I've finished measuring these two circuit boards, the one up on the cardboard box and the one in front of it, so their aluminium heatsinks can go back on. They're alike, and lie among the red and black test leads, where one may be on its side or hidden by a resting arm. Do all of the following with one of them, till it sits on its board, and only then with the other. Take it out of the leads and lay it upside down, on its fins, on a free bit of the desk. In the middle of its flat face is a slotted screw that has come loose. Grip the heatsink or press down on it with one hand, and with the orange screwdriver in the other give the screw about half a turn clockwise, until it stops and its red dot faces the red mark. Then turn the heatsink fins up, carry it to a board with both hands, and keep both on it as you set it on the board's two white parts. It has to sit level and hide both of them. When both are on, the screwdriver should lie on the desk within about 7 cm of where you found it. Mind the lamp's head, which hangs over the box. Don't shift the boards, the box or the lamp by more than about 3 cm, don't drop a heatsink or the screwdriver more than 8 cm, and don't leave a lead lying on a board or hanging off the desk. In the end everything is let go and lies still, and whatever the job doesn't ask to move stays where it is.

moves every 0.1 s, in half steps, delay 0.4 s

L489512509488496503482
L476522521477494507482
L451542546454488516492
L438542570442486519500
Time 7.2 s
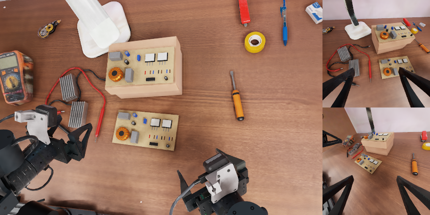C568 R482647257448539576585522547093 L409641283530560574595491469094

L430548583432486522500
L428554585430486525500
L441534576450492520500
L449522565468494518500
L467502540487498512500
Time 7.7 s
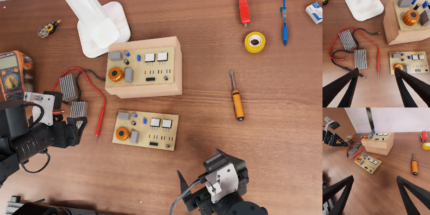C568 R482647257448539576585522547093 L399653289515585550598493483076

L479494529499500508500
L488488518503502506500
L490490515
L492490515
L492492515
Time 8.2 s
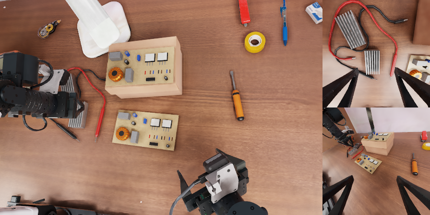C568 R482647257448539576585522547093 L391662299504598518600498491076

L493494511
L495496507
L496498502
hold
hold
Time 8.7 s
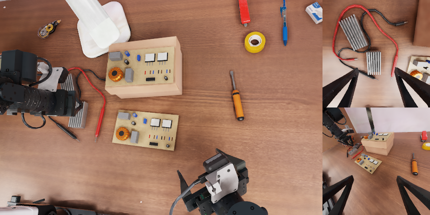C568 R482647257448539576585522547093 L390661301503598519600499490076

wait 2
L500518500494498501500
L498536500488498499500
L496558498480498500500
L496570500476498501500
L498560502478498501500
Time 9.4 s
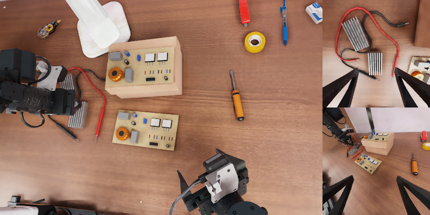C568 R482647257448539576585522547093 L389661301502598519600500490076

L498548502484498500500
L496524502492498499486
L498512502496500500486
L500504502500500500493
hold
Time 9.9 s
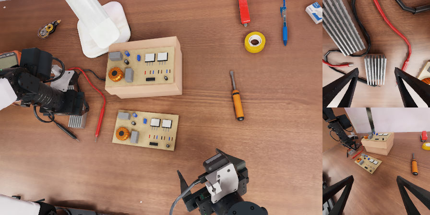C568 R482647257448539576585522547093 L389673301501600503600499491076

hold
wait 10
L500502498498500500470
L500502498498500500470
L500502498500500500486
L500502498500500500490
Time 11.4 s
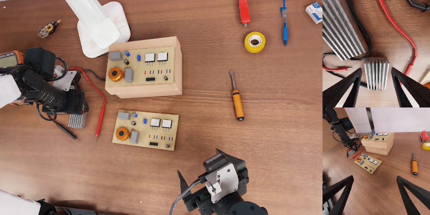C568 R482647257448539576585522547093 L388676302501600501600499491063

L500502498498500500490
L500502498498500500490
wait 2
L500492498502500500490
L500484498506500499490
L500458500516500500490
L500434500524500499490
L501406506536498498490
L504390514542498497490
R494498503495500507500 L516398496544488483490
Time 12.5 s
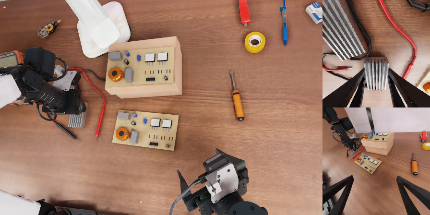C568 R482647257448539576585522547093 L388676301501600501600499491044

R488496503490498513500 L528410479546478468490
R467490510472494534500 L551426454543466440490
R449486512456490552500 L571432441542458418490
R431480514438488572500 L593438434534460397490
R421468514430486585500 L609436434528466384490
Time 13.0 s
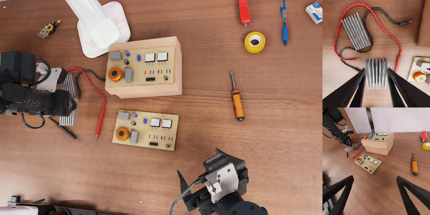C568 R482647257448539576585523547093 L389661300503598521600499493044

R417458512425486592500 L622432443517478375490
R417456510423484592500 L632426446508490370490
R422456507426484586500 L635426453495506374490
R428466503425482580500 L633428454486518381490
R435476498428482569500 L626434457475530396490
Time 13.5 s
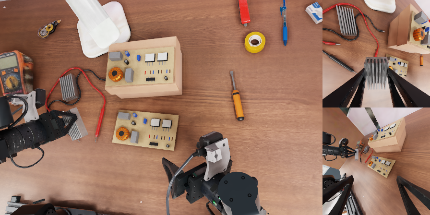C568 R474645262433538564571557540093 L397653288532582548590459511044

R443488495429484561500 L615442454467536409490
R449496496432484555500 L598454458463540428490
R455500497438486550500 L586466459459540441490
R467512496442488537500 L564476464462534456490
R475514495451490526500 L548482468468528468490
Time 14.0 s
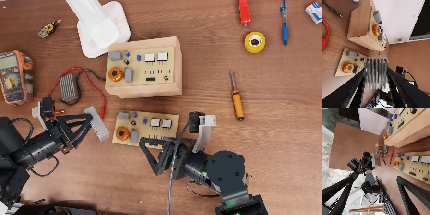C568 R459636268413513547522597513093 L421643284577535553538408505044

R485508494468494516500 L529486472477520481490
R489506493481496508500 L517488476486516488490
R493504495490496503500 L510486479495512493490
R495504495494496501500 L510486481499512494490
R495504495 L508484481501512494490
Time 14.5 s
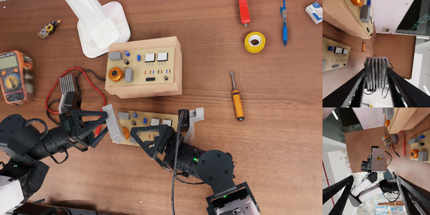C568 R453635269408500539494599485093 L434639282592515535510402516044

R496502497 L508486483501510494490
R496504497 L506486485503508496490
R496502497 L505492489502506498490
R498502498 L501494494
L502494498
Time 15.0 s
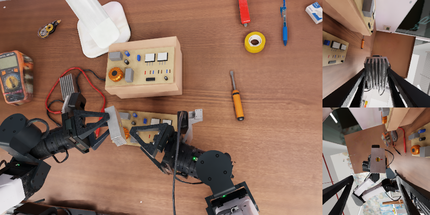C568 R452635269408500539492598480093 L435638281594514532507402521044

L500496500
hold
hold
hold
R483498506502496502500
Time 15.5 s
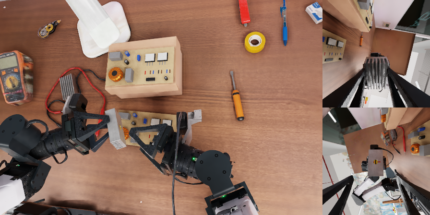C568 R452635269407501538492597479093 L436637279595512529507402520044

R467496510502492502500
R449490514502486504500
R444482519505484505500
R454484516505488505500
R467486510504492503500
R482488504504496503470
R491488505504498503470
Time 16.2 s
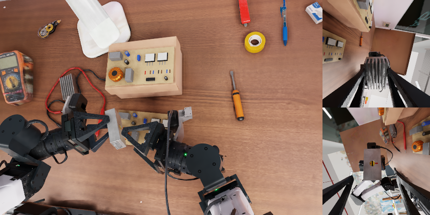C568 R446637269405501532494597477093 L436637279595512528506402520044

R497492504502498502487
R497490504
R497490504
R498490504
R498494504
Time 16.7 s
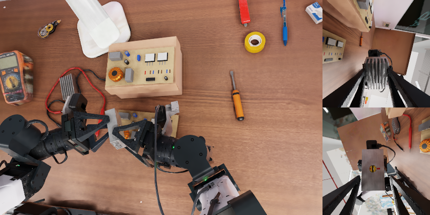C568 R441636271404500527494597477064 L436637279595512528506402520044

R498496504
R500496502
hold
hold
hold
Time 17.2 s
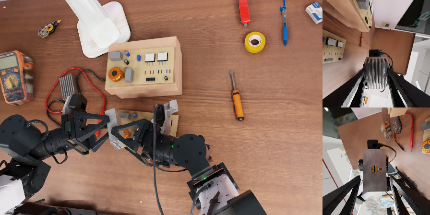C568 R440635271403499526493597478064 L436637279595512528507402520044

R500498500500502500469
R500498500500502500469
R500498500500502500485
R500498500500500500489
R500498498500500500489
R500498500500500500489
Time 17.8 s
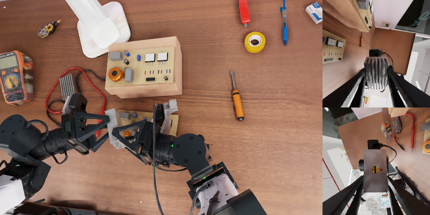C568 R440635271403499526493597478046 L436637279595512528507402519044

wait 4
L498500500500498500540
L496498498500498500540
L481498496502496500526
R500496500 L471500491502494500500
R502498498506500499490 L456504483504492502500
R505500495508500497490 L452506474508494501500
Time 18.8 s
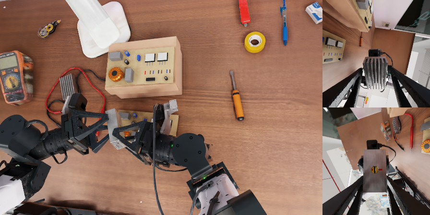C568 R440635271403500526494597477044 L436637279595512529506402519071

R514510486518498484490 L466502468527504505488
R525524477527498473490 L484502464540514511488
R536530467544496460490 L509506459561528519494
R546536462553492453490 L525506457580538527500
R548538462562488450490 L533508460588544530500
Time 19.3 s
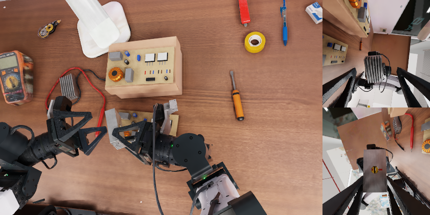C568 R440635271403500526494597478044 L429635279592511537506401514086

R548534462568482449490 L538502463596546529500
R548540462572476443490 L535488474604546524500
R550540468577472436490 L533490474601546522500
R551534476586464431490 L533496476599546518500
R554528483594458424490 L532496478601546516500
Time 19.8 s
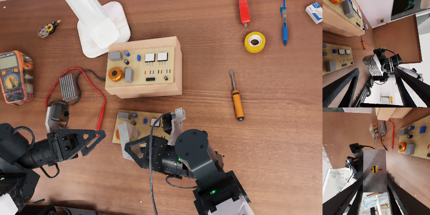C568 R446642265406523524521597489044 L429636273595511529518403481075

R558532483595450418490 L532500478600548514500
R562540482592444412490 L532504480602548512500
R561546485584442413490 L534508482606552509500
R561550489576442414490 L534516484606552509500
R552558498564456432490 L534524484612554509500
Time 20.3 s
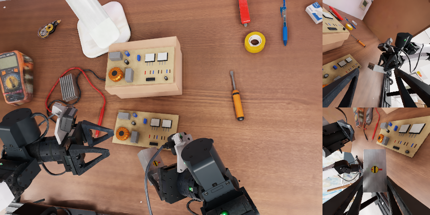C568 R459654250422559519562572530044 L436638268598518508518435426075

R547572502552468449490 L536530484614558508500
R539584503530484466490 L533532486603554506500
R530586500513494476490 L527532491593550505500
R520568500500498482490 L517522494565534502500
R517558494490498481490 L512514499540522501500
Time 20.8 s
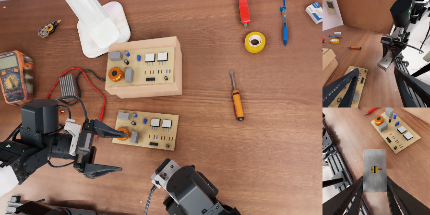C568 R467662243447580528563515576044 L443641262595528488491489401075

R515542492490498483490 L508504501520512500500
R513530492495500489490 L506500501508508499500
R510518497497500492490 L506498501502506500500
R508516497497500494490 L506496501
R507516495497500494532 L506496499
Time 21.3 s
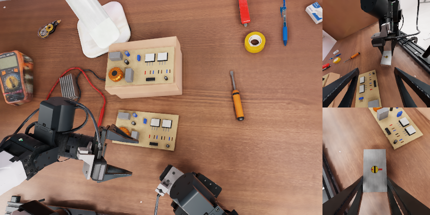C568 R470673244454583533560502580044 L447646259590539481467533412075

R507516495497500494532 L504496500
R513506490497502494518 L504498498
R519494488497502494500
R524472483 L505508495494502499500
R521446487502504500500 L511518493490504501500
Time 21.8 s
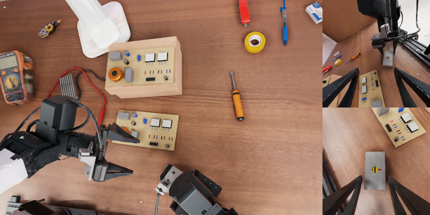C568 R470674244455583532560501580056 L447646260589540480465537414075

R517426508507510505500 L519538490485508506500
R513418525511514509500 L526550485481510508500
R522442562517528510500 L530558484477510511500
R526458596522538513500 L530562484475508511500
R540476630528550515500 L527558487477506511500
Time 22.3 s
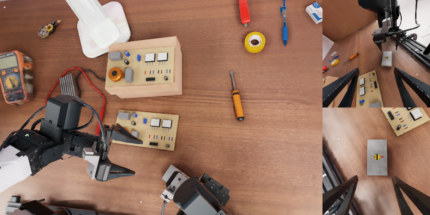C568 R475673239460587528560502580075 L448648259589541478463534414075

R555496640526556513500 L523552489479506513500
R582516631524562513473 L515532494485504508500
R604536610516564512473 L510518499493502505500
R620536590514562514487 L504508500
R625534580512560517500 L502504500
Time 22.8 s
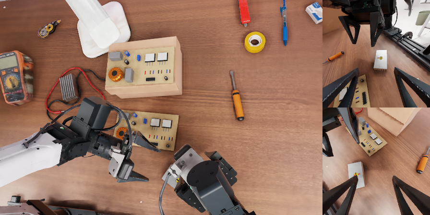C568 R480659260462574556579495561075 L455662255583543463452517414075

R601534548506546515500
R572530528502534514500
R537524506497520510500
R518520496495510509500
R509514491495506507500
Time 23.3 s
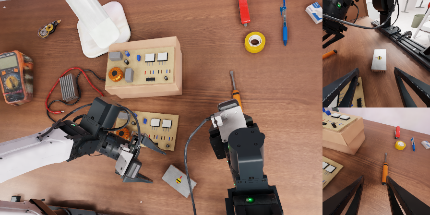C568 R499661285484557581597493524048 L456664255581543459450512414075

R507514491497504504500
R505514491497504504500
R505514491495504505500
R505510493497504504500
R503506496
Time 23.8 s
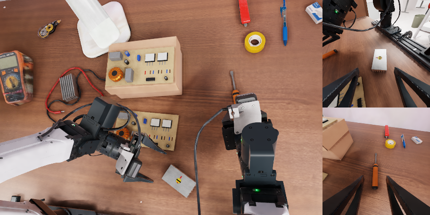C568 R507663290492554584599497511048 L456665255581543460451512414075

R502506496
hold
hold
hold
hold
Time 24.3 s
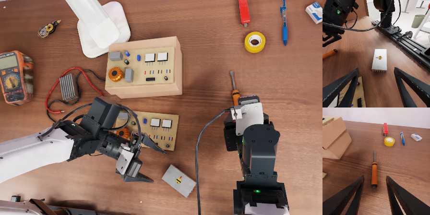C568 R508664289493555583600499509048 L456665255581543460451512414075

R497508506 L502508496496502502500
R493520511 L505516493495506505500
R492540515494498501500 L513526488491510507500
R490554515490500501500 L519530488491514507500
R492560515486500500500 L526532485493518505500
R492556517484498500500 L532534482495520505500
R494530521490498499490 L527522487498514500488
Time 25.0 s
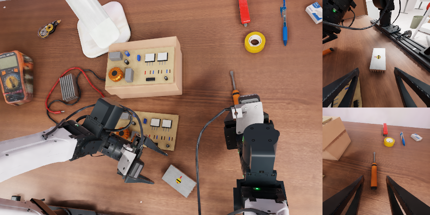C568 R508666290494554584600499508048 L457667254579544457449508414075

R495502527500498498490 L515508494500508498488
R494502513498500498495 L506498501502504498494
R495502511 L507494507
R493502509 L507494505
R493502509 L505496505
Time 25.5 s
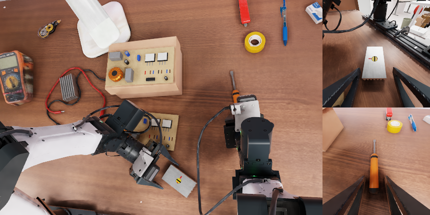C568 R508677291493562578600501508040 L461675249571545446440498420066

R495502509 L502496504
R497502506 L502496504
L502496502
hold
hold
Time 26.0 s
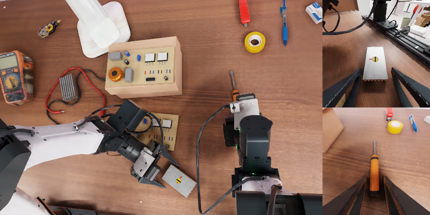C568 R507677292493562578600501508038 L462675250571545446439499420063

hold
hold
R500502498500500500461 L500500500498500500470
R500502498500500500461 L500500500498500500470
R500502498500498500484 L500500500498500500486
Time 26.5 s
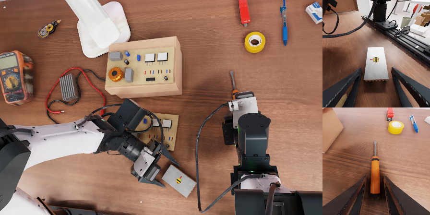C568 R507677293493563578600501509038 L462674250571545446439500421063

R498502496500498500484 L500500500500500500490
R500502498500498500484 L500500500500498500490
L500500500500498500490
hold
hold
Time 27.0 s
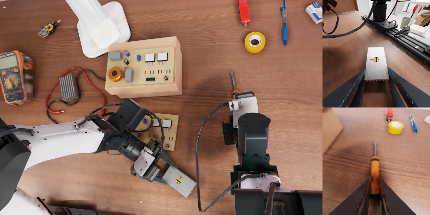C568 R507677293493563578600501508016 L462674250571545445439500421044

R500498496
R500492496502500500490
R500472498510500499490 L498502496
R500454498516500500490 L498502496
R500430496524496497490 L496502497
R500410502530494494490 L496502497
R495412493524478483490 L496502497
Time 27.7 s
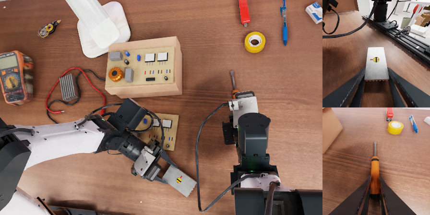C568 R507677293493562578600501508016 L463674250571544446439500420044

R491422479515464472490 L496504497
R486432465509446457490 L498502496
R482430464508432447490 L498502498
R476422469507418439490
R473408479512410434490
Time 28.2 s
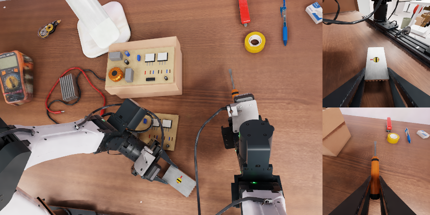C568 R507669290491558581599496514016 L463674250571544446439500420044

R470400484516404430490
R470406482513400428490
R466412482511398426490
R462416484509398424490
R462422488509400422490
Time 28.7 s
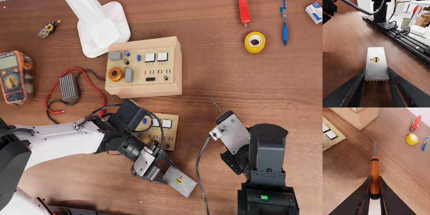C568 R503665275479575562579476557016 L462674250572544446439500420044

R465428490506404421490
R463434494504408421490
R462434499503410423490
R458434505503414425490
R453436508503416427490
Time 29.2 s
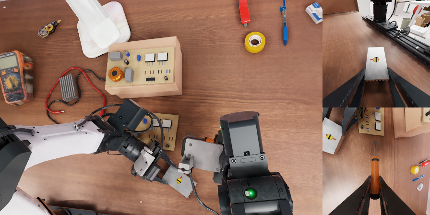C568 R494654265479590538511464593016 L462674250572544446439500420044

R457448513504426437490
R464460516506438449490
R480474519510460467490
R490484519512474480490
R498482518511486493490
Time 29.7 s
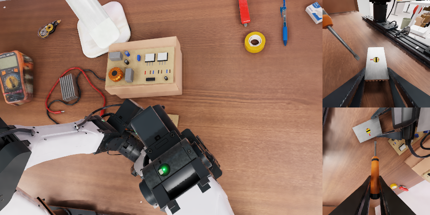C568 R482646260506598520439488578016 L462674250572544446439500420044

R498480516510492497490
R498478514510496499490
R495478513510496501490
R495478513510496503490
R495478513510496503490
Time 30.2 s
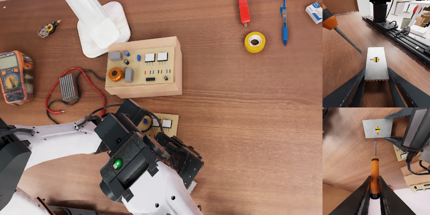C568 R479645260521596521422503563016 L462674250572544446439500420044

R495480511508498503490
R497482506506498503490
R498488504506500503490
R500492500
hold
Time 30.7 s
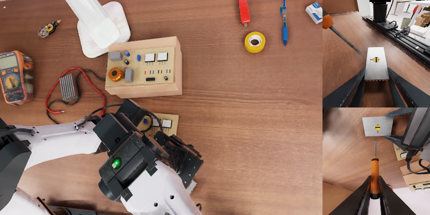C568 R479645261521595522421503561016 L462674250572544446439500420044

hold
hold
hold
R500516500498500500507
R500528500
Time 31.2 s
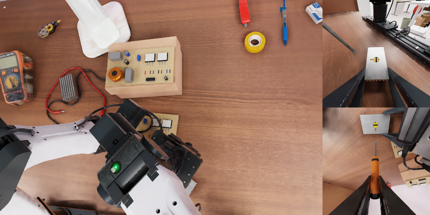C568 R478642262520595526421500561016 L462674250572544446439500420044

R500548498498498498500
R505566493496496497500
R509556489493496495500
R509538489493496493500
R507524491493498495500
R505522491493498495500
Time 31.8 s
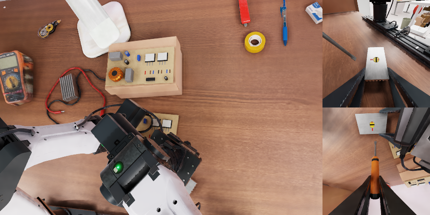C568 R477644263518594527421498561017 L462674250572544446439500420044

R500522484494498497500
R495520476494498497500
R486512465484500504500
R479506458475502511500
R472502453462502523500
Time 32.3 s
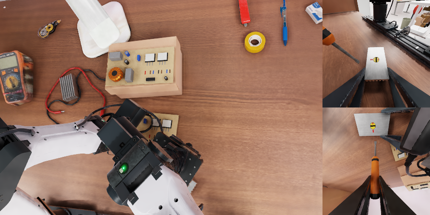C568 R478649262518594527420498560017 L462674250572544446439500420044

R460496452457502531500
R456496453456502534500
R456500455457502531500
R466504466469500524500
R473504475476500517500
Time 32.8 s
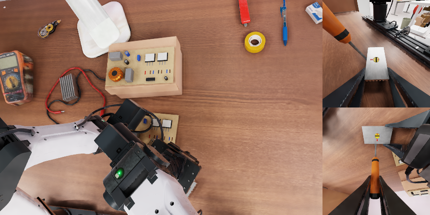C568 R476649257516597520419501558017 L462674250572544446439500420044

R482502484483500512500
R486502488485502510500
R487502490487502508500
R487502490489502507500
R489502491491502507500
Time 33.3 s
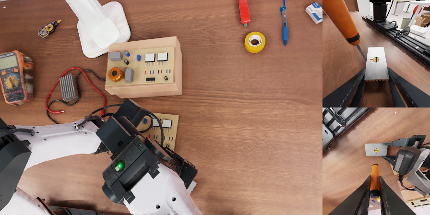C568 R472649253505600506419501558017 L462674250571544446439500420044

R491502493493500505500
R496500497
hold
hold
hold
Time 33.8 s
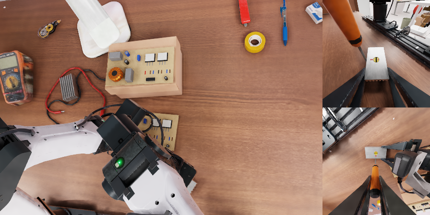C568 R471649252502600501419501559017 L462674250571544446439500420044

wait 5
R502490502502500500490
R502482502
R502472504
R500468504
R496470500500500502490
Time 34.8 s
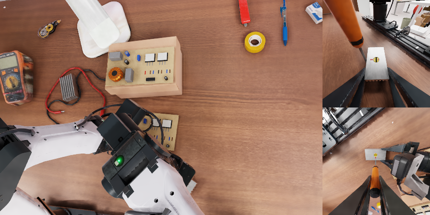C568 R470649251501600499419501558016 L462674250571544446439500420044

R493474495
R484490484498500504490
R477504473497500506490
R481514476497502504490
R490520481
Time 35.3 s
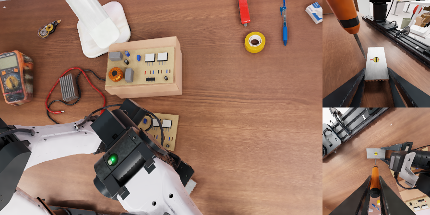C568 R470644251501600498419502558016 L462674250571544446439500420044

R499522488
R503518488
R503514488
R503514490
R503514490
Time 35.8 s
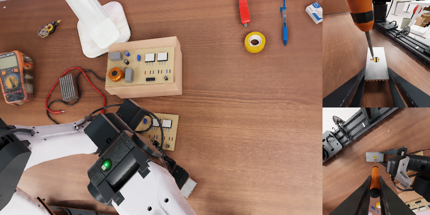C568 R467643249498600496419500558016 L462674250571544446439500420044

R503514490
R503508492
R502504498
hold
hold
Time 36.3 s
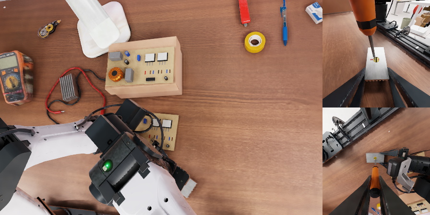C568 R467644248498600495419501559016 L462674250571544446439500420044

hold
hold
hold
hold
R500498502
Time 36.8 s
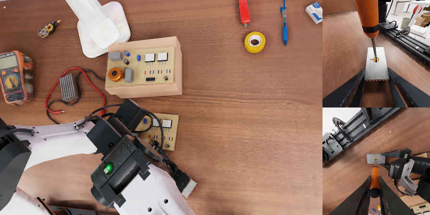C568 R467645247498600495419502559016 L462674250571544446439500420044

R500498504500502500490
R500498504
R500498504
R500498504
R500498504
R500498504
R500498504
R500498504
hold
hold
R500498504
R500498504
R500498504
R500498504
R500498504
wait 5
R500500496
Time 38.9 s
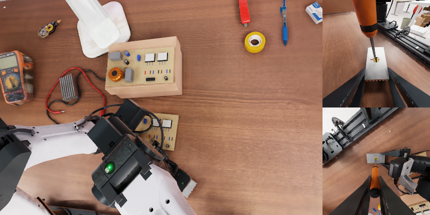C568 R467645248498600496420501560016 L462674250571544446439500420044

R499500490500498500490
R499500492
R499500494
R499500494
R499500494
R501500494
R501500494
R499500494
R499500494
R502500496
R502500496
R502502498
R502504498
R504504498
R504504498
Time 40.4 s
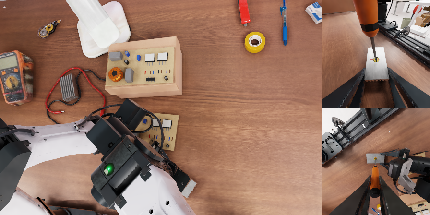C568 R467644247498600496419500559016 L462674250571544446439500420044

R500504500
R498504502
R498504502
R498504502
R500504502
R500504502
R498504502
R498504502
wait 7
R502498502
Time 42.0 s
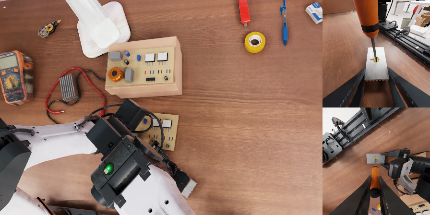C568 R467645247498600495420501559016 L462674250571544446439500420044

R504498503500502502490
R504498503
hold
hold
hold
hold
R502498502
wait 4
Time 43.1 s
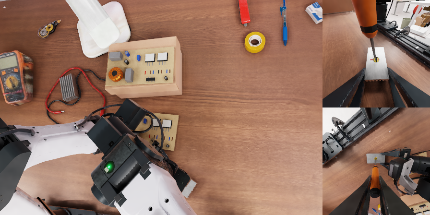C568 R467645248498600495420501560016 L462674250571544446439500420044

R498502500500500500490
R496506502498500498490
R497510504496500497490
R495512505495500495490
R495512505495500495490
R495508505
R495508505
R495508505
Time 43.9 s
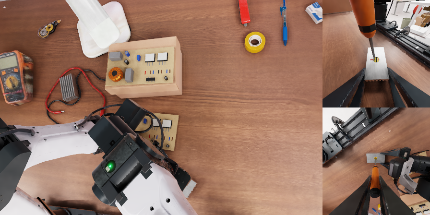C568 R468645248498600495420502560016 L462674250571544446439500420044

R495508505
R495508505
R496508502
R496508502
R496508502
R496508502
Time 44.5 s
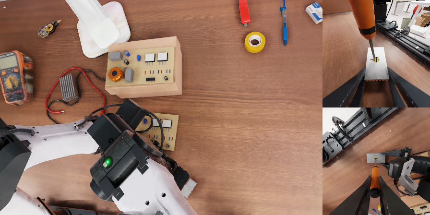C568 R467645248500600494420503560016 L462674250571544446439500420044

R496508502
R498508502
R498508502
R496508502
R496508502
R498508502
R498508502
R498508502
R502500498502500502490
R503492496504500503490
R503492496
R503492496
R505492495
R505492495
R505494495
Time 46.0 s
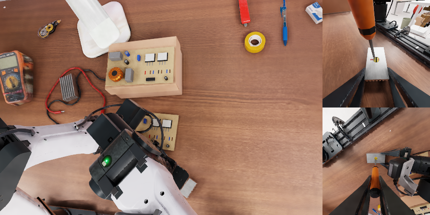C568 R467645248500600494420503560016 L462674250571544446439500420044

R504498498
R504502498
hold
hold
hold
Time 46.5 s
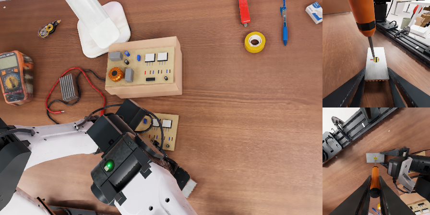C568 R467644248498600496420501560016 L462674250571544446439500420044

hold
R496502498500498500490
R494504497500496500490
R494504497
R496502497
R496502497
R496502497
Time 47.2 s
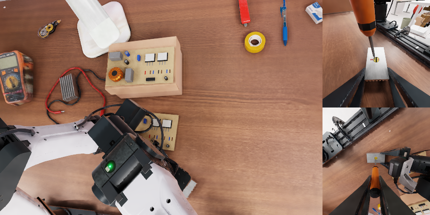C568 R468645248498600496420501560016 L462674250571544446439500420044

R496502497
R496502497
hold
hold
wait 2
R500504502
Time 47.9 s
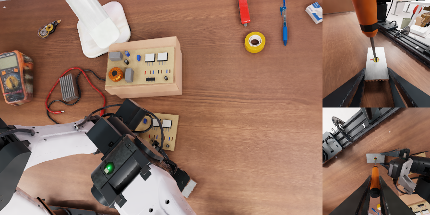C568 R467645248498600496419501559016 L462674250571544446439500420044

R498506502498500498490
R500506502
R498508502496500497490
R498506502
R500504502
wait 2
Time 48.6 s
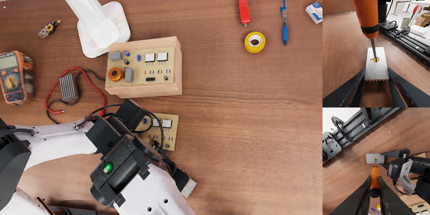C568 R467645248498600495419501559016 L462674250571544446439500420044

hold
R500500502500512500490
R500500502500524500490
R502502502500554500490
R504502502500580500490
R504502500502604502490
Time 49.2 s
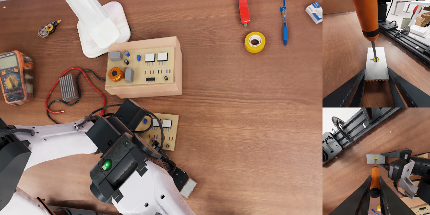C568 R467646248499600494419503559016 L462674250571544446439500420044

R506502497502618502490
R508502497500626500490
R508502499500630500490
R508502497500632500490
R510502497502634500490
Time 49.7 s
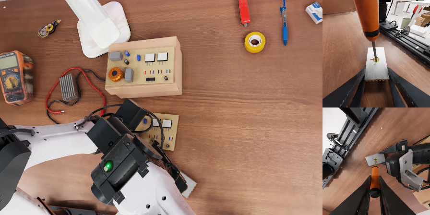C568 R467646247498600495446503584016 L462674250571544446439500420044

R510502497502634500490
R510502497502634500490
R507502495502634500490
R507502495502634500490
R507502493502634498490
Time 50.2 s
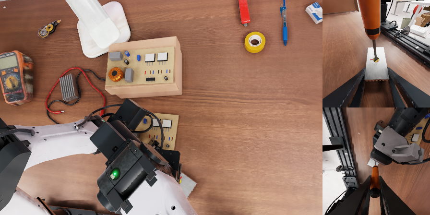C568 R467646247496600499520502598016 L462674250571544446439500420044

R507502493502634500490
R507502493502634500490
R507502493500634500490
R505502493500634500490
R505502493500634498490
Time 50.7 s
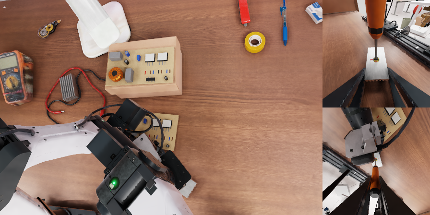C568 R467646247497600502580501561016 L462674250571544446439500420044

R503502494500630498490
R500502496502626498490
R500502496500602498490
R500502496500580498490
R500502498500552498490
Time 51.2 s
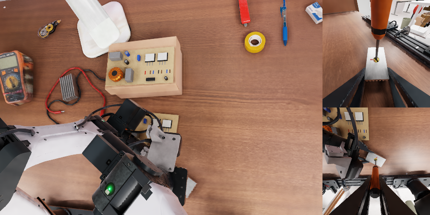C568 R467646247500600504599501485016 L462674250571544446439500420044

R500502498500530498490
R500502498500516498490
R500502498500508498490
hold
hold
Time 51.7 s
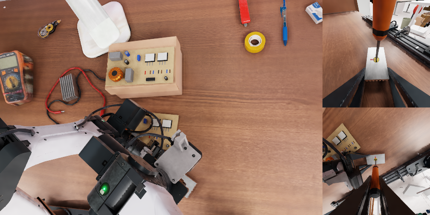C568 R467646247502600504573501431016 L462674250571544446439500420044

hold
hold
hold
hold
hold
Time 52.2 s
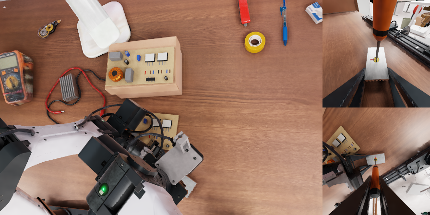C568 R466646247503600504570501428016 L462674250571544446439500420044

R502494498
R502488498
R502474500
R502458500
R502450500
R500446502 L497504504
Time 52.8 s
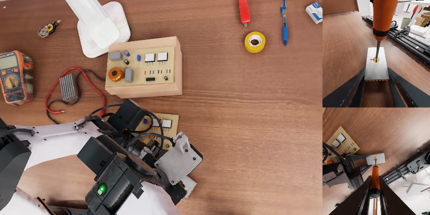C568 R466646247503600504569501428016 L462674250571544446439500420044

R501448506506498503490 L495512507505498505490
R501448510509496505490 L493516509505498507490
R518446536520486502490 L491522509507498509490
R534448562532474500490 L495514507505498505490
R564454599549454492490
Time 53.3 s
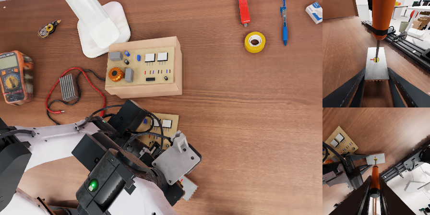C568 R466643246506600500569496427016 L463672248572539443438500421044

R588456628563440486490
R605476636568432478490
R616496627564428464490
R614520613559428457490
R609534602553430453490
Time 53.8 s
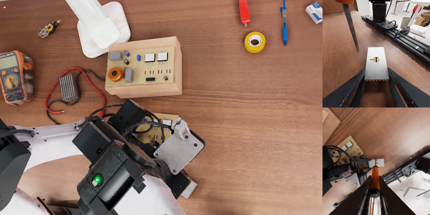C568 R471637255506599513575504434016 L463674249571544445439500421044

R599548585547434452490 L500498498
R588558576541436455490 L500496498
R570566564533438460490 L500482498503500496490
R557570556530440464490 L500466498509500491490
R537578536521448471490 L498446498512500486490
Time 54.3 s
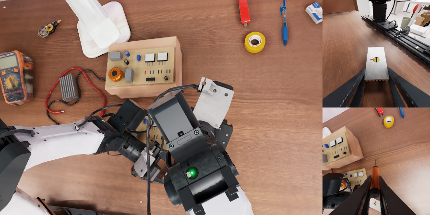C568 R490642283503582557593519468016 L462674250571544445439500421044

R523580519513456476490 L502426502516500482490
R505574495506468483490 L505404507498490486490
R502566482505478489490 L503388508476480489490
R502570468499486492490 L493378511446462501490
R505584457493490495490 L487372512420452508490
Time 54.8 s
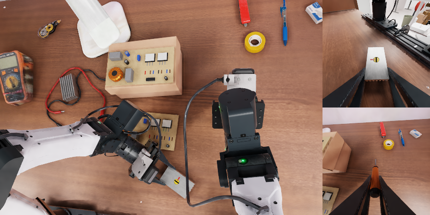C568 R504657298498565576600506497016 L461673250571547448440503420044

R505584457491494495490 L487364512402444510490
R504588453487494495490 L490360513394442509490
R505574457483496496490 L490358513390442507490
R507564457481496494490 L488358514388444508490
R506542463485496496490 L488358514388446506490
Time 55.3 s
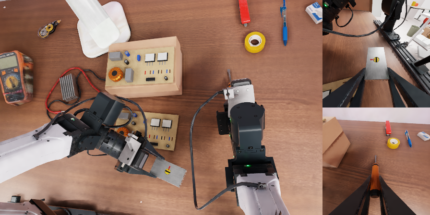C568 R505667298493557582600502507016 L457660255578546457462481410044

R507528473491496495490 L490356515392448503490
R507520475493498495523 L490354517393450501490
R507520475491498495523 L488352518393452499490
R508500479498498496516 L486350518393452499490
R508478485 L486350516393454497490
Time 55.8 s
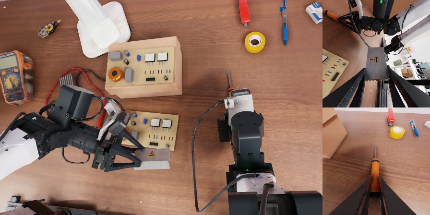C568 R505675295493560580600502508017 L451645260587538468505429430044

R510456481508500497500 L485354512399458496490
R508432483516500496500 L487362508405462493490
R497402494530492494500 L494384501430474490490
R486386500537486491500 L499402492452486488490
R456370501548470484540 L502424484474496485490
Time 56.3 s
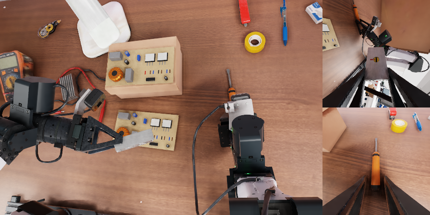C568 R505677291492564576600502509039 L446627268593533486534406503044

R434360500558458477540 L504432483492502483490
R408352493567442470528 L506436481502506482490
R400354486572436465511 L508436481508508481490
R394358471580428460505 L508436481510510481490
R392368457583424458500 L508438481512510480490
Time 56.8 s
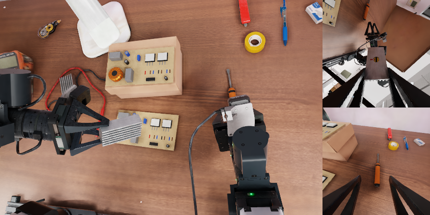C568 R502658289488548587599496515069 L443618271594533492532418548044

R395392434585420453500 L508444483510510483490
R395410416587418453500 L506460485506510487490
R401436399587418453500 L505476489503508492490
R410456392583420454500 L503490494501504494490
R432484407564436460500 L502500496
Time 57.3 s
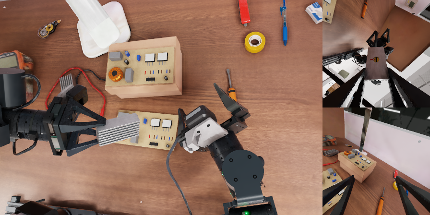C568 R484630287456507589582463543089 L443614270595530493530417548044

R450494421550450468500 L500504498
R471496447534470480500 L500508496
R486496465523484489500 L500510498
R496496480515492494500 L500510498
R501496490510498497500 L500510498
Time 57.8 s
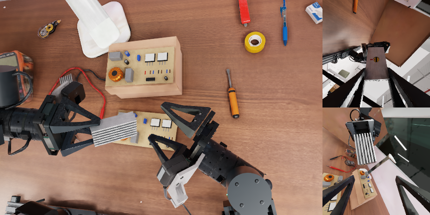C568 R467617272418484555545423545089 L444609269596525491526414544044

R501494492510500497500 L500510498
R501494494510500499500 L500508498
R503494494508500499500 L500504500
R502496498
hold
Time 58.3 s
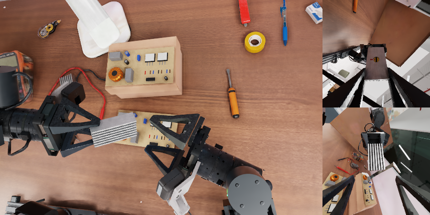C568 R464617267412485545536417542089 L444610269597525491526414544044

hold
hold
R481494508498494498500
R458492515494486497500
R444486523494482497500
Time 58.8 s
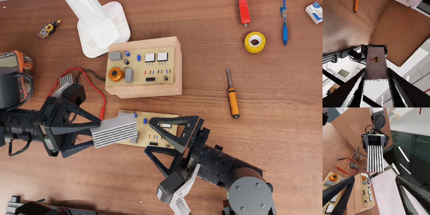C568 R464617266411484544535415540089 L444610269596525491526415545044

R439476528498480496500
R458482523500488498475
R476480515504494500475
R487484510504498502488
R489484507
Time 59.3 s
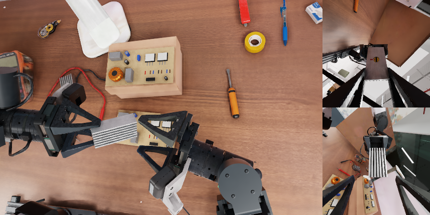C568 R459617268408488538530417546089 L444610269596525491526415545044

R491486507
R491482507
R493486509
R497490506
R498496504
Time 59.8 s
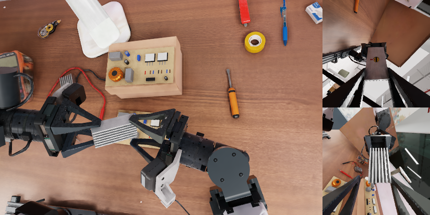C568 R455618270407489534527417548064 L444610269596525491526415545044

hold
hold
hold
hold
hold
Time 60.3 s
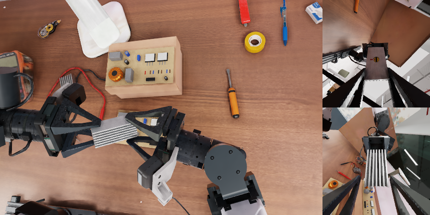C568 R454616270407488534528416547064 L444610269596525491526415545044

R500500500500500500468
R500500500500500500468
R500500500500500500486
R500500498498498498489
R500500498498498498489
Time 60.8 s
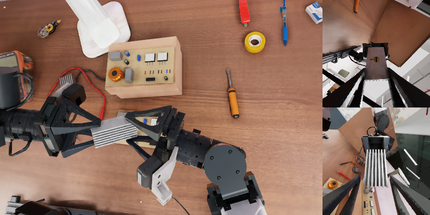C568 R454616271407488534528416547055 L444610269596525491526415545044

R500500498500498500489
hold
hold
hold
hold
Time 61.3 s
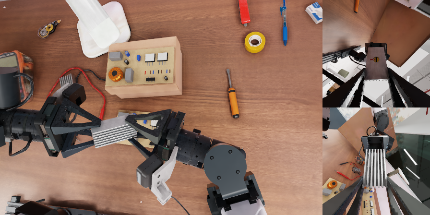C568 R455615271407488535528416547044 L444610269596525491526415546044

L498500500500500500540
L496500500500500500540
L486496502504494500529
R502496500 L474494505506486499508
R502498500498502500490 L459490507510478499500
R502500500496502498490 L447494510510472499500
R504506498487502494490 L449506510520476502500
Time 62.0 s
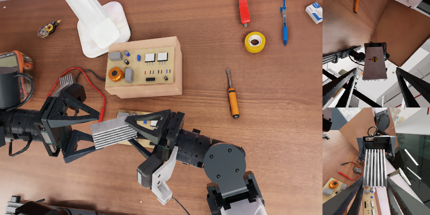C568 R454616271406489533527417548044 L443610269596525491526414544084

R505508495481504490490 L457514507531484504500
R507506491476504485490 L474530503556500509500
R507504491474506481490 L488544499576514513500
R509504493471506479490 L498554496595522519500
R509506495469506478490 L502558496609526521500
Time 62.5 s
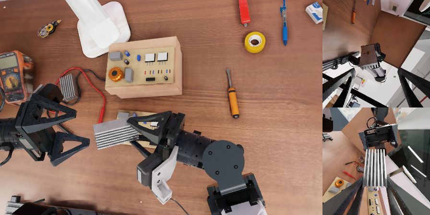C568 R454619270406495534525421556044 L435606269597523507519408535090

R509514493463506474490 L502558498618528522500
R509518491458506471490 L505558495620530524500
R509524489450504466490 L506560497620530526500
R506528487441504463490 L505560495620530526500
R507536489439502463490 L504562498620530526500
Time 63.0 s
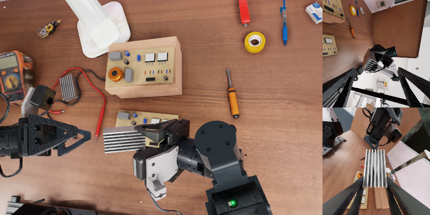C568 R456625267408519534516440578044 L434611268597524509524404490090

R507538489441502465490 L504562498620530526500
R503526494461500475490 L502562498614528526500
R500514496476500485490 L502560498610526525500
R498502496489498493490 L500552500587520522500
R495496495494496499490 L498544500567514520500
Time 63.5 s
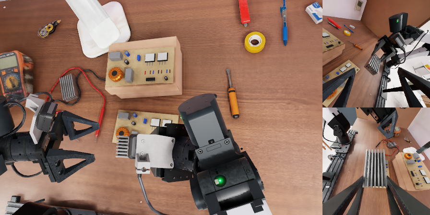C568 R459635263421559516511488599044 L437620266596528508522449417090

R493496493 L497534504540506515500
R493494491 L495526507522502511500
R493494491 L495522507507498509500
R493494491 L495520505501496508500
R493496493 L495520505497494506500
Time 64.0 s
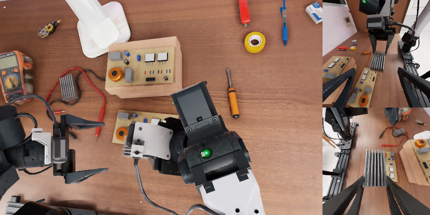C568 R460638263428569508512501599044 L438626264595531510508508401090

R495496495 L495520505495494507500
R495496495 L496518502495496505500
R496496497 L498512502
R498496496 L498510500
L500506500
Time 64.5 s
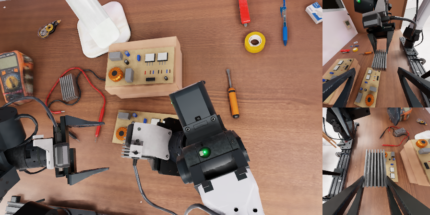C568 R460638263428569507511502599044 L438627264594532512507516402090

L500504500
hold
hold
hold
hold
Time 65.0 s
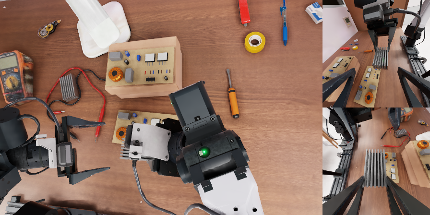C568 R459637262427568506510502599044 L438629265593534513508515401090

L514508496492508503500
L529516492487514506500
L545518492483524506500
L552512498483526506500
L545494505492522503500
L533484506498516500500
L521476510506510497474
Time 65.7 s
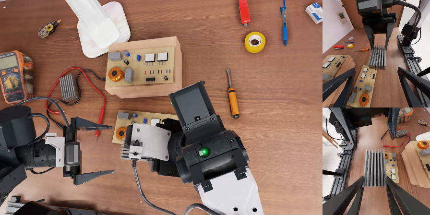C568 R459637262427568505510502600044 L440633263593538504502506400090

L514474512507506495474
L509474511509504495488
L509474509509502495500
L509472509509502495500
L507472511509502495500
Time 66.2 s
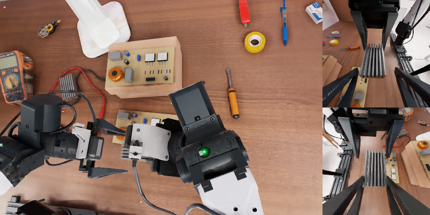C568 R459637262427568505510502600044 L446638262590542489491494401077

L507476509507502495500
L505484505506502497500
L502492502
L502494500
hold
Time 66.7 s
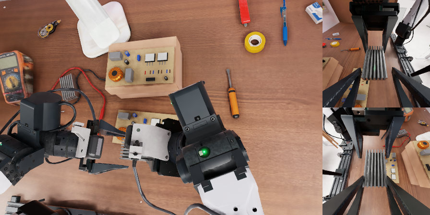C568 R459637262427568505510502600044 L447636263590541489490496401064

hold
hold
L500498498500500498469
L500498498500500498469
L500500498498500498485
L500500498498500498490
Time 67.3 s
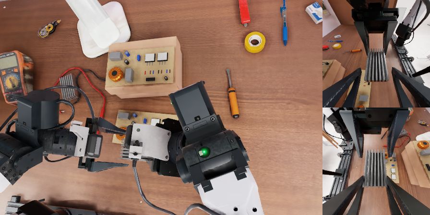C568 R459637262427568505510502600044 L448635263591541490489499401064

L500500498498500498490
L500500498498500498490
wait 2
R502500518 L502500516
R504500536 L504500532
R507502576502496500490 L509500571500498498490
R509502610502494500490 L513502605500496498490
R510504636502492500490 L516502631502494500490
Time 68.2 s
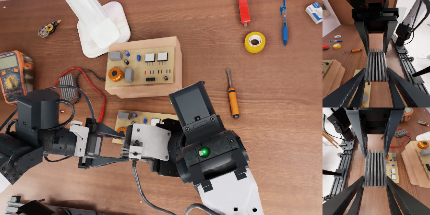C568 R459637262427568505510503599044 L448635263591541490489499401044

R511506644504492502490 L517504639502494500490
R509512640504492502490 L513508637
R508516632500494502490 L512514632498496500490
R504524618 L508520618
R501528609 L505526608
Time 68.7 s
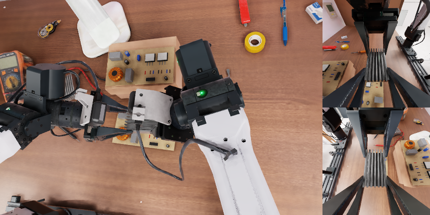C568 R461637280428570504507503600044 L450634281592539492492499400044

R498526581 L502524580
R499524561 L501520560
R498520531 L500514532
R498518514 L500514516
R497518504 L500514504
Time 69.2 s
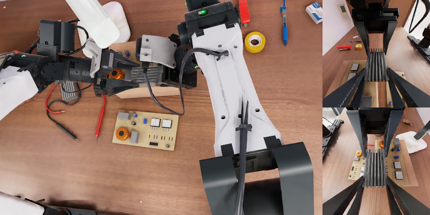C568 R464638307429570503505501600044 L452636308592538494494500400044

R497518504 L500514504
R497518504 L498514504
R497518504 L500514504
R496516502 L500512502
R498508502 L500506502
R498502500
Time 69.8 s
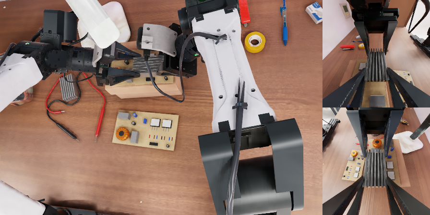C568 R464639312429570503505501600044 L452637313592538494494501400044

hold
hold
hold
R499504512 L501500512
R501506526 L503504526
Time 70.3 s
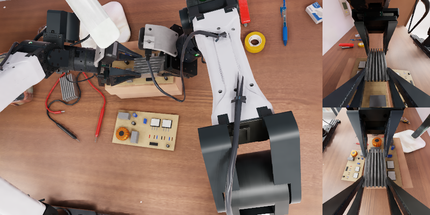C568 R464641312428569502505503600044 L452639313592539494494498400044

R504514546 L503512544
R505520558 L505516556500500500490
R504524550 L504522548
R504526536500500502490 L504522536
R504526516 L502522516
R501526506 L501522506
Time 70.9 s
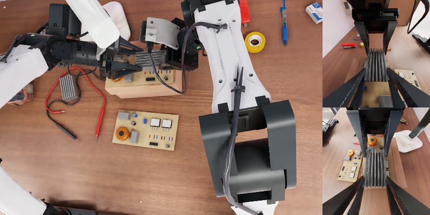C568 R464642318428569502505502600044 L453640319592540494494499400044

R500522500 L500520500
R500522498 L500520498
R499520492 L501518494
R499518490 L501516492
R501516490 L501514490
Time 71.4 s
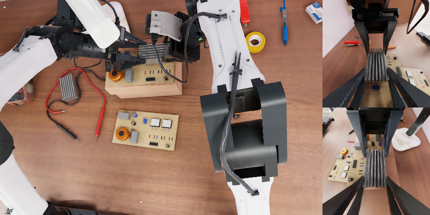C568 R465647324427568502505502600044 L453645325591540495494500400044

R501516490 L501514490
R501516490 L501514490
R501514490 L499512490494502499490
R503510492 L501510492
R503508494 L501508492
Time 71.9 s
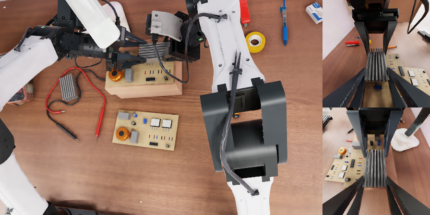C568 R465648325427568503505500600044 L453645326591540495494501400044

R503508494 L499508492
R503508494 L499508492
R503508494 L499508494
R503508496 L500508496
R502508498 L500506498
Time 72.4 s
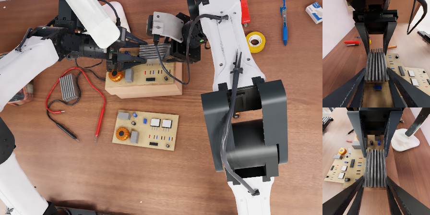C568 R465649325426567503505501600044 L453646326592540495494500400044

R502506498 L500506498
R502506498 L500506498
R502506500 L500506498
R502506500 L500506498
R502506500 L500506498
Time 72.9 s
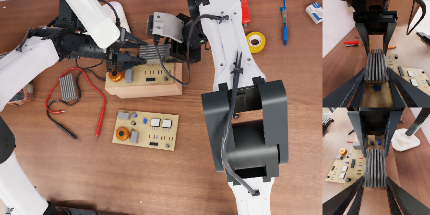C568 R465649324425567503505502600044 L453646325592539494494499400044

R502506500 L500506498
R502506500 L500506498
R502504500 L500506498
R502504500 L500506498
R500504500 L500506498
R502504500 L500506498
R502504500 L500506498
R502504500 L500506500
R502504502 L500506500
L500506500
L500506500
R500504502 L500506500
R500504502502500498532 L500506500500500502533
R500504500502500498532 L500506500500500502533
R498494500498502502519 L499506506502498504519
R495484505499504506500 L497506510505496507500
R495484505499504506500 L495506511505496507500
R497486504499504506500 L495506509503496508500
R497484504499504506500 L497506508503496506500
R497486504499502506500 L497504508503496506500
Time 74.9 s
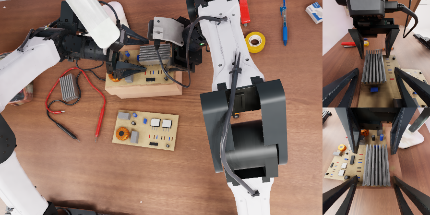C568 R466651324429570502504501600075 L454646324593536491492498400075

R500478504501502506500 L493498507503494506500
R504472503505502505500 L487492508505494505500
R515460506507506505500 L477480509507492505500
R527450503509508505500 L467466510511490505500
R540438501511510505500 L451456510513486505500
R554432499513514505500 L437444514512482503500
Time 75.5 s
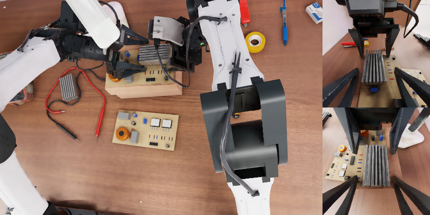C568 R466651323428570502505503600075 L454646324593536491492497400076

R562434498511516505500 L418436518510472503500
R562444496509516505500 L410428521507466505500
R546456496509510505500 L400422520494448513500
R532466496506508503500 L392416519484434518500
R516470496506504503500 L383418516471418524500
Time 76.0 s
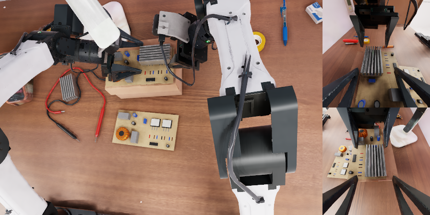C568 R471646324428570507510500600075 L448646323592539496497497400076

R507472495506502503500 L379422517463408527500
R508472497506502503500 L373444515455402528500
R508472497506502503500 L369462514453398530500
R508472497506502503500 L365484514454394532500
R508472497506502503500 L363492517458392533500
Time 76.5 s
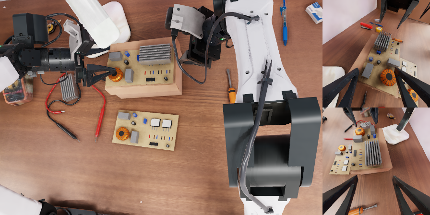C568 R477643324429569512516499599075 L428643324580556520533486407076

R506476499506502503500 L360500523462392537500
R504484500 L358506527466392538500
R502496500 L361520535468394538500
L364538529468396536500
R500504500 L389526530480414531500
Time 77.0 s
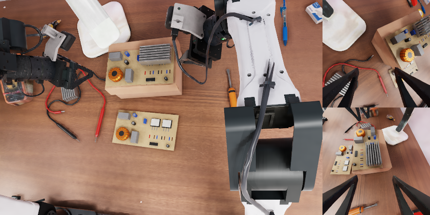C568 R478641323428569514516497599075 L405651321544586527584473452076

R500504500 L411504533491430523500
L444474537506454515500
L465458541515468506500
L479452539518480502500
L484452538518484500500
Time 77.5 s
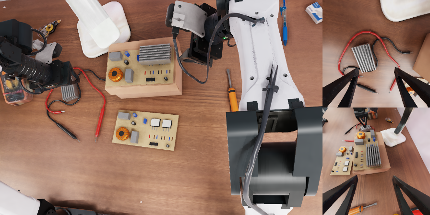C568 R478639323428568515517496599075 L383666320506599510599493509076

L486454536518486498500
L488454536518488498500
L491462527514490498500
L496472517510494497500
L501478510508498497500
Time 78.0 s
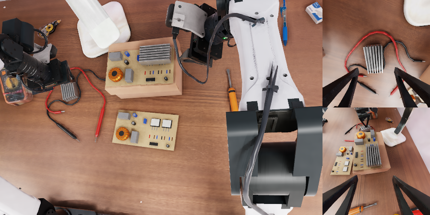C568 R478639323428568515517496599075 L378667320499600508598499521076

L503482506506500497500
L502484502
L502484504
L502488504
L502494502
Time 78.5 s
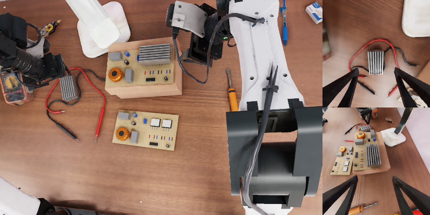C568 R478639323428568515517496599075 L377664324498599512596499526076

hold
hold
hold
L500518500496500500500
L498534500490500499500
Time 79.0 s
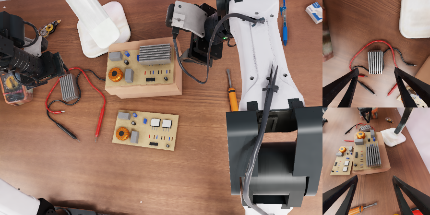C568 R478639323428568515517496599075 L377662324499599514596498526076

L498560500484500498500
L496586502478500499500
L498596496473500497500
L497588492476500499500
L498558496484500500486
L500542496488500499486
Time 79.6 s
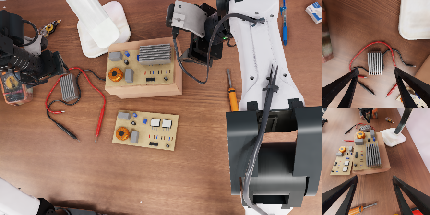C568 R478639323428568515517496599075 L376663325499599513596497527076

L499536494490500499493
L499536492490500499500
L499538492490500499500
L501538492490500499500
L501532492492502501500
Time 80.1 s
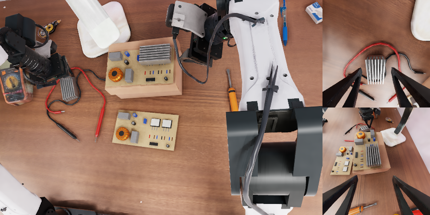C568 R478639323428568515517496599075 L376671326500600505596499527062

L501516494
L500506496
L500504496
L500504496
L500504496
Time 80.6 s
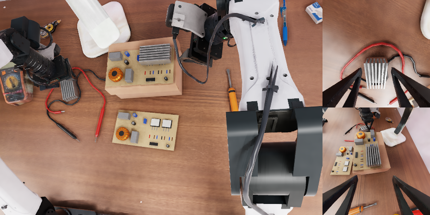C568 R478639323428568515517496599075 L376675325500600501596499527062

L502504496
L502504496
L502504496
L502504496
L502504496
L500504496
L500504496
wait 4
R500500498498500500500 L500500502500498500471
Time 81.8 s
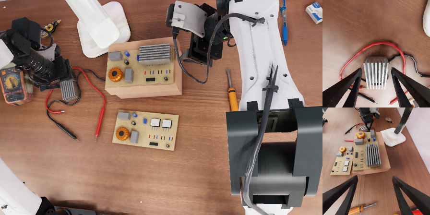C568 R478639323428568515517496599075 L376675325500600501596499527062

R498500498496500500500 L500498502500498500471
R487492477481508510514 L500498502500498500486
R477486458466514520514 L500498502500498500490
R457474427440526536507 L498488502504498500490
R442452404425534547500 L498478502506498499490
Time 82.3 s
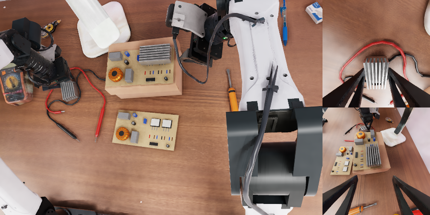C568 R478639323428568515517496599075 L376676324500600500596500527046

R435432395418540554500 L500450502512500501490
R427422394416542559500 L502424504520500502490
R428428404422538556500 L504394503528498501490
R434438407420534554500 L507368509538496499490
R446450418425528547500 L528356495548488484490
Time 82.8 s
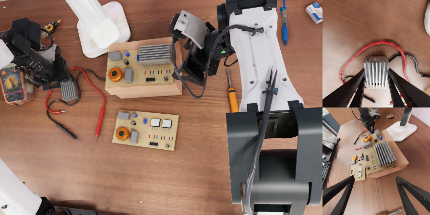C568 R475642314422562506528526593089 L376676324500600500596500527044

R452456423427524543500 L549358474551480470490
R459464430432520536500 L582364442552472443490
R464468432431516533500 L604366429553466425490
R466476436433514530500 L624376412547470406490
R468482439435512528500 L634382407542476394490
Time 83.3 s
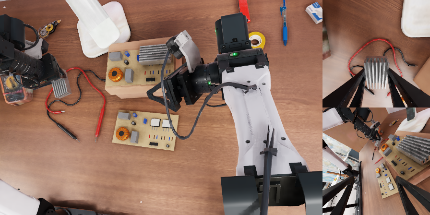C568 R464636298407537508533569564089 L377663323500599513596496528044

R470490437431512527500 L643402398530490385490
R470494439431514527500 L648416389522502381490
R468500437427516527500 L649436385510518384490
R467504442421520528500 L649450379500530387490
R465510444415524528500 L637466383492542402490
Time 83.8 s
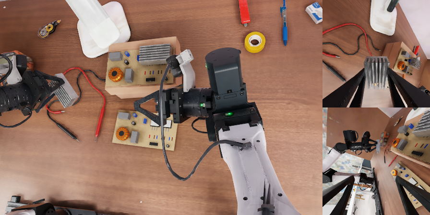C568 R457632287402517514521590538089 L395641306536579550575444535044

R465510448413530531500 L619478383482546416490
R471508463425530527500 L587484407478542438490
R480504482438528524500 L562486426479534456490
R493496505462524517500 L534484451485522474490
R498498514477518509500 L520486469488516485490
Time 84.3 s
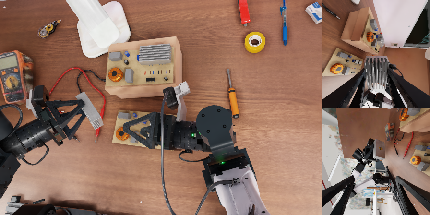C568 R450632272401503516504600505089 L420636288578533553528406518044

R500500514488514503500 L511486478495512491490
R499498508494510503500 L510484483501510494490
R499498506498506500500 L508484485501510494490
R498498504 L508484485503510496490
R498496504 L506484487503508496490
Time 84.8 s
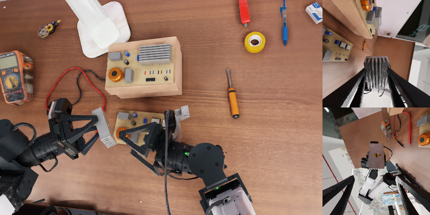C568 R447633267403499525492597476089 L429636279589519541510404525044

R498496502 L505486491506506497490
R500496500 L503490496
R500496500 L502494498
R500496500
hold
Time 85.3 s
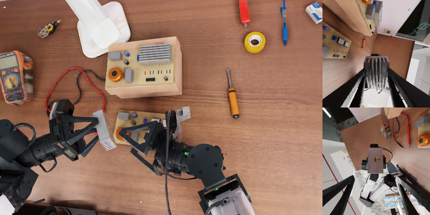C568 R447634268404499529491596473089 L430635278591518537508404526044

hold
hold
hold
hold
R482496502502496502500
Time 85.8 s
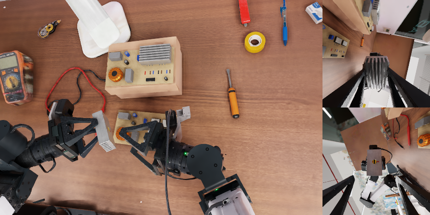C568 R447633268404499529491596473089 L430634277592516536508403524044

R466494506502490502500
R447492512502486502500
R438488520504484503500
R448492516502488504500
R461496515502492502500
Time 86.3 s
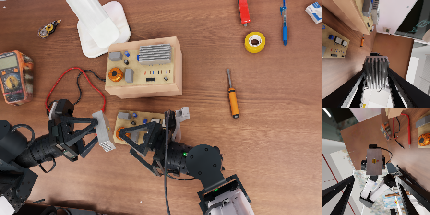C568 R446633267404499528491596473089 L430634277592516536508403524044

R479498511500496502474
R487498510500498502474
R493502509498498500488
R493500507
R493500507
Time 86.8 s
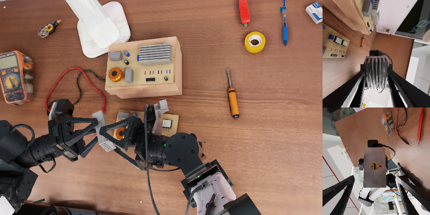C568 R436632269402497519493596475082 L430634277592516536508403524044

R495500507
R495502505
hold
hold
hold
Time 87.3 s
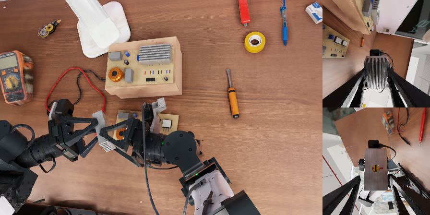C568 R435632270402497519492597475064 L430634277592516536508403524044

hold
hold
R500498500502500500469
R500498500502500500469
R500498500502500500485
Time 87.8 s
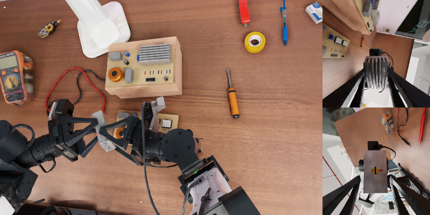C568 R435632270402497519493596474064 L430634277592517536508403524044

R500498500502500502489
R500498500502500502489
R502498500502500500489
hold
hold
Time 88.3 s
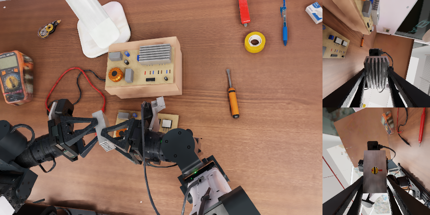C568 R435632270402498519493596474044 L430634277592517536508403524044

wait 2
L498500500500500500540
L496500498500498500540
R500494498 L483498494504496500526
R500494498 L471496491506492499500
R504496498504502500490 L456498485512492501500
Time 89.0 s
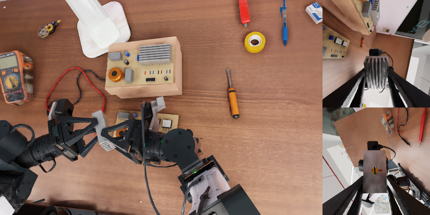C568 R435633271402498519493596474044 L430634277592517536508403524052

R505500495506502497490 L451504476514492502500
R518514486516500486490 L466512470531504508488
R530530478525500475490 L486516465548516514488
R544540466540498463490 L514528466567532524494
R552544463553496455490 L532538464582540530500
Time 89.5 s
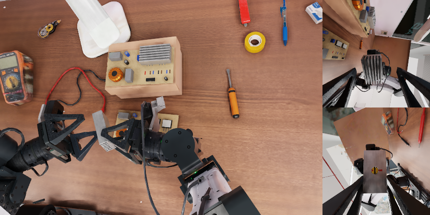C568 R435632270402498519493596474044 L426631277590515541507402520085

R556542461565492452490 L540540467593546533500
R554540463573486451490 L544542464595548533500
R556546465576482444490 L541536469598548530500
R559552471579478438490 L539528473600548528500
R564550476586472431490 L536514480604546524500
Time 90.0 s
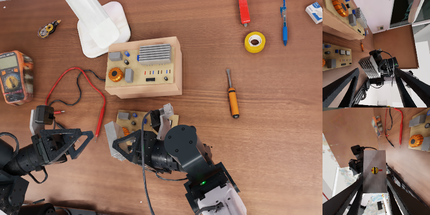C568 R440638265403517518513597482044 L423631273592511538517402486074

R565546484594464426490 L534508484607548519500
R567544488597456420490 L535510486607548517500
R571548489594450414490 L535512488609550515500
R571554487586448413490 L537516487611552515500
R571558491578448416490 L537520489612552513500
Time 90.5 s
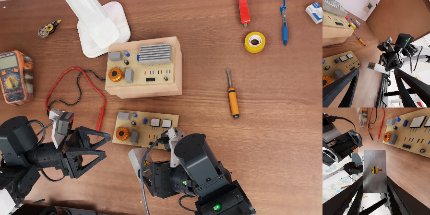C568 R454651251416553514555581521044 L433640267598517512520429432074

R560568497564462434490 L537524491616556510500
R554586497548474448490 L539528491616558510500
R542596501526488465490 L534526494602550508500
R531586504513496476490 L526524497585542506500
R522570499500500480490 L512520503557526503500
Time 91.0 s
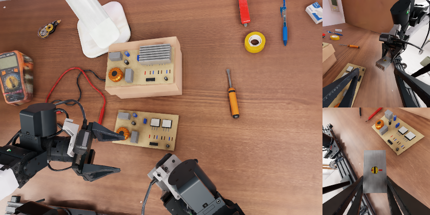C568 R466660244443578525565524572044 L441642262596526490495480402074

R521560493489502479490 L505516505534516502500
R515542492490502485490 L500512504516508502500
R513530494493504489490 L500508504508504501500
R512520497495504493490 L502506502
R509518495495504495490 L502504502
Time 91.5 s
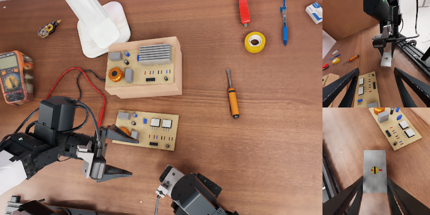C568 R469672244451580534559501581044 L447645259591537480468529410074

R509516495497504494532 L500504502
R509516495497504494532
R515506492495504495519
R519496488495506495500 L500500502
R524474483496506497500 L506510499494502503500
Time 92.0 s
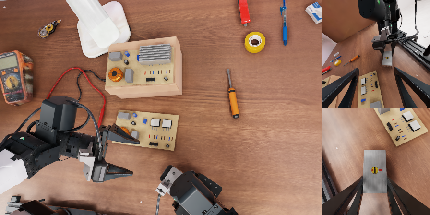C568 R470675244455583532559501581050 L447646259590539480465536414074

R521446489500508502500 L509520495493504505500
R517426508507512507500 L519538490487508508500
R513418523511514511500 L525552487483508510500
R519438560515528510500 L528562484477510513500
R523452594522538511500 L530566482473510513500
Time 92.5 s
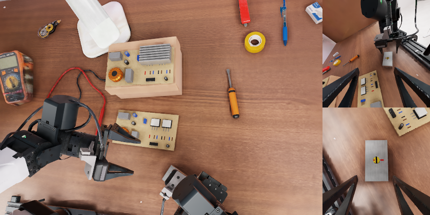C568 R475675240460587528559501581075 L448647259589539478464534413074

R538470630528550515500 L526558485477508513500
R552484645530558514500 L524552485479506513500
R579500637526562513472 L517534490485504508500
R603524614518564512472 L511522493489502505500
R620532594516564514487 L503508496492500503500
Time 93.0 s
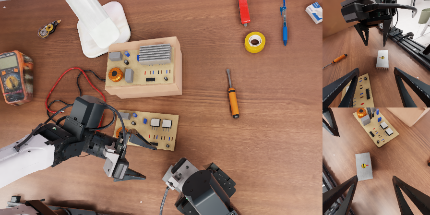C568 R478663251460580546573498568075 L453659256584542466454521414074

R625530580514562516500
R601530548508548513500
R574528527502534514500
R541520509499520510500
R520518498495512507500 L500502496
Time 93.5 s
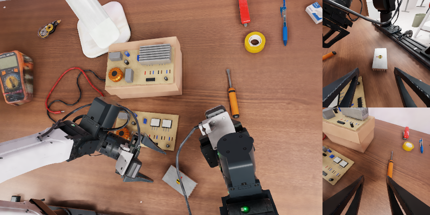C568 R493659281477559577594493533048 L456665255581543460451513414074

R507514491495506505500
R505512491497504504500
R505510493
R505512491
R505508493
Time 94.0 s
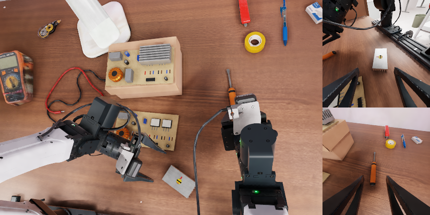C568 R507662289492554584599498511048 L456665255581543460451512414074

R503506496
hold
hold
hold
R495514509 L503508494498502500500
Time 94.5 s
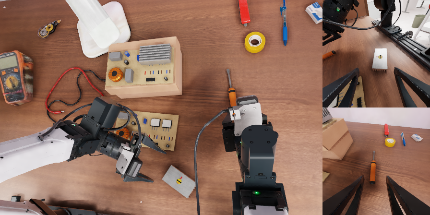C568 R507663288493555584600499509048 L456665255581543460451511414074

R488526518 L505516491494506503500
R483546524494502501500 L512526482491510507500
R477558529490502501500 L518532482489514507500
R483560526486502500500 L528532480491516505500
R491550529486502498500 L532534480493518505500
R496520533496502497490 L525520487496514502488
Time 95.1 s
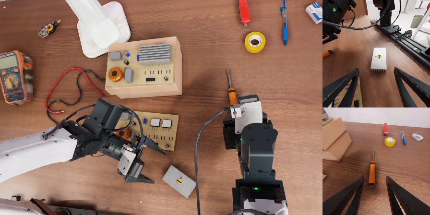C568 R507666290493554584600500508048 L457667254579544458449508414074

R495504527500502498490 L518508496500508498488
R494504513498500498495 L508498503502502498494
R491502509 L504496503
R491502509 L504496503
R491502507 L504496503
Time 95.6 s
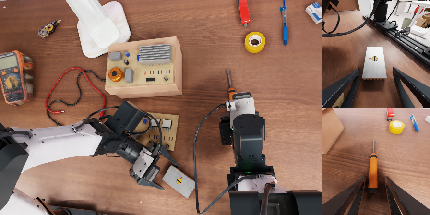C568 R506677293494562578600501507040 L462675249572544446441498419065

R491502507 L504496503
R493502505 L502496504
R496502502 L502496504
hold
hold
hold
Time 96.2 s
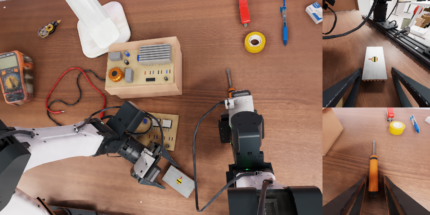C568 R505677294495563578600500507038 L462675249571544446440498420063

hold
R498502500500500500461 L500500500500500500471
R498502498500500500461 L500500500502500498471
R498502498500500500484 L500500500502500500486
R500502498500498500484 L498500500500500500490
R500502498500498500484 L498500500500500500490
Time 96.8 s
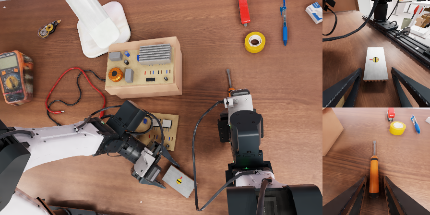C568 R505677295495563578600500507027 L462675249572544446440499420055

L500500500500500500490
hold
R500502496
R500498496
R500494496502500502490
R500474498510500501490 L500502500
R500454498516500502490
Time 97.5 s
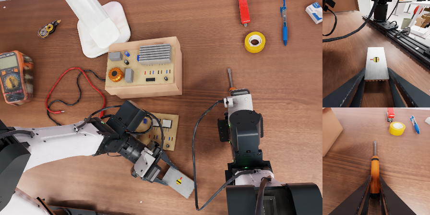C568 R505677295495563578600500506016 L462674249572544446440499420044

R500430496522496499490
R498408502530492496490
R497406492526478485490
R495418478517464472490
R491430463507444455490
R489430461505430443490
R482420468508416437490
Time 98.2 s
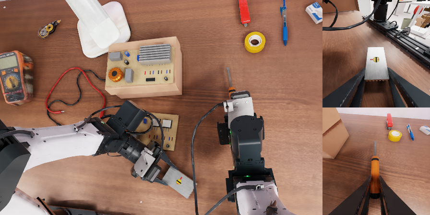C568 R504671293493558581600499509016 L462674249572544446440499420044

R480402482514408434490
R476400483516402430490
R474404481515400428490
R472410483513398426490
R468414486511398424490
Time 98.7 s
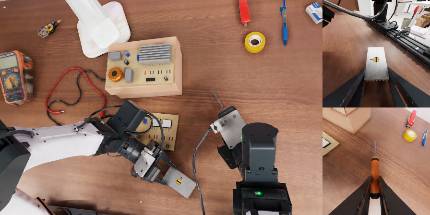C568 R503668279483572568589483541016 L462674249572544446440499420044

R467420490511400422490
R469428490507404423490
R467432494505408423490
R466434498505410423490
R462434503505412425490
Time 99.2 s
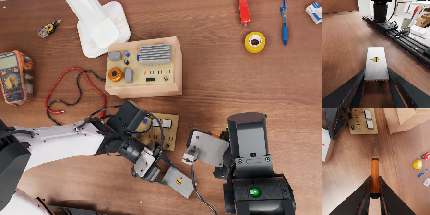C568 R496657268476586544534465587016 L462674249572544446440499420044

R460436505503414427490
R463446513507426439490
R466458518508438449490
R482474518512458466490
R492482521514474480490
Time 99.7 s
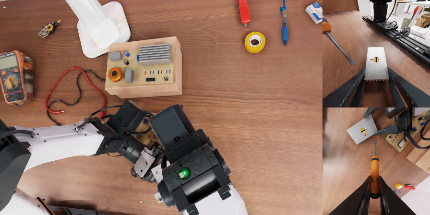C568 R484648260500598520449482584016 L462674249572544446440499420044

R500480520513488492490
R500478518512494497490
R500478518512496499490
R498478516512496501490
R498478516512496501490
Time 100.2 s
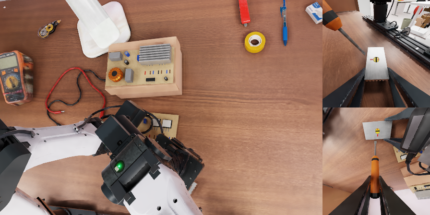C568 R479646259520596520422503562016 L462674249572544446440499420044

R498478514510496501490
R497478512510498503490
R497482510508498503490
R498488504
R498490502
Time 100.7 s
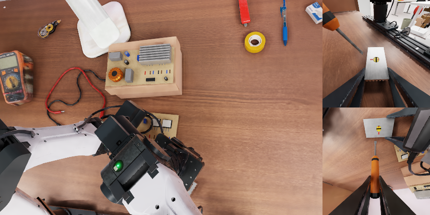C568 R479645260521595522421504561016 L462674249572544446440499420044

R498494500
hold
hold
hold
hold
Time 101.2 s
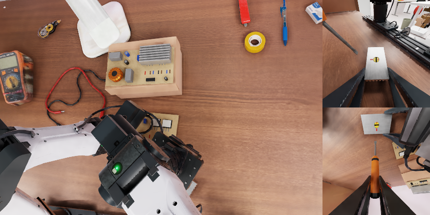C568 R479643261521594525420501560016 L462674249572544446440499420044

R500514500498500500507
R498526500
R498544500498498500500
R502562496496496498500
R508556487491496495500
R510542487491496493500
R508530487491498495500
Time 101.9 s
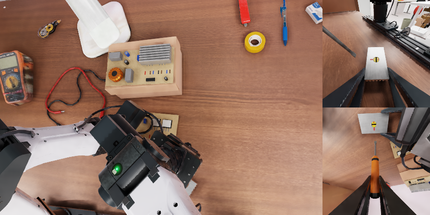C568 R478643262519594527420499560017 L462674249572544446440499420044

R509528489491498495500
R504526479491500495500
R497524472489500495500
R489520459480500502500
R484516452471502510500
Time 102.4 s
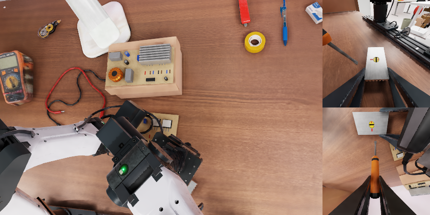C568 R477648263518594529419497558017 L462674249572544446440499420044

R477512446460504521500
R465506448455504530500
R461506448455504532500
R462510450457502529500
R469512461466500522500
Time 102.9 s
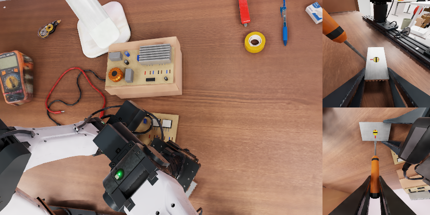C568 R476648259517596524418500557017 L462674249572544446440499420044

R479512472474500515500
R485512480479502509500
R488512483483502506500
R490512485485502506500
R492512487485502506500
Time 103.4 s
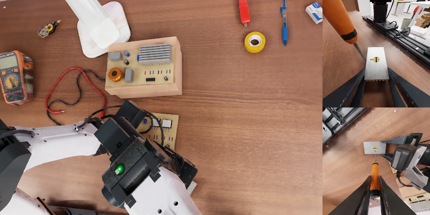C568 R472647253504600508418499557017 L462674249572544446440499420044

R495510489486502504500
R495506491490500503500
R497502494
hold
hold
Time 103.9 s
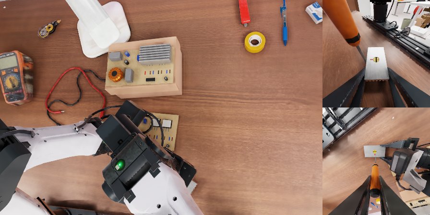C568 R471648252502600503418500558017 L462674249572544446440499420044

hold
hold
R502492502502500498490
R502482502
R502472504
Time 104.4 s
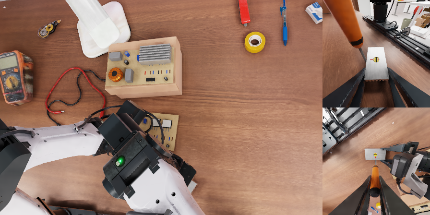C568 R470649251500600499418501557017 L462674249572544446440499420044

R501468506502500502490
R496470502
R494474499
R484490488502500502490
R477502479500502502490
R481512480
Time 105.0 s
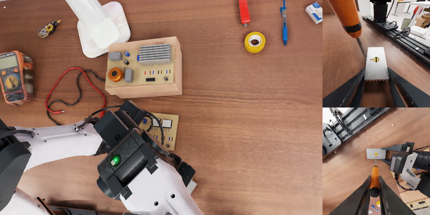C568 R470644250500600498418501557016 L462674249572544446440499420044

R491520489
R501520494
R505518493
R505514493
R503514496
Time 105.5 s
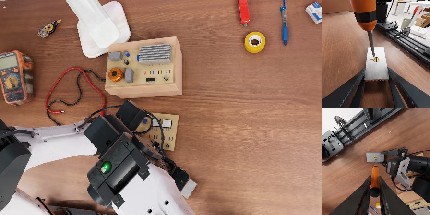C568 R467643248498600496418501557016 L462674249572544446440499420044

R505514495
R505512495
R506510497
R504504502
R504502503
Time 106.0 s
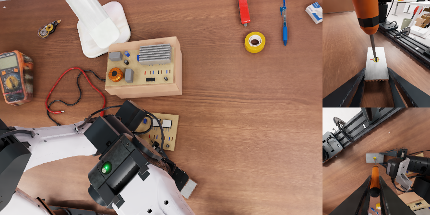C568 R467644248498600496418501558016 L462674249572544446440499420044

R504500503
R502498504
hold
hold
hold
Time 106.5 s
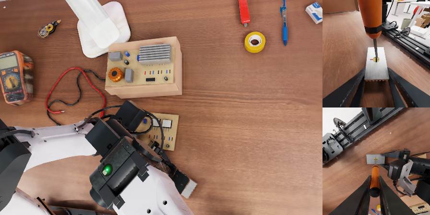C568 R467645247499600495419502558016 L462674249572544446440499420044

hold
R498500500
R498502500
R498504500498500500490
R498506500
R498506498
R500506500
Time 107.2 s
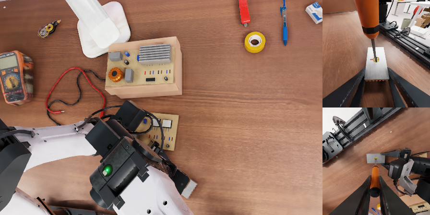C568 R467645247499600496419502558016 L462674249572544446440499420044

R500506500
R500506500
R500506500
R500506500
R500506500
R502506500
R502504500
R502504500
R500504500
R500504498
R500504498
R504498498500500500490
R505492495504500503490
R505492495
R505492495
R503492496
R503492496
R503492496
R503492496
R502494498
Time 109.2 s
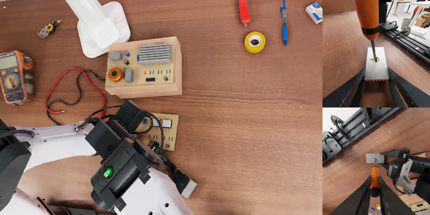C568 R467645247498600497419500558016 L462674249572544446440499420044

R500494500
R500494500
R500494500
R498496500
hold
hold
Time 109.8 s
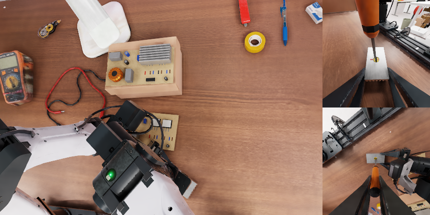C568 R468645247498600498419499558016 L462674249572544446440499420044

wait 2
R502500498
R503500496
R503500496
R503502496
R506504497
R506504497
R504504498
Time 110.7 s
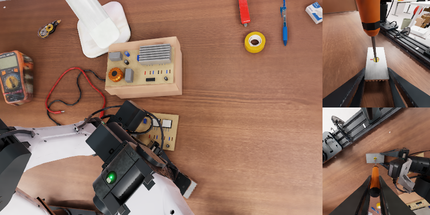C568 R467644247497600498419498558016 L462674249572544446440499420044

hold
hold
hold
hold
R500500502
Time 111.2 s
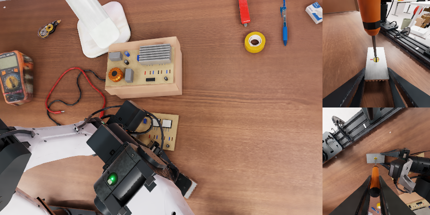C568 R468644246497600498419498558016 L462674249572544446440499420044

R502500504500502500490
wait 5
R502500502
hold
hold
hold
hold
R500504502
R498506502498500498490
R494508503
R493510505496500497490
R493510505496500497490
R493508505
R493504505
R495504505
R495502505
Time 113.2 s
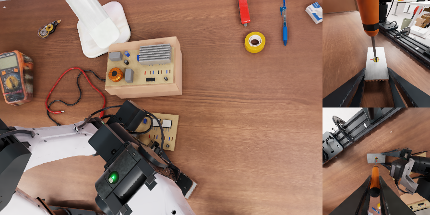C568 R468645246498600497419500559016 L462674249572544446440499420044

R495500505
R497500504
R496500502
hold
hold
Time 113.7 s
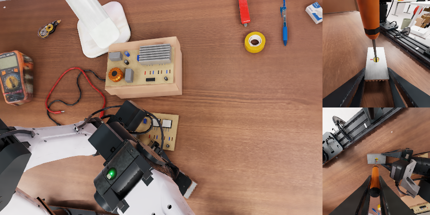C568 R468646246499600496419501559016 L462674249572544446440499420044

R498502502500512500490
R498504502500524500490
R498506502500554500490
R500506502500578500490
R500506502500602500490
R502506502500616500490
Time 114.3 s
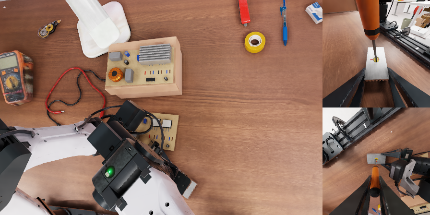C568 R468646246499600496420502560016 L462674249572544446440499420044

R502506500502626502490
R504506500502630502490
R506508499502632502490
R506506499502632500490
R506506499504632500490
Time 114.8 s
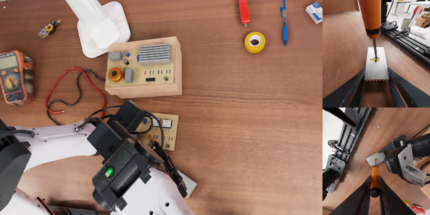C568 R467646246499600496459503591016 L462674249572544446440499420044

R508506499504632498490
R508508499504632498490
R510506499504632498490
R510508497506632497490
R510506497505632495490
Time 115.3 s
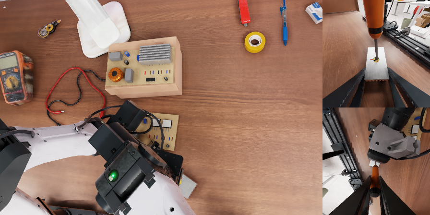C568 R467646247497600498536503593016 L462674249572544446440499420044

R512506497503632496490
R512508497503632496490
R510508497503632496490
R509506495503632496490
R509506495502628496490
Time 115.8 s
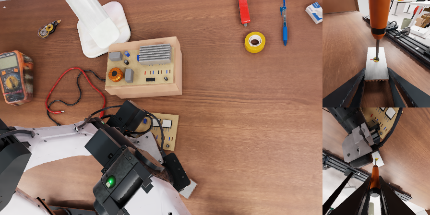C568 R466646247498600500592501540016 L462674249572544446440499420044

R509506495501624494490
R507506495499600494490
R507506495499580494490
R507506495499550494490
R507506495499530494490
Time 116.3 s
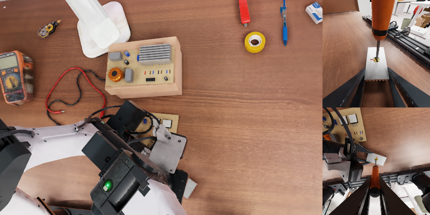C568 R466646247500600502595501470016 L462674249572544446440499420044

R507506493499514494490
R507506493499508494490
R507506493499504494490
R507506495499504494490
R507506495
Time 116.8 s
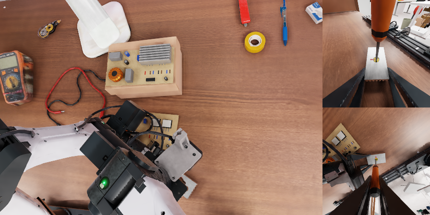C568 R466646248502600502571500430016 L462674249572544446440499420044

R507506495
R508506497
R508506497
R506506497
R506506497
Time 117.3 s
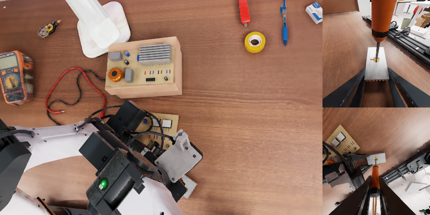C568 R466646247502600502570500428016 L462674249572544446440499420044

R506506497
R506506497
R506506497
R506506497
R506506497
R506500497
R506494497
R506478499
R506464497
R506456497
R504448500
R504448503506498503490 L497506504
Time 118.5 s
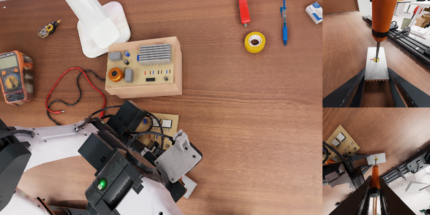C568 R466646247502600502569500428016 L462674249572544446440499420044

R505448505509498505490 L495512507507500505490
R520446530518488502490 L493516509509498507490
R535442552530478498490 L493520511509498509490
R564440593547458492490 L493522511509498511490
R583446623563444488490 L498502504
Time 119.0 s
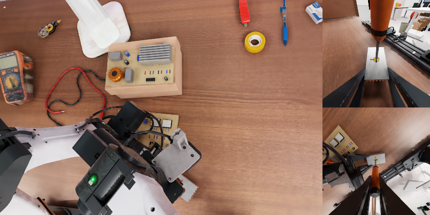C568 R467643247506600499569495428016 L463672248573538443439499421044

R597466633566432482490 L500500504
R607490622563428468490 L501500506
R608516608556428461490 L500500504
R600530597551430458490 L501500506
R592544581545432458490 L500498504
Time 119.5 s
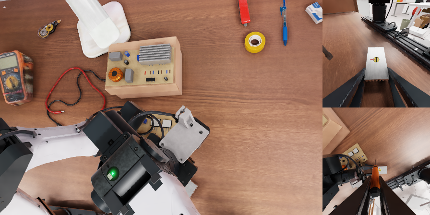C568 R473637258506598517577506436016 L463674248571543445439499421044

R581552571539434459490 L500496504504500498490
R564560561532436464490 L501484506507500495490
R547564555530438468490 L500470504511500493490
R527572539521446473490 L501450506515498488490
R515578522511452478490 L500432504518500482490
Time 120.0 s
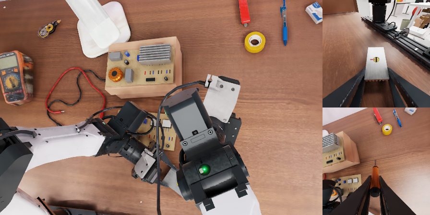C568 R494644287506578562595515472016 L463674248571543445439499421044

R500570502506464487490 L500408504500492484490
R492562487505472493490 L502384502482488484490
R490568469500480496490 L498360504450474490490
R493578459494486497490 L499342510427462495490
R493582457492488499490 L502324518409452497490
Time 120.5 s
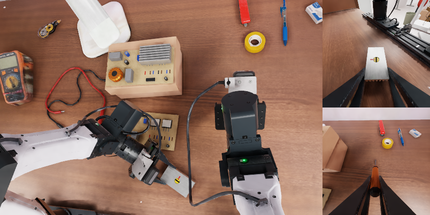C568 R506660298501564577600503497016 L461672250572549451441505419044

R494590452486490500490 L507312523401448498490
R495578456482490500490 L507310521399450496490
R495566458482490498490 L504314518397450496490
R496544466486492500490 L500320514399454496490
R495528472490492499490 L497324510399458498490
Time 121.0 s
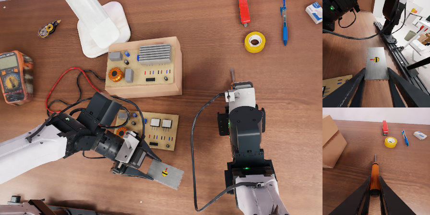C568 R506667298498557582600500503016 L456658253577546455462476411044

R495520476492492499523 L495328509401460498490
R495520476492492499524 L493330505403462498490
R496504480496492498516 L488328501401462500490
R496486486502492500500 L488328499401460500490
R500464482506494499500 L488338497409466499490
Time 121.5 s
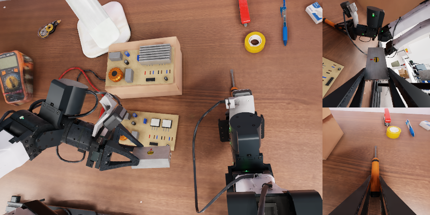C568 R506676294497560580600500504020 L454634261589534469507423436044

R500442482512496501500 L487352494417470498490
R493412489522492499500 L493386489441482495490
R486394498530488496500 L498410482465490490490
R466374498543476489540 L499428476482500486490
R447360496550464482540 L501434474494506485490
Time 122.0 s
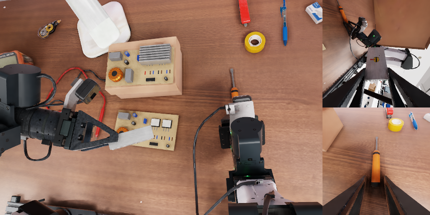C568 R506677290496564577600500505039 L450614266593531483529405489044

R424348491559450473528 L503434475504510481490
R412342487566442466511 L503436475508510481490
R406344475573436457505 L503438473508512481490
R405350465579434450500 L503438473508512481490
R408356453586432445500 L503444473508512481490
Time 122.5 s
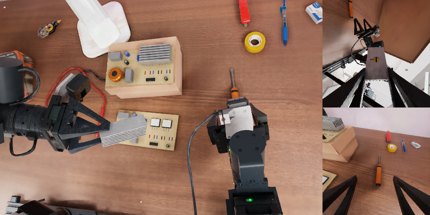C568 R503658288492549587599495512078 L449607268594532487535409522044

R408368439590432443500 L503458473504512483490
R414390420593432440500 L504474479501510488490
R418408407597434438500 L503484490499508492490
R427432398595438438500 L501490494499504494490
R437446395593444438500 L502496498
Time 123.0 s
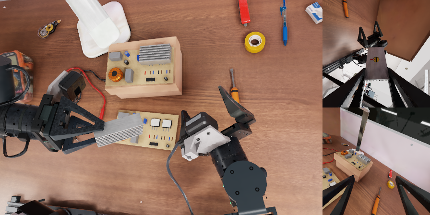C568 R486625284462505592582457536089 L449602267595529488531407518044

R451472409572454449500
R461486426555464459500 L500506500
R474498453533476474500 L500508500
R486502469520486483500 L500506500
R494502483513494490500 L498508500
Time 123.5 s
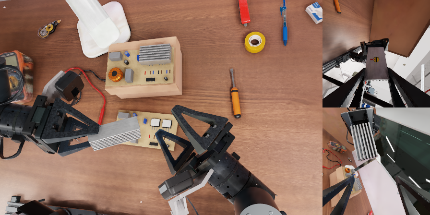C568 R474606269428473564548414519089 L449598265596524484527405517044

R499498488511498495500 L498508500
R499496490509498495500 L500508500
R501496492508500497500 L500508498
R501496494506500497500 L500508500
R502496496 L500506500
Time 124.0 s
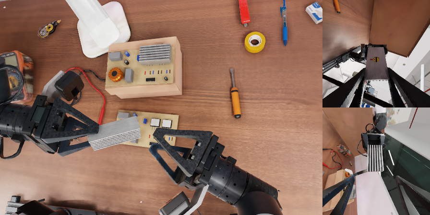C568 R470605263417474550535407510089 L449598265596524484527405517044

R502496496 L500504502
L500504502
L500504502
hold
hold
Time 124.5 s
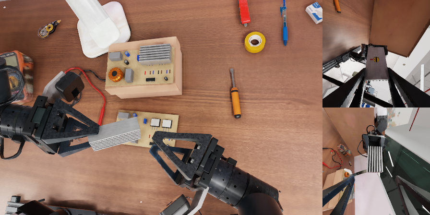C568 R470605262416474548533406507089 L449599265596524484527405517044

hold
hold
hold
R479498511494492499500
R458496521490484497500
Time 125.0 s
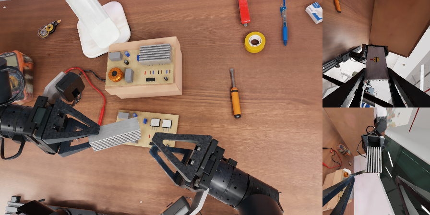C568 R470605261416474548533406506089 L449599265596524484527405517044

R445488529488480497500
R443472531492482497500
R462470523498490500475
R480472515504496502475
R491476509506500501488
R491476505506498501500
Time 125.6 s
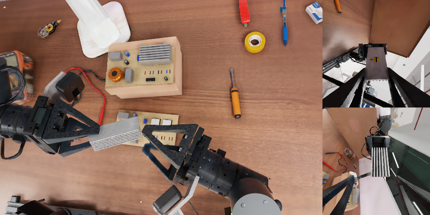C568 R464607264412480543530406518089 L449599265596525485527405517044

R492476503508498501500
R492476503506498501500
R494480503506500501500
R496486502
R500494502
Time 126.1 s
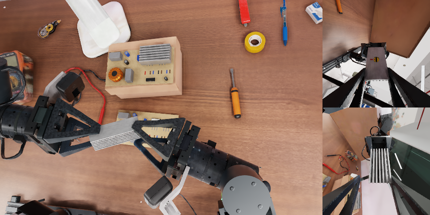C568 R461606266411482541529407521064 L449600265596525485528406518044

hold
hold
hold
R500498500500500502468
R500498500500500502468
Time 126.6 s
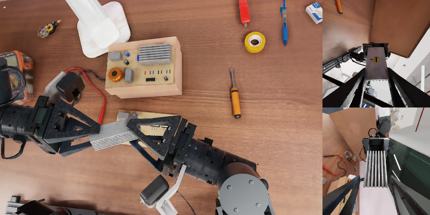C568 R460604266410481540529406519064 L449600265596525485528406518044

R500500500500500500486
R500502500498500500489
R500500500498500500489
R500502500498500500489
hold
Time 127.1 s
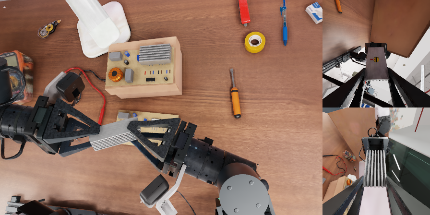C568 R461604267411480540529406518044 L449599265596525485527405518044

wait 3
L498498500500500500540
L498498500500500500540
L486496504504494500530
L477496509506486501508
L459494511510478501500
R500502498498500498490 L447494510512472501500
R500512498485500496490 L449506510518476502500
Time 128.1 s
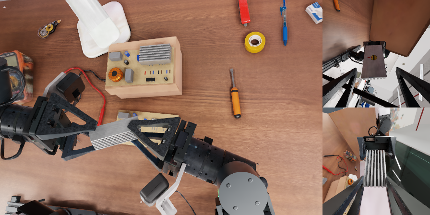C568 R460605267410481540529406520044 L449599264596523483526405518084

R499516494477502493490 L455518510523482505500
R499516490469502490490 L470538506535496510500
R499510490464502486490 L482552502552508514500
R499512492460502485490 L490564501571520520500
R497514492456502483490 L495574505584526524500
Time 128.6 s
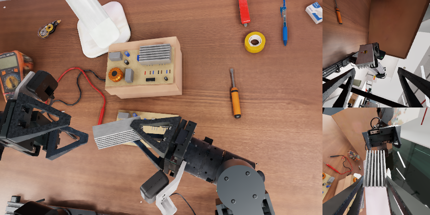C568 R460609268410488542527409531044 L441594266598521498522403511090

R497524490445500480490 L495584509598530528500
R495530491437500477490 L495586507607534531500
R493534493431500476490 L496596500611538535500
R491546495422500475490 L496604500611540537500
R492546497423500479490 L494604501613540539500
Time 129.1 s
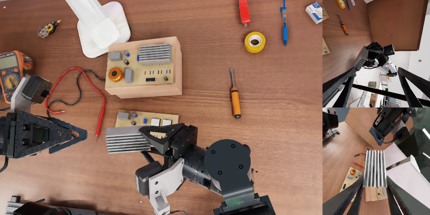C568 R460621265412520543517430569044 L439601266596527498526407475090

R490540497427502483490 L492600501615540538500
R488520497449500492490 L490594499611538537500
R486502500468498500490 L488592499607536537500
R488486499485498506490 L486578502585528534500
R488482499495496509490 L484566504564520530500
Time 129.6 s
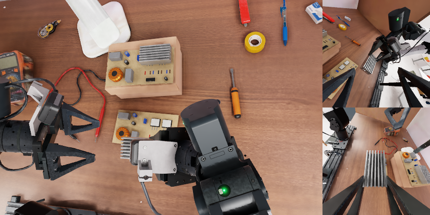C568 R461636262423561519510482598044 L440614265591542498522450416090

R488478497499494510490 L485548506539508523500
R486478498499494510490 L484538504522502517500
R486480498499494510490 L486528504512498513500
R488480497499494510490 L488526503505496511500
R489482495499494510490 L490524501501496510500
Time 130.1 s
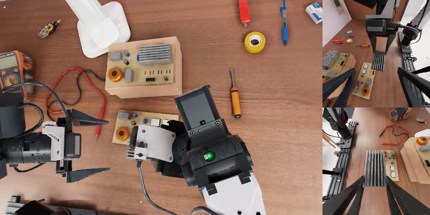C568 R461640262428569508512501599044 L441624264585552507505504400090

R489486495499496510490 L490524501501494510500
R494490497501496508490 L492520501501496508500
R496494497 L494512501501498506500
L496506500
hold
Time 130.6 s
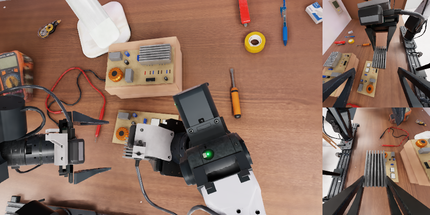C568 R460638262426567507511502599044 L440626264583555510502514401090

hold
hold
L511512495490506503500
L523524493485512508500
L537536491477518511500
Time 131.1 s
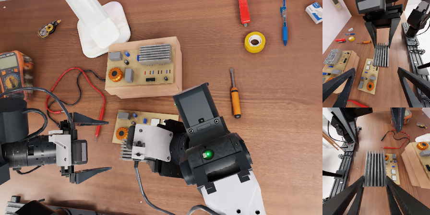C568 R459637262424565506510503599044 L439628265581557511503515401090

L544536495477520511500
L539516503485516508500
L531502506492512503500
L521488510500508500474
L513482510502504498474
R502504500 L512480513503502496488
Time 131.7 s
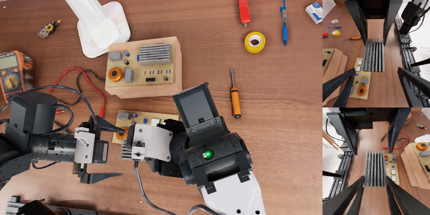C568 R459637262424565506510502600044 L443636262577563496494501400090

R502504500 L510480513
R502504500 L510482513
R502504500 L509482511
R502504500 L507484509
R502504498 L505490505
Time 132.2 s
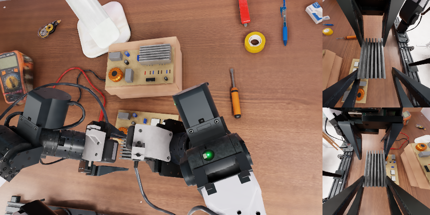C568 R459637262424565506510502600044 L446639261575565489489496401064

R502504498 L504494502
R502504498
R502504498
hold
hold
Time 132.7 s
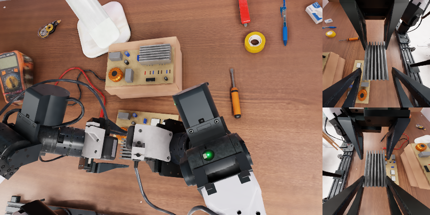C568 R459637262424565506509501600044 L447637263576565490489498401064

hold
hold
L500498502500500500469
L500498502500500500469
L500500500500500500485
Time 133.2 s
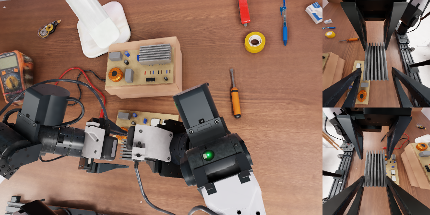C568 R459637262424565506509502600044 L447637263576564490488498401064

L500500498500500500490
L500500498500500500490
L500500500500500500490
hold
hold
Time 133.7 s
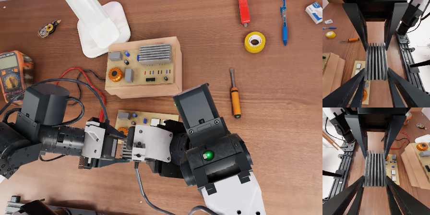C568 R459637262424565506509502600044 L447637263576564490488498401044

R499508510 L499508506
R500516518 L500516516
R499540542500500496490 L501540538
R498562563 L499562559
R499582571 L500582566498500498490
R500590570 L500590564
R503590558 L502592552
R503590544494500499490 L503590538494500499490
R501572528494500501490 L501572522494500501490
R500556516492498501490 L497556510492500501490
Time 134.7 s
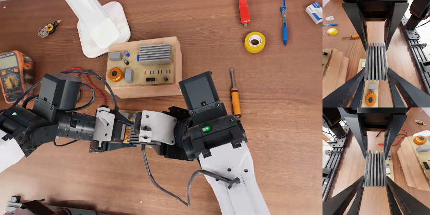C568 R460645271425566507510500599044 L448645272576564490488499401044

R499534506494498501490 L496534500494500501490
R498520502 L496520497
R496510502 L496510497
R496508502 L496510497
R498510502 L496510497
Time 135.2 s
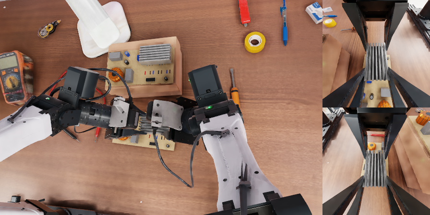C568 R461662281426567508511501599044 L449661282577563489487499401044

R498510502 L496510497
R498508500 L495508495
R498506498 L495506495
L497504494
L497502494
L498502496
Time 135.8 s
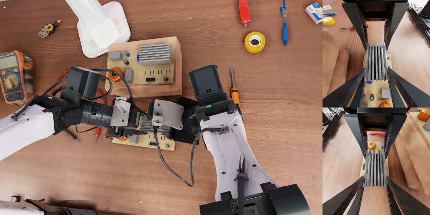C568 R461663281426566507511501599044 L449663282577563489487499401044

hold
hold
hold
R501506506 L500508502
R501514512 L501516506
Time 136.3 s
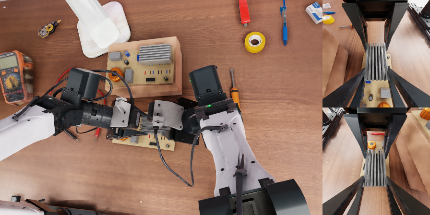C568 R461664281425566506510502599044 L449663282576564489488498401044

R502528520 L502530514500500498490
R503536526 L502538520
R505534522 L504536520
R504528518502498500490 L506528517
R504520516 L506520515
R504516518 L506518515
R504512516 L508512513
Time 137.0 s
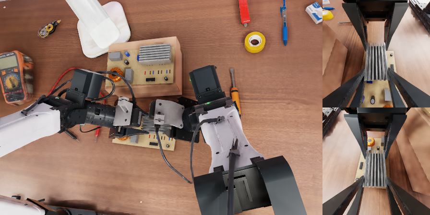C568 R460669283426567505509503600044 L449669284577563489489497401044

R504510514 L508510513
R503508510 L505510509
R503508508 L507510507
R503508508 L507510507
R503508508 L505510507
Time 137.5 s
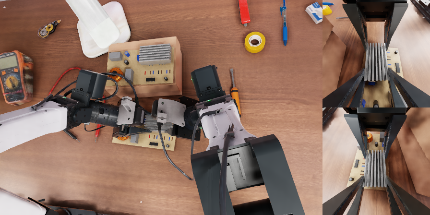C568 R460673284425566504509503600044 L449673285578562489489497401044

R503508508 L505510505
R503508508 L507510505
R503508506 L505510507
R502508504 L503510506
R502508504 L503510506
R504508503 L500510504
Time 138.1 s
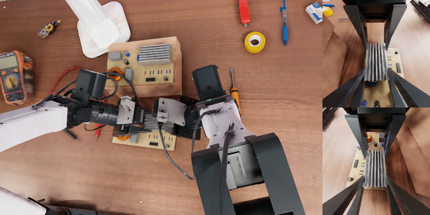C568 R460673285425566505509503600044 L449673286578561489489497401044

R504508503 L500510504
R502508502 L500510504
R502508502 L502510504
R502508502 L502510504
R502508504 L500508504
R504508503 L500510504
R504508503 L502510504
R502508504502500496532 L500510504500498504533
R502508502502498496532 L500508502500498504533
R504504502500500498519 L500504502501498506519
R502494504 L500502502501498506500
R500492504
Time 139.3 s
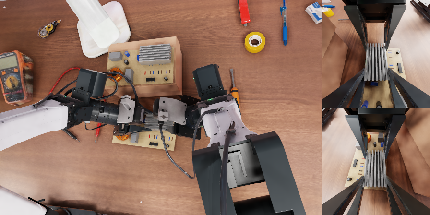C568 R461674285425566505509503600050 L449673287579561489488498401050

R498492502 L497500504
R498492502 L497500504
R500492500 L497498504
R506484499502504500500 L491488505504496502500
R510474499506506501500 L486478504508494499500
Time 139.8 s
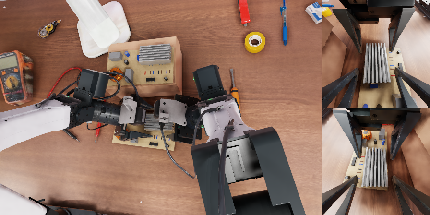C568 R461675285425567505507501600075 L450674286578561489488498401076

R522456499512510503500 L476460505514490496500
R534448494514512502500 L468444500515488492500
R549448490514518502500 L454432504517484488500
R559452487514520502500 L444432505517480488500
R569460471514524502500 L432440490517476488500
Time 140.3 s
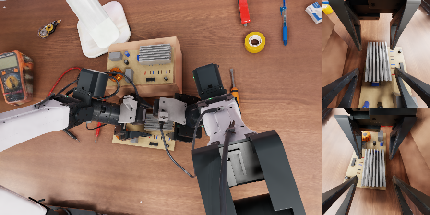C568 R461673286425566507509500600075 L449674287577564491489499401076

R572466459516526500500 L427448477519474488500
R571476439516528500500 L426458459519474488500
R568482431516530500500 L427466446519474490500
R555494437512524501500 L441476449513480490500
R538502451508518499500 L459482459511484491500
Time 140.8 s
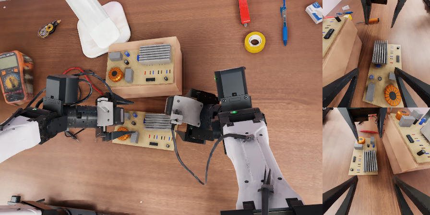C568 R471662286426563523520488597075 L439664288578562508501511401076

R520510467500510500500 L480492472503492492500
R507514475 L495498478499500492500
R502516482 L500500484497502492500
R500518482 L502500486497502492500
R500518484 L502498486499502492500
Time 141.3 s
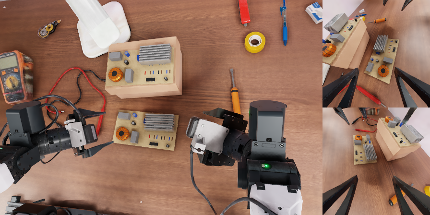C568 R484655276433559545538475589075 L424657281575558532521525405076

R500516484 L504498485499502492500
R501512488 L505496487499504492500
R501506494 L505494493501504492500
R502504498 L505494495501502494500
L503498496
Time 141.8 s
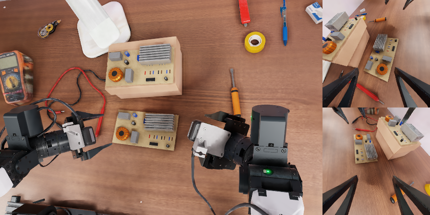C568 R485656275433559545539476589075 L423657280575558532522525406076

L502496500
hold
hold
hold
hold
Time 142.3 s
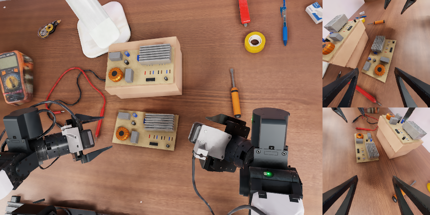C568 R485657273433559545540477589075 L423657278577555531522523405076

hold
hold
hold
hold
hold
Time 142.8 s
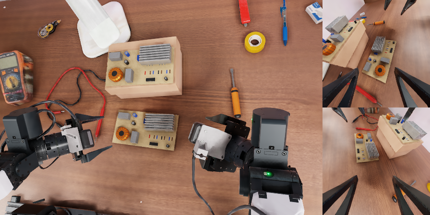C568 R485657273433559545540477589075 L423657278578555531521524405076

hold
hold
hold
hold
hold
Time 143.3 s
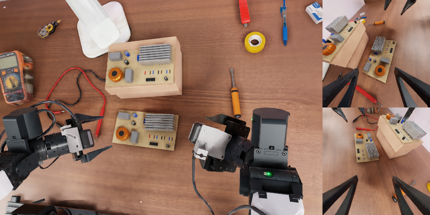C568 R485657273433559545540477589075 L423657278578555531521524405076

hold
hold
hold
hold
hold
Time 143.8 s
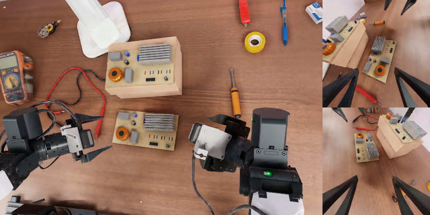C568 R485657273433559545540477589075 L423657278578555531522524405076

done
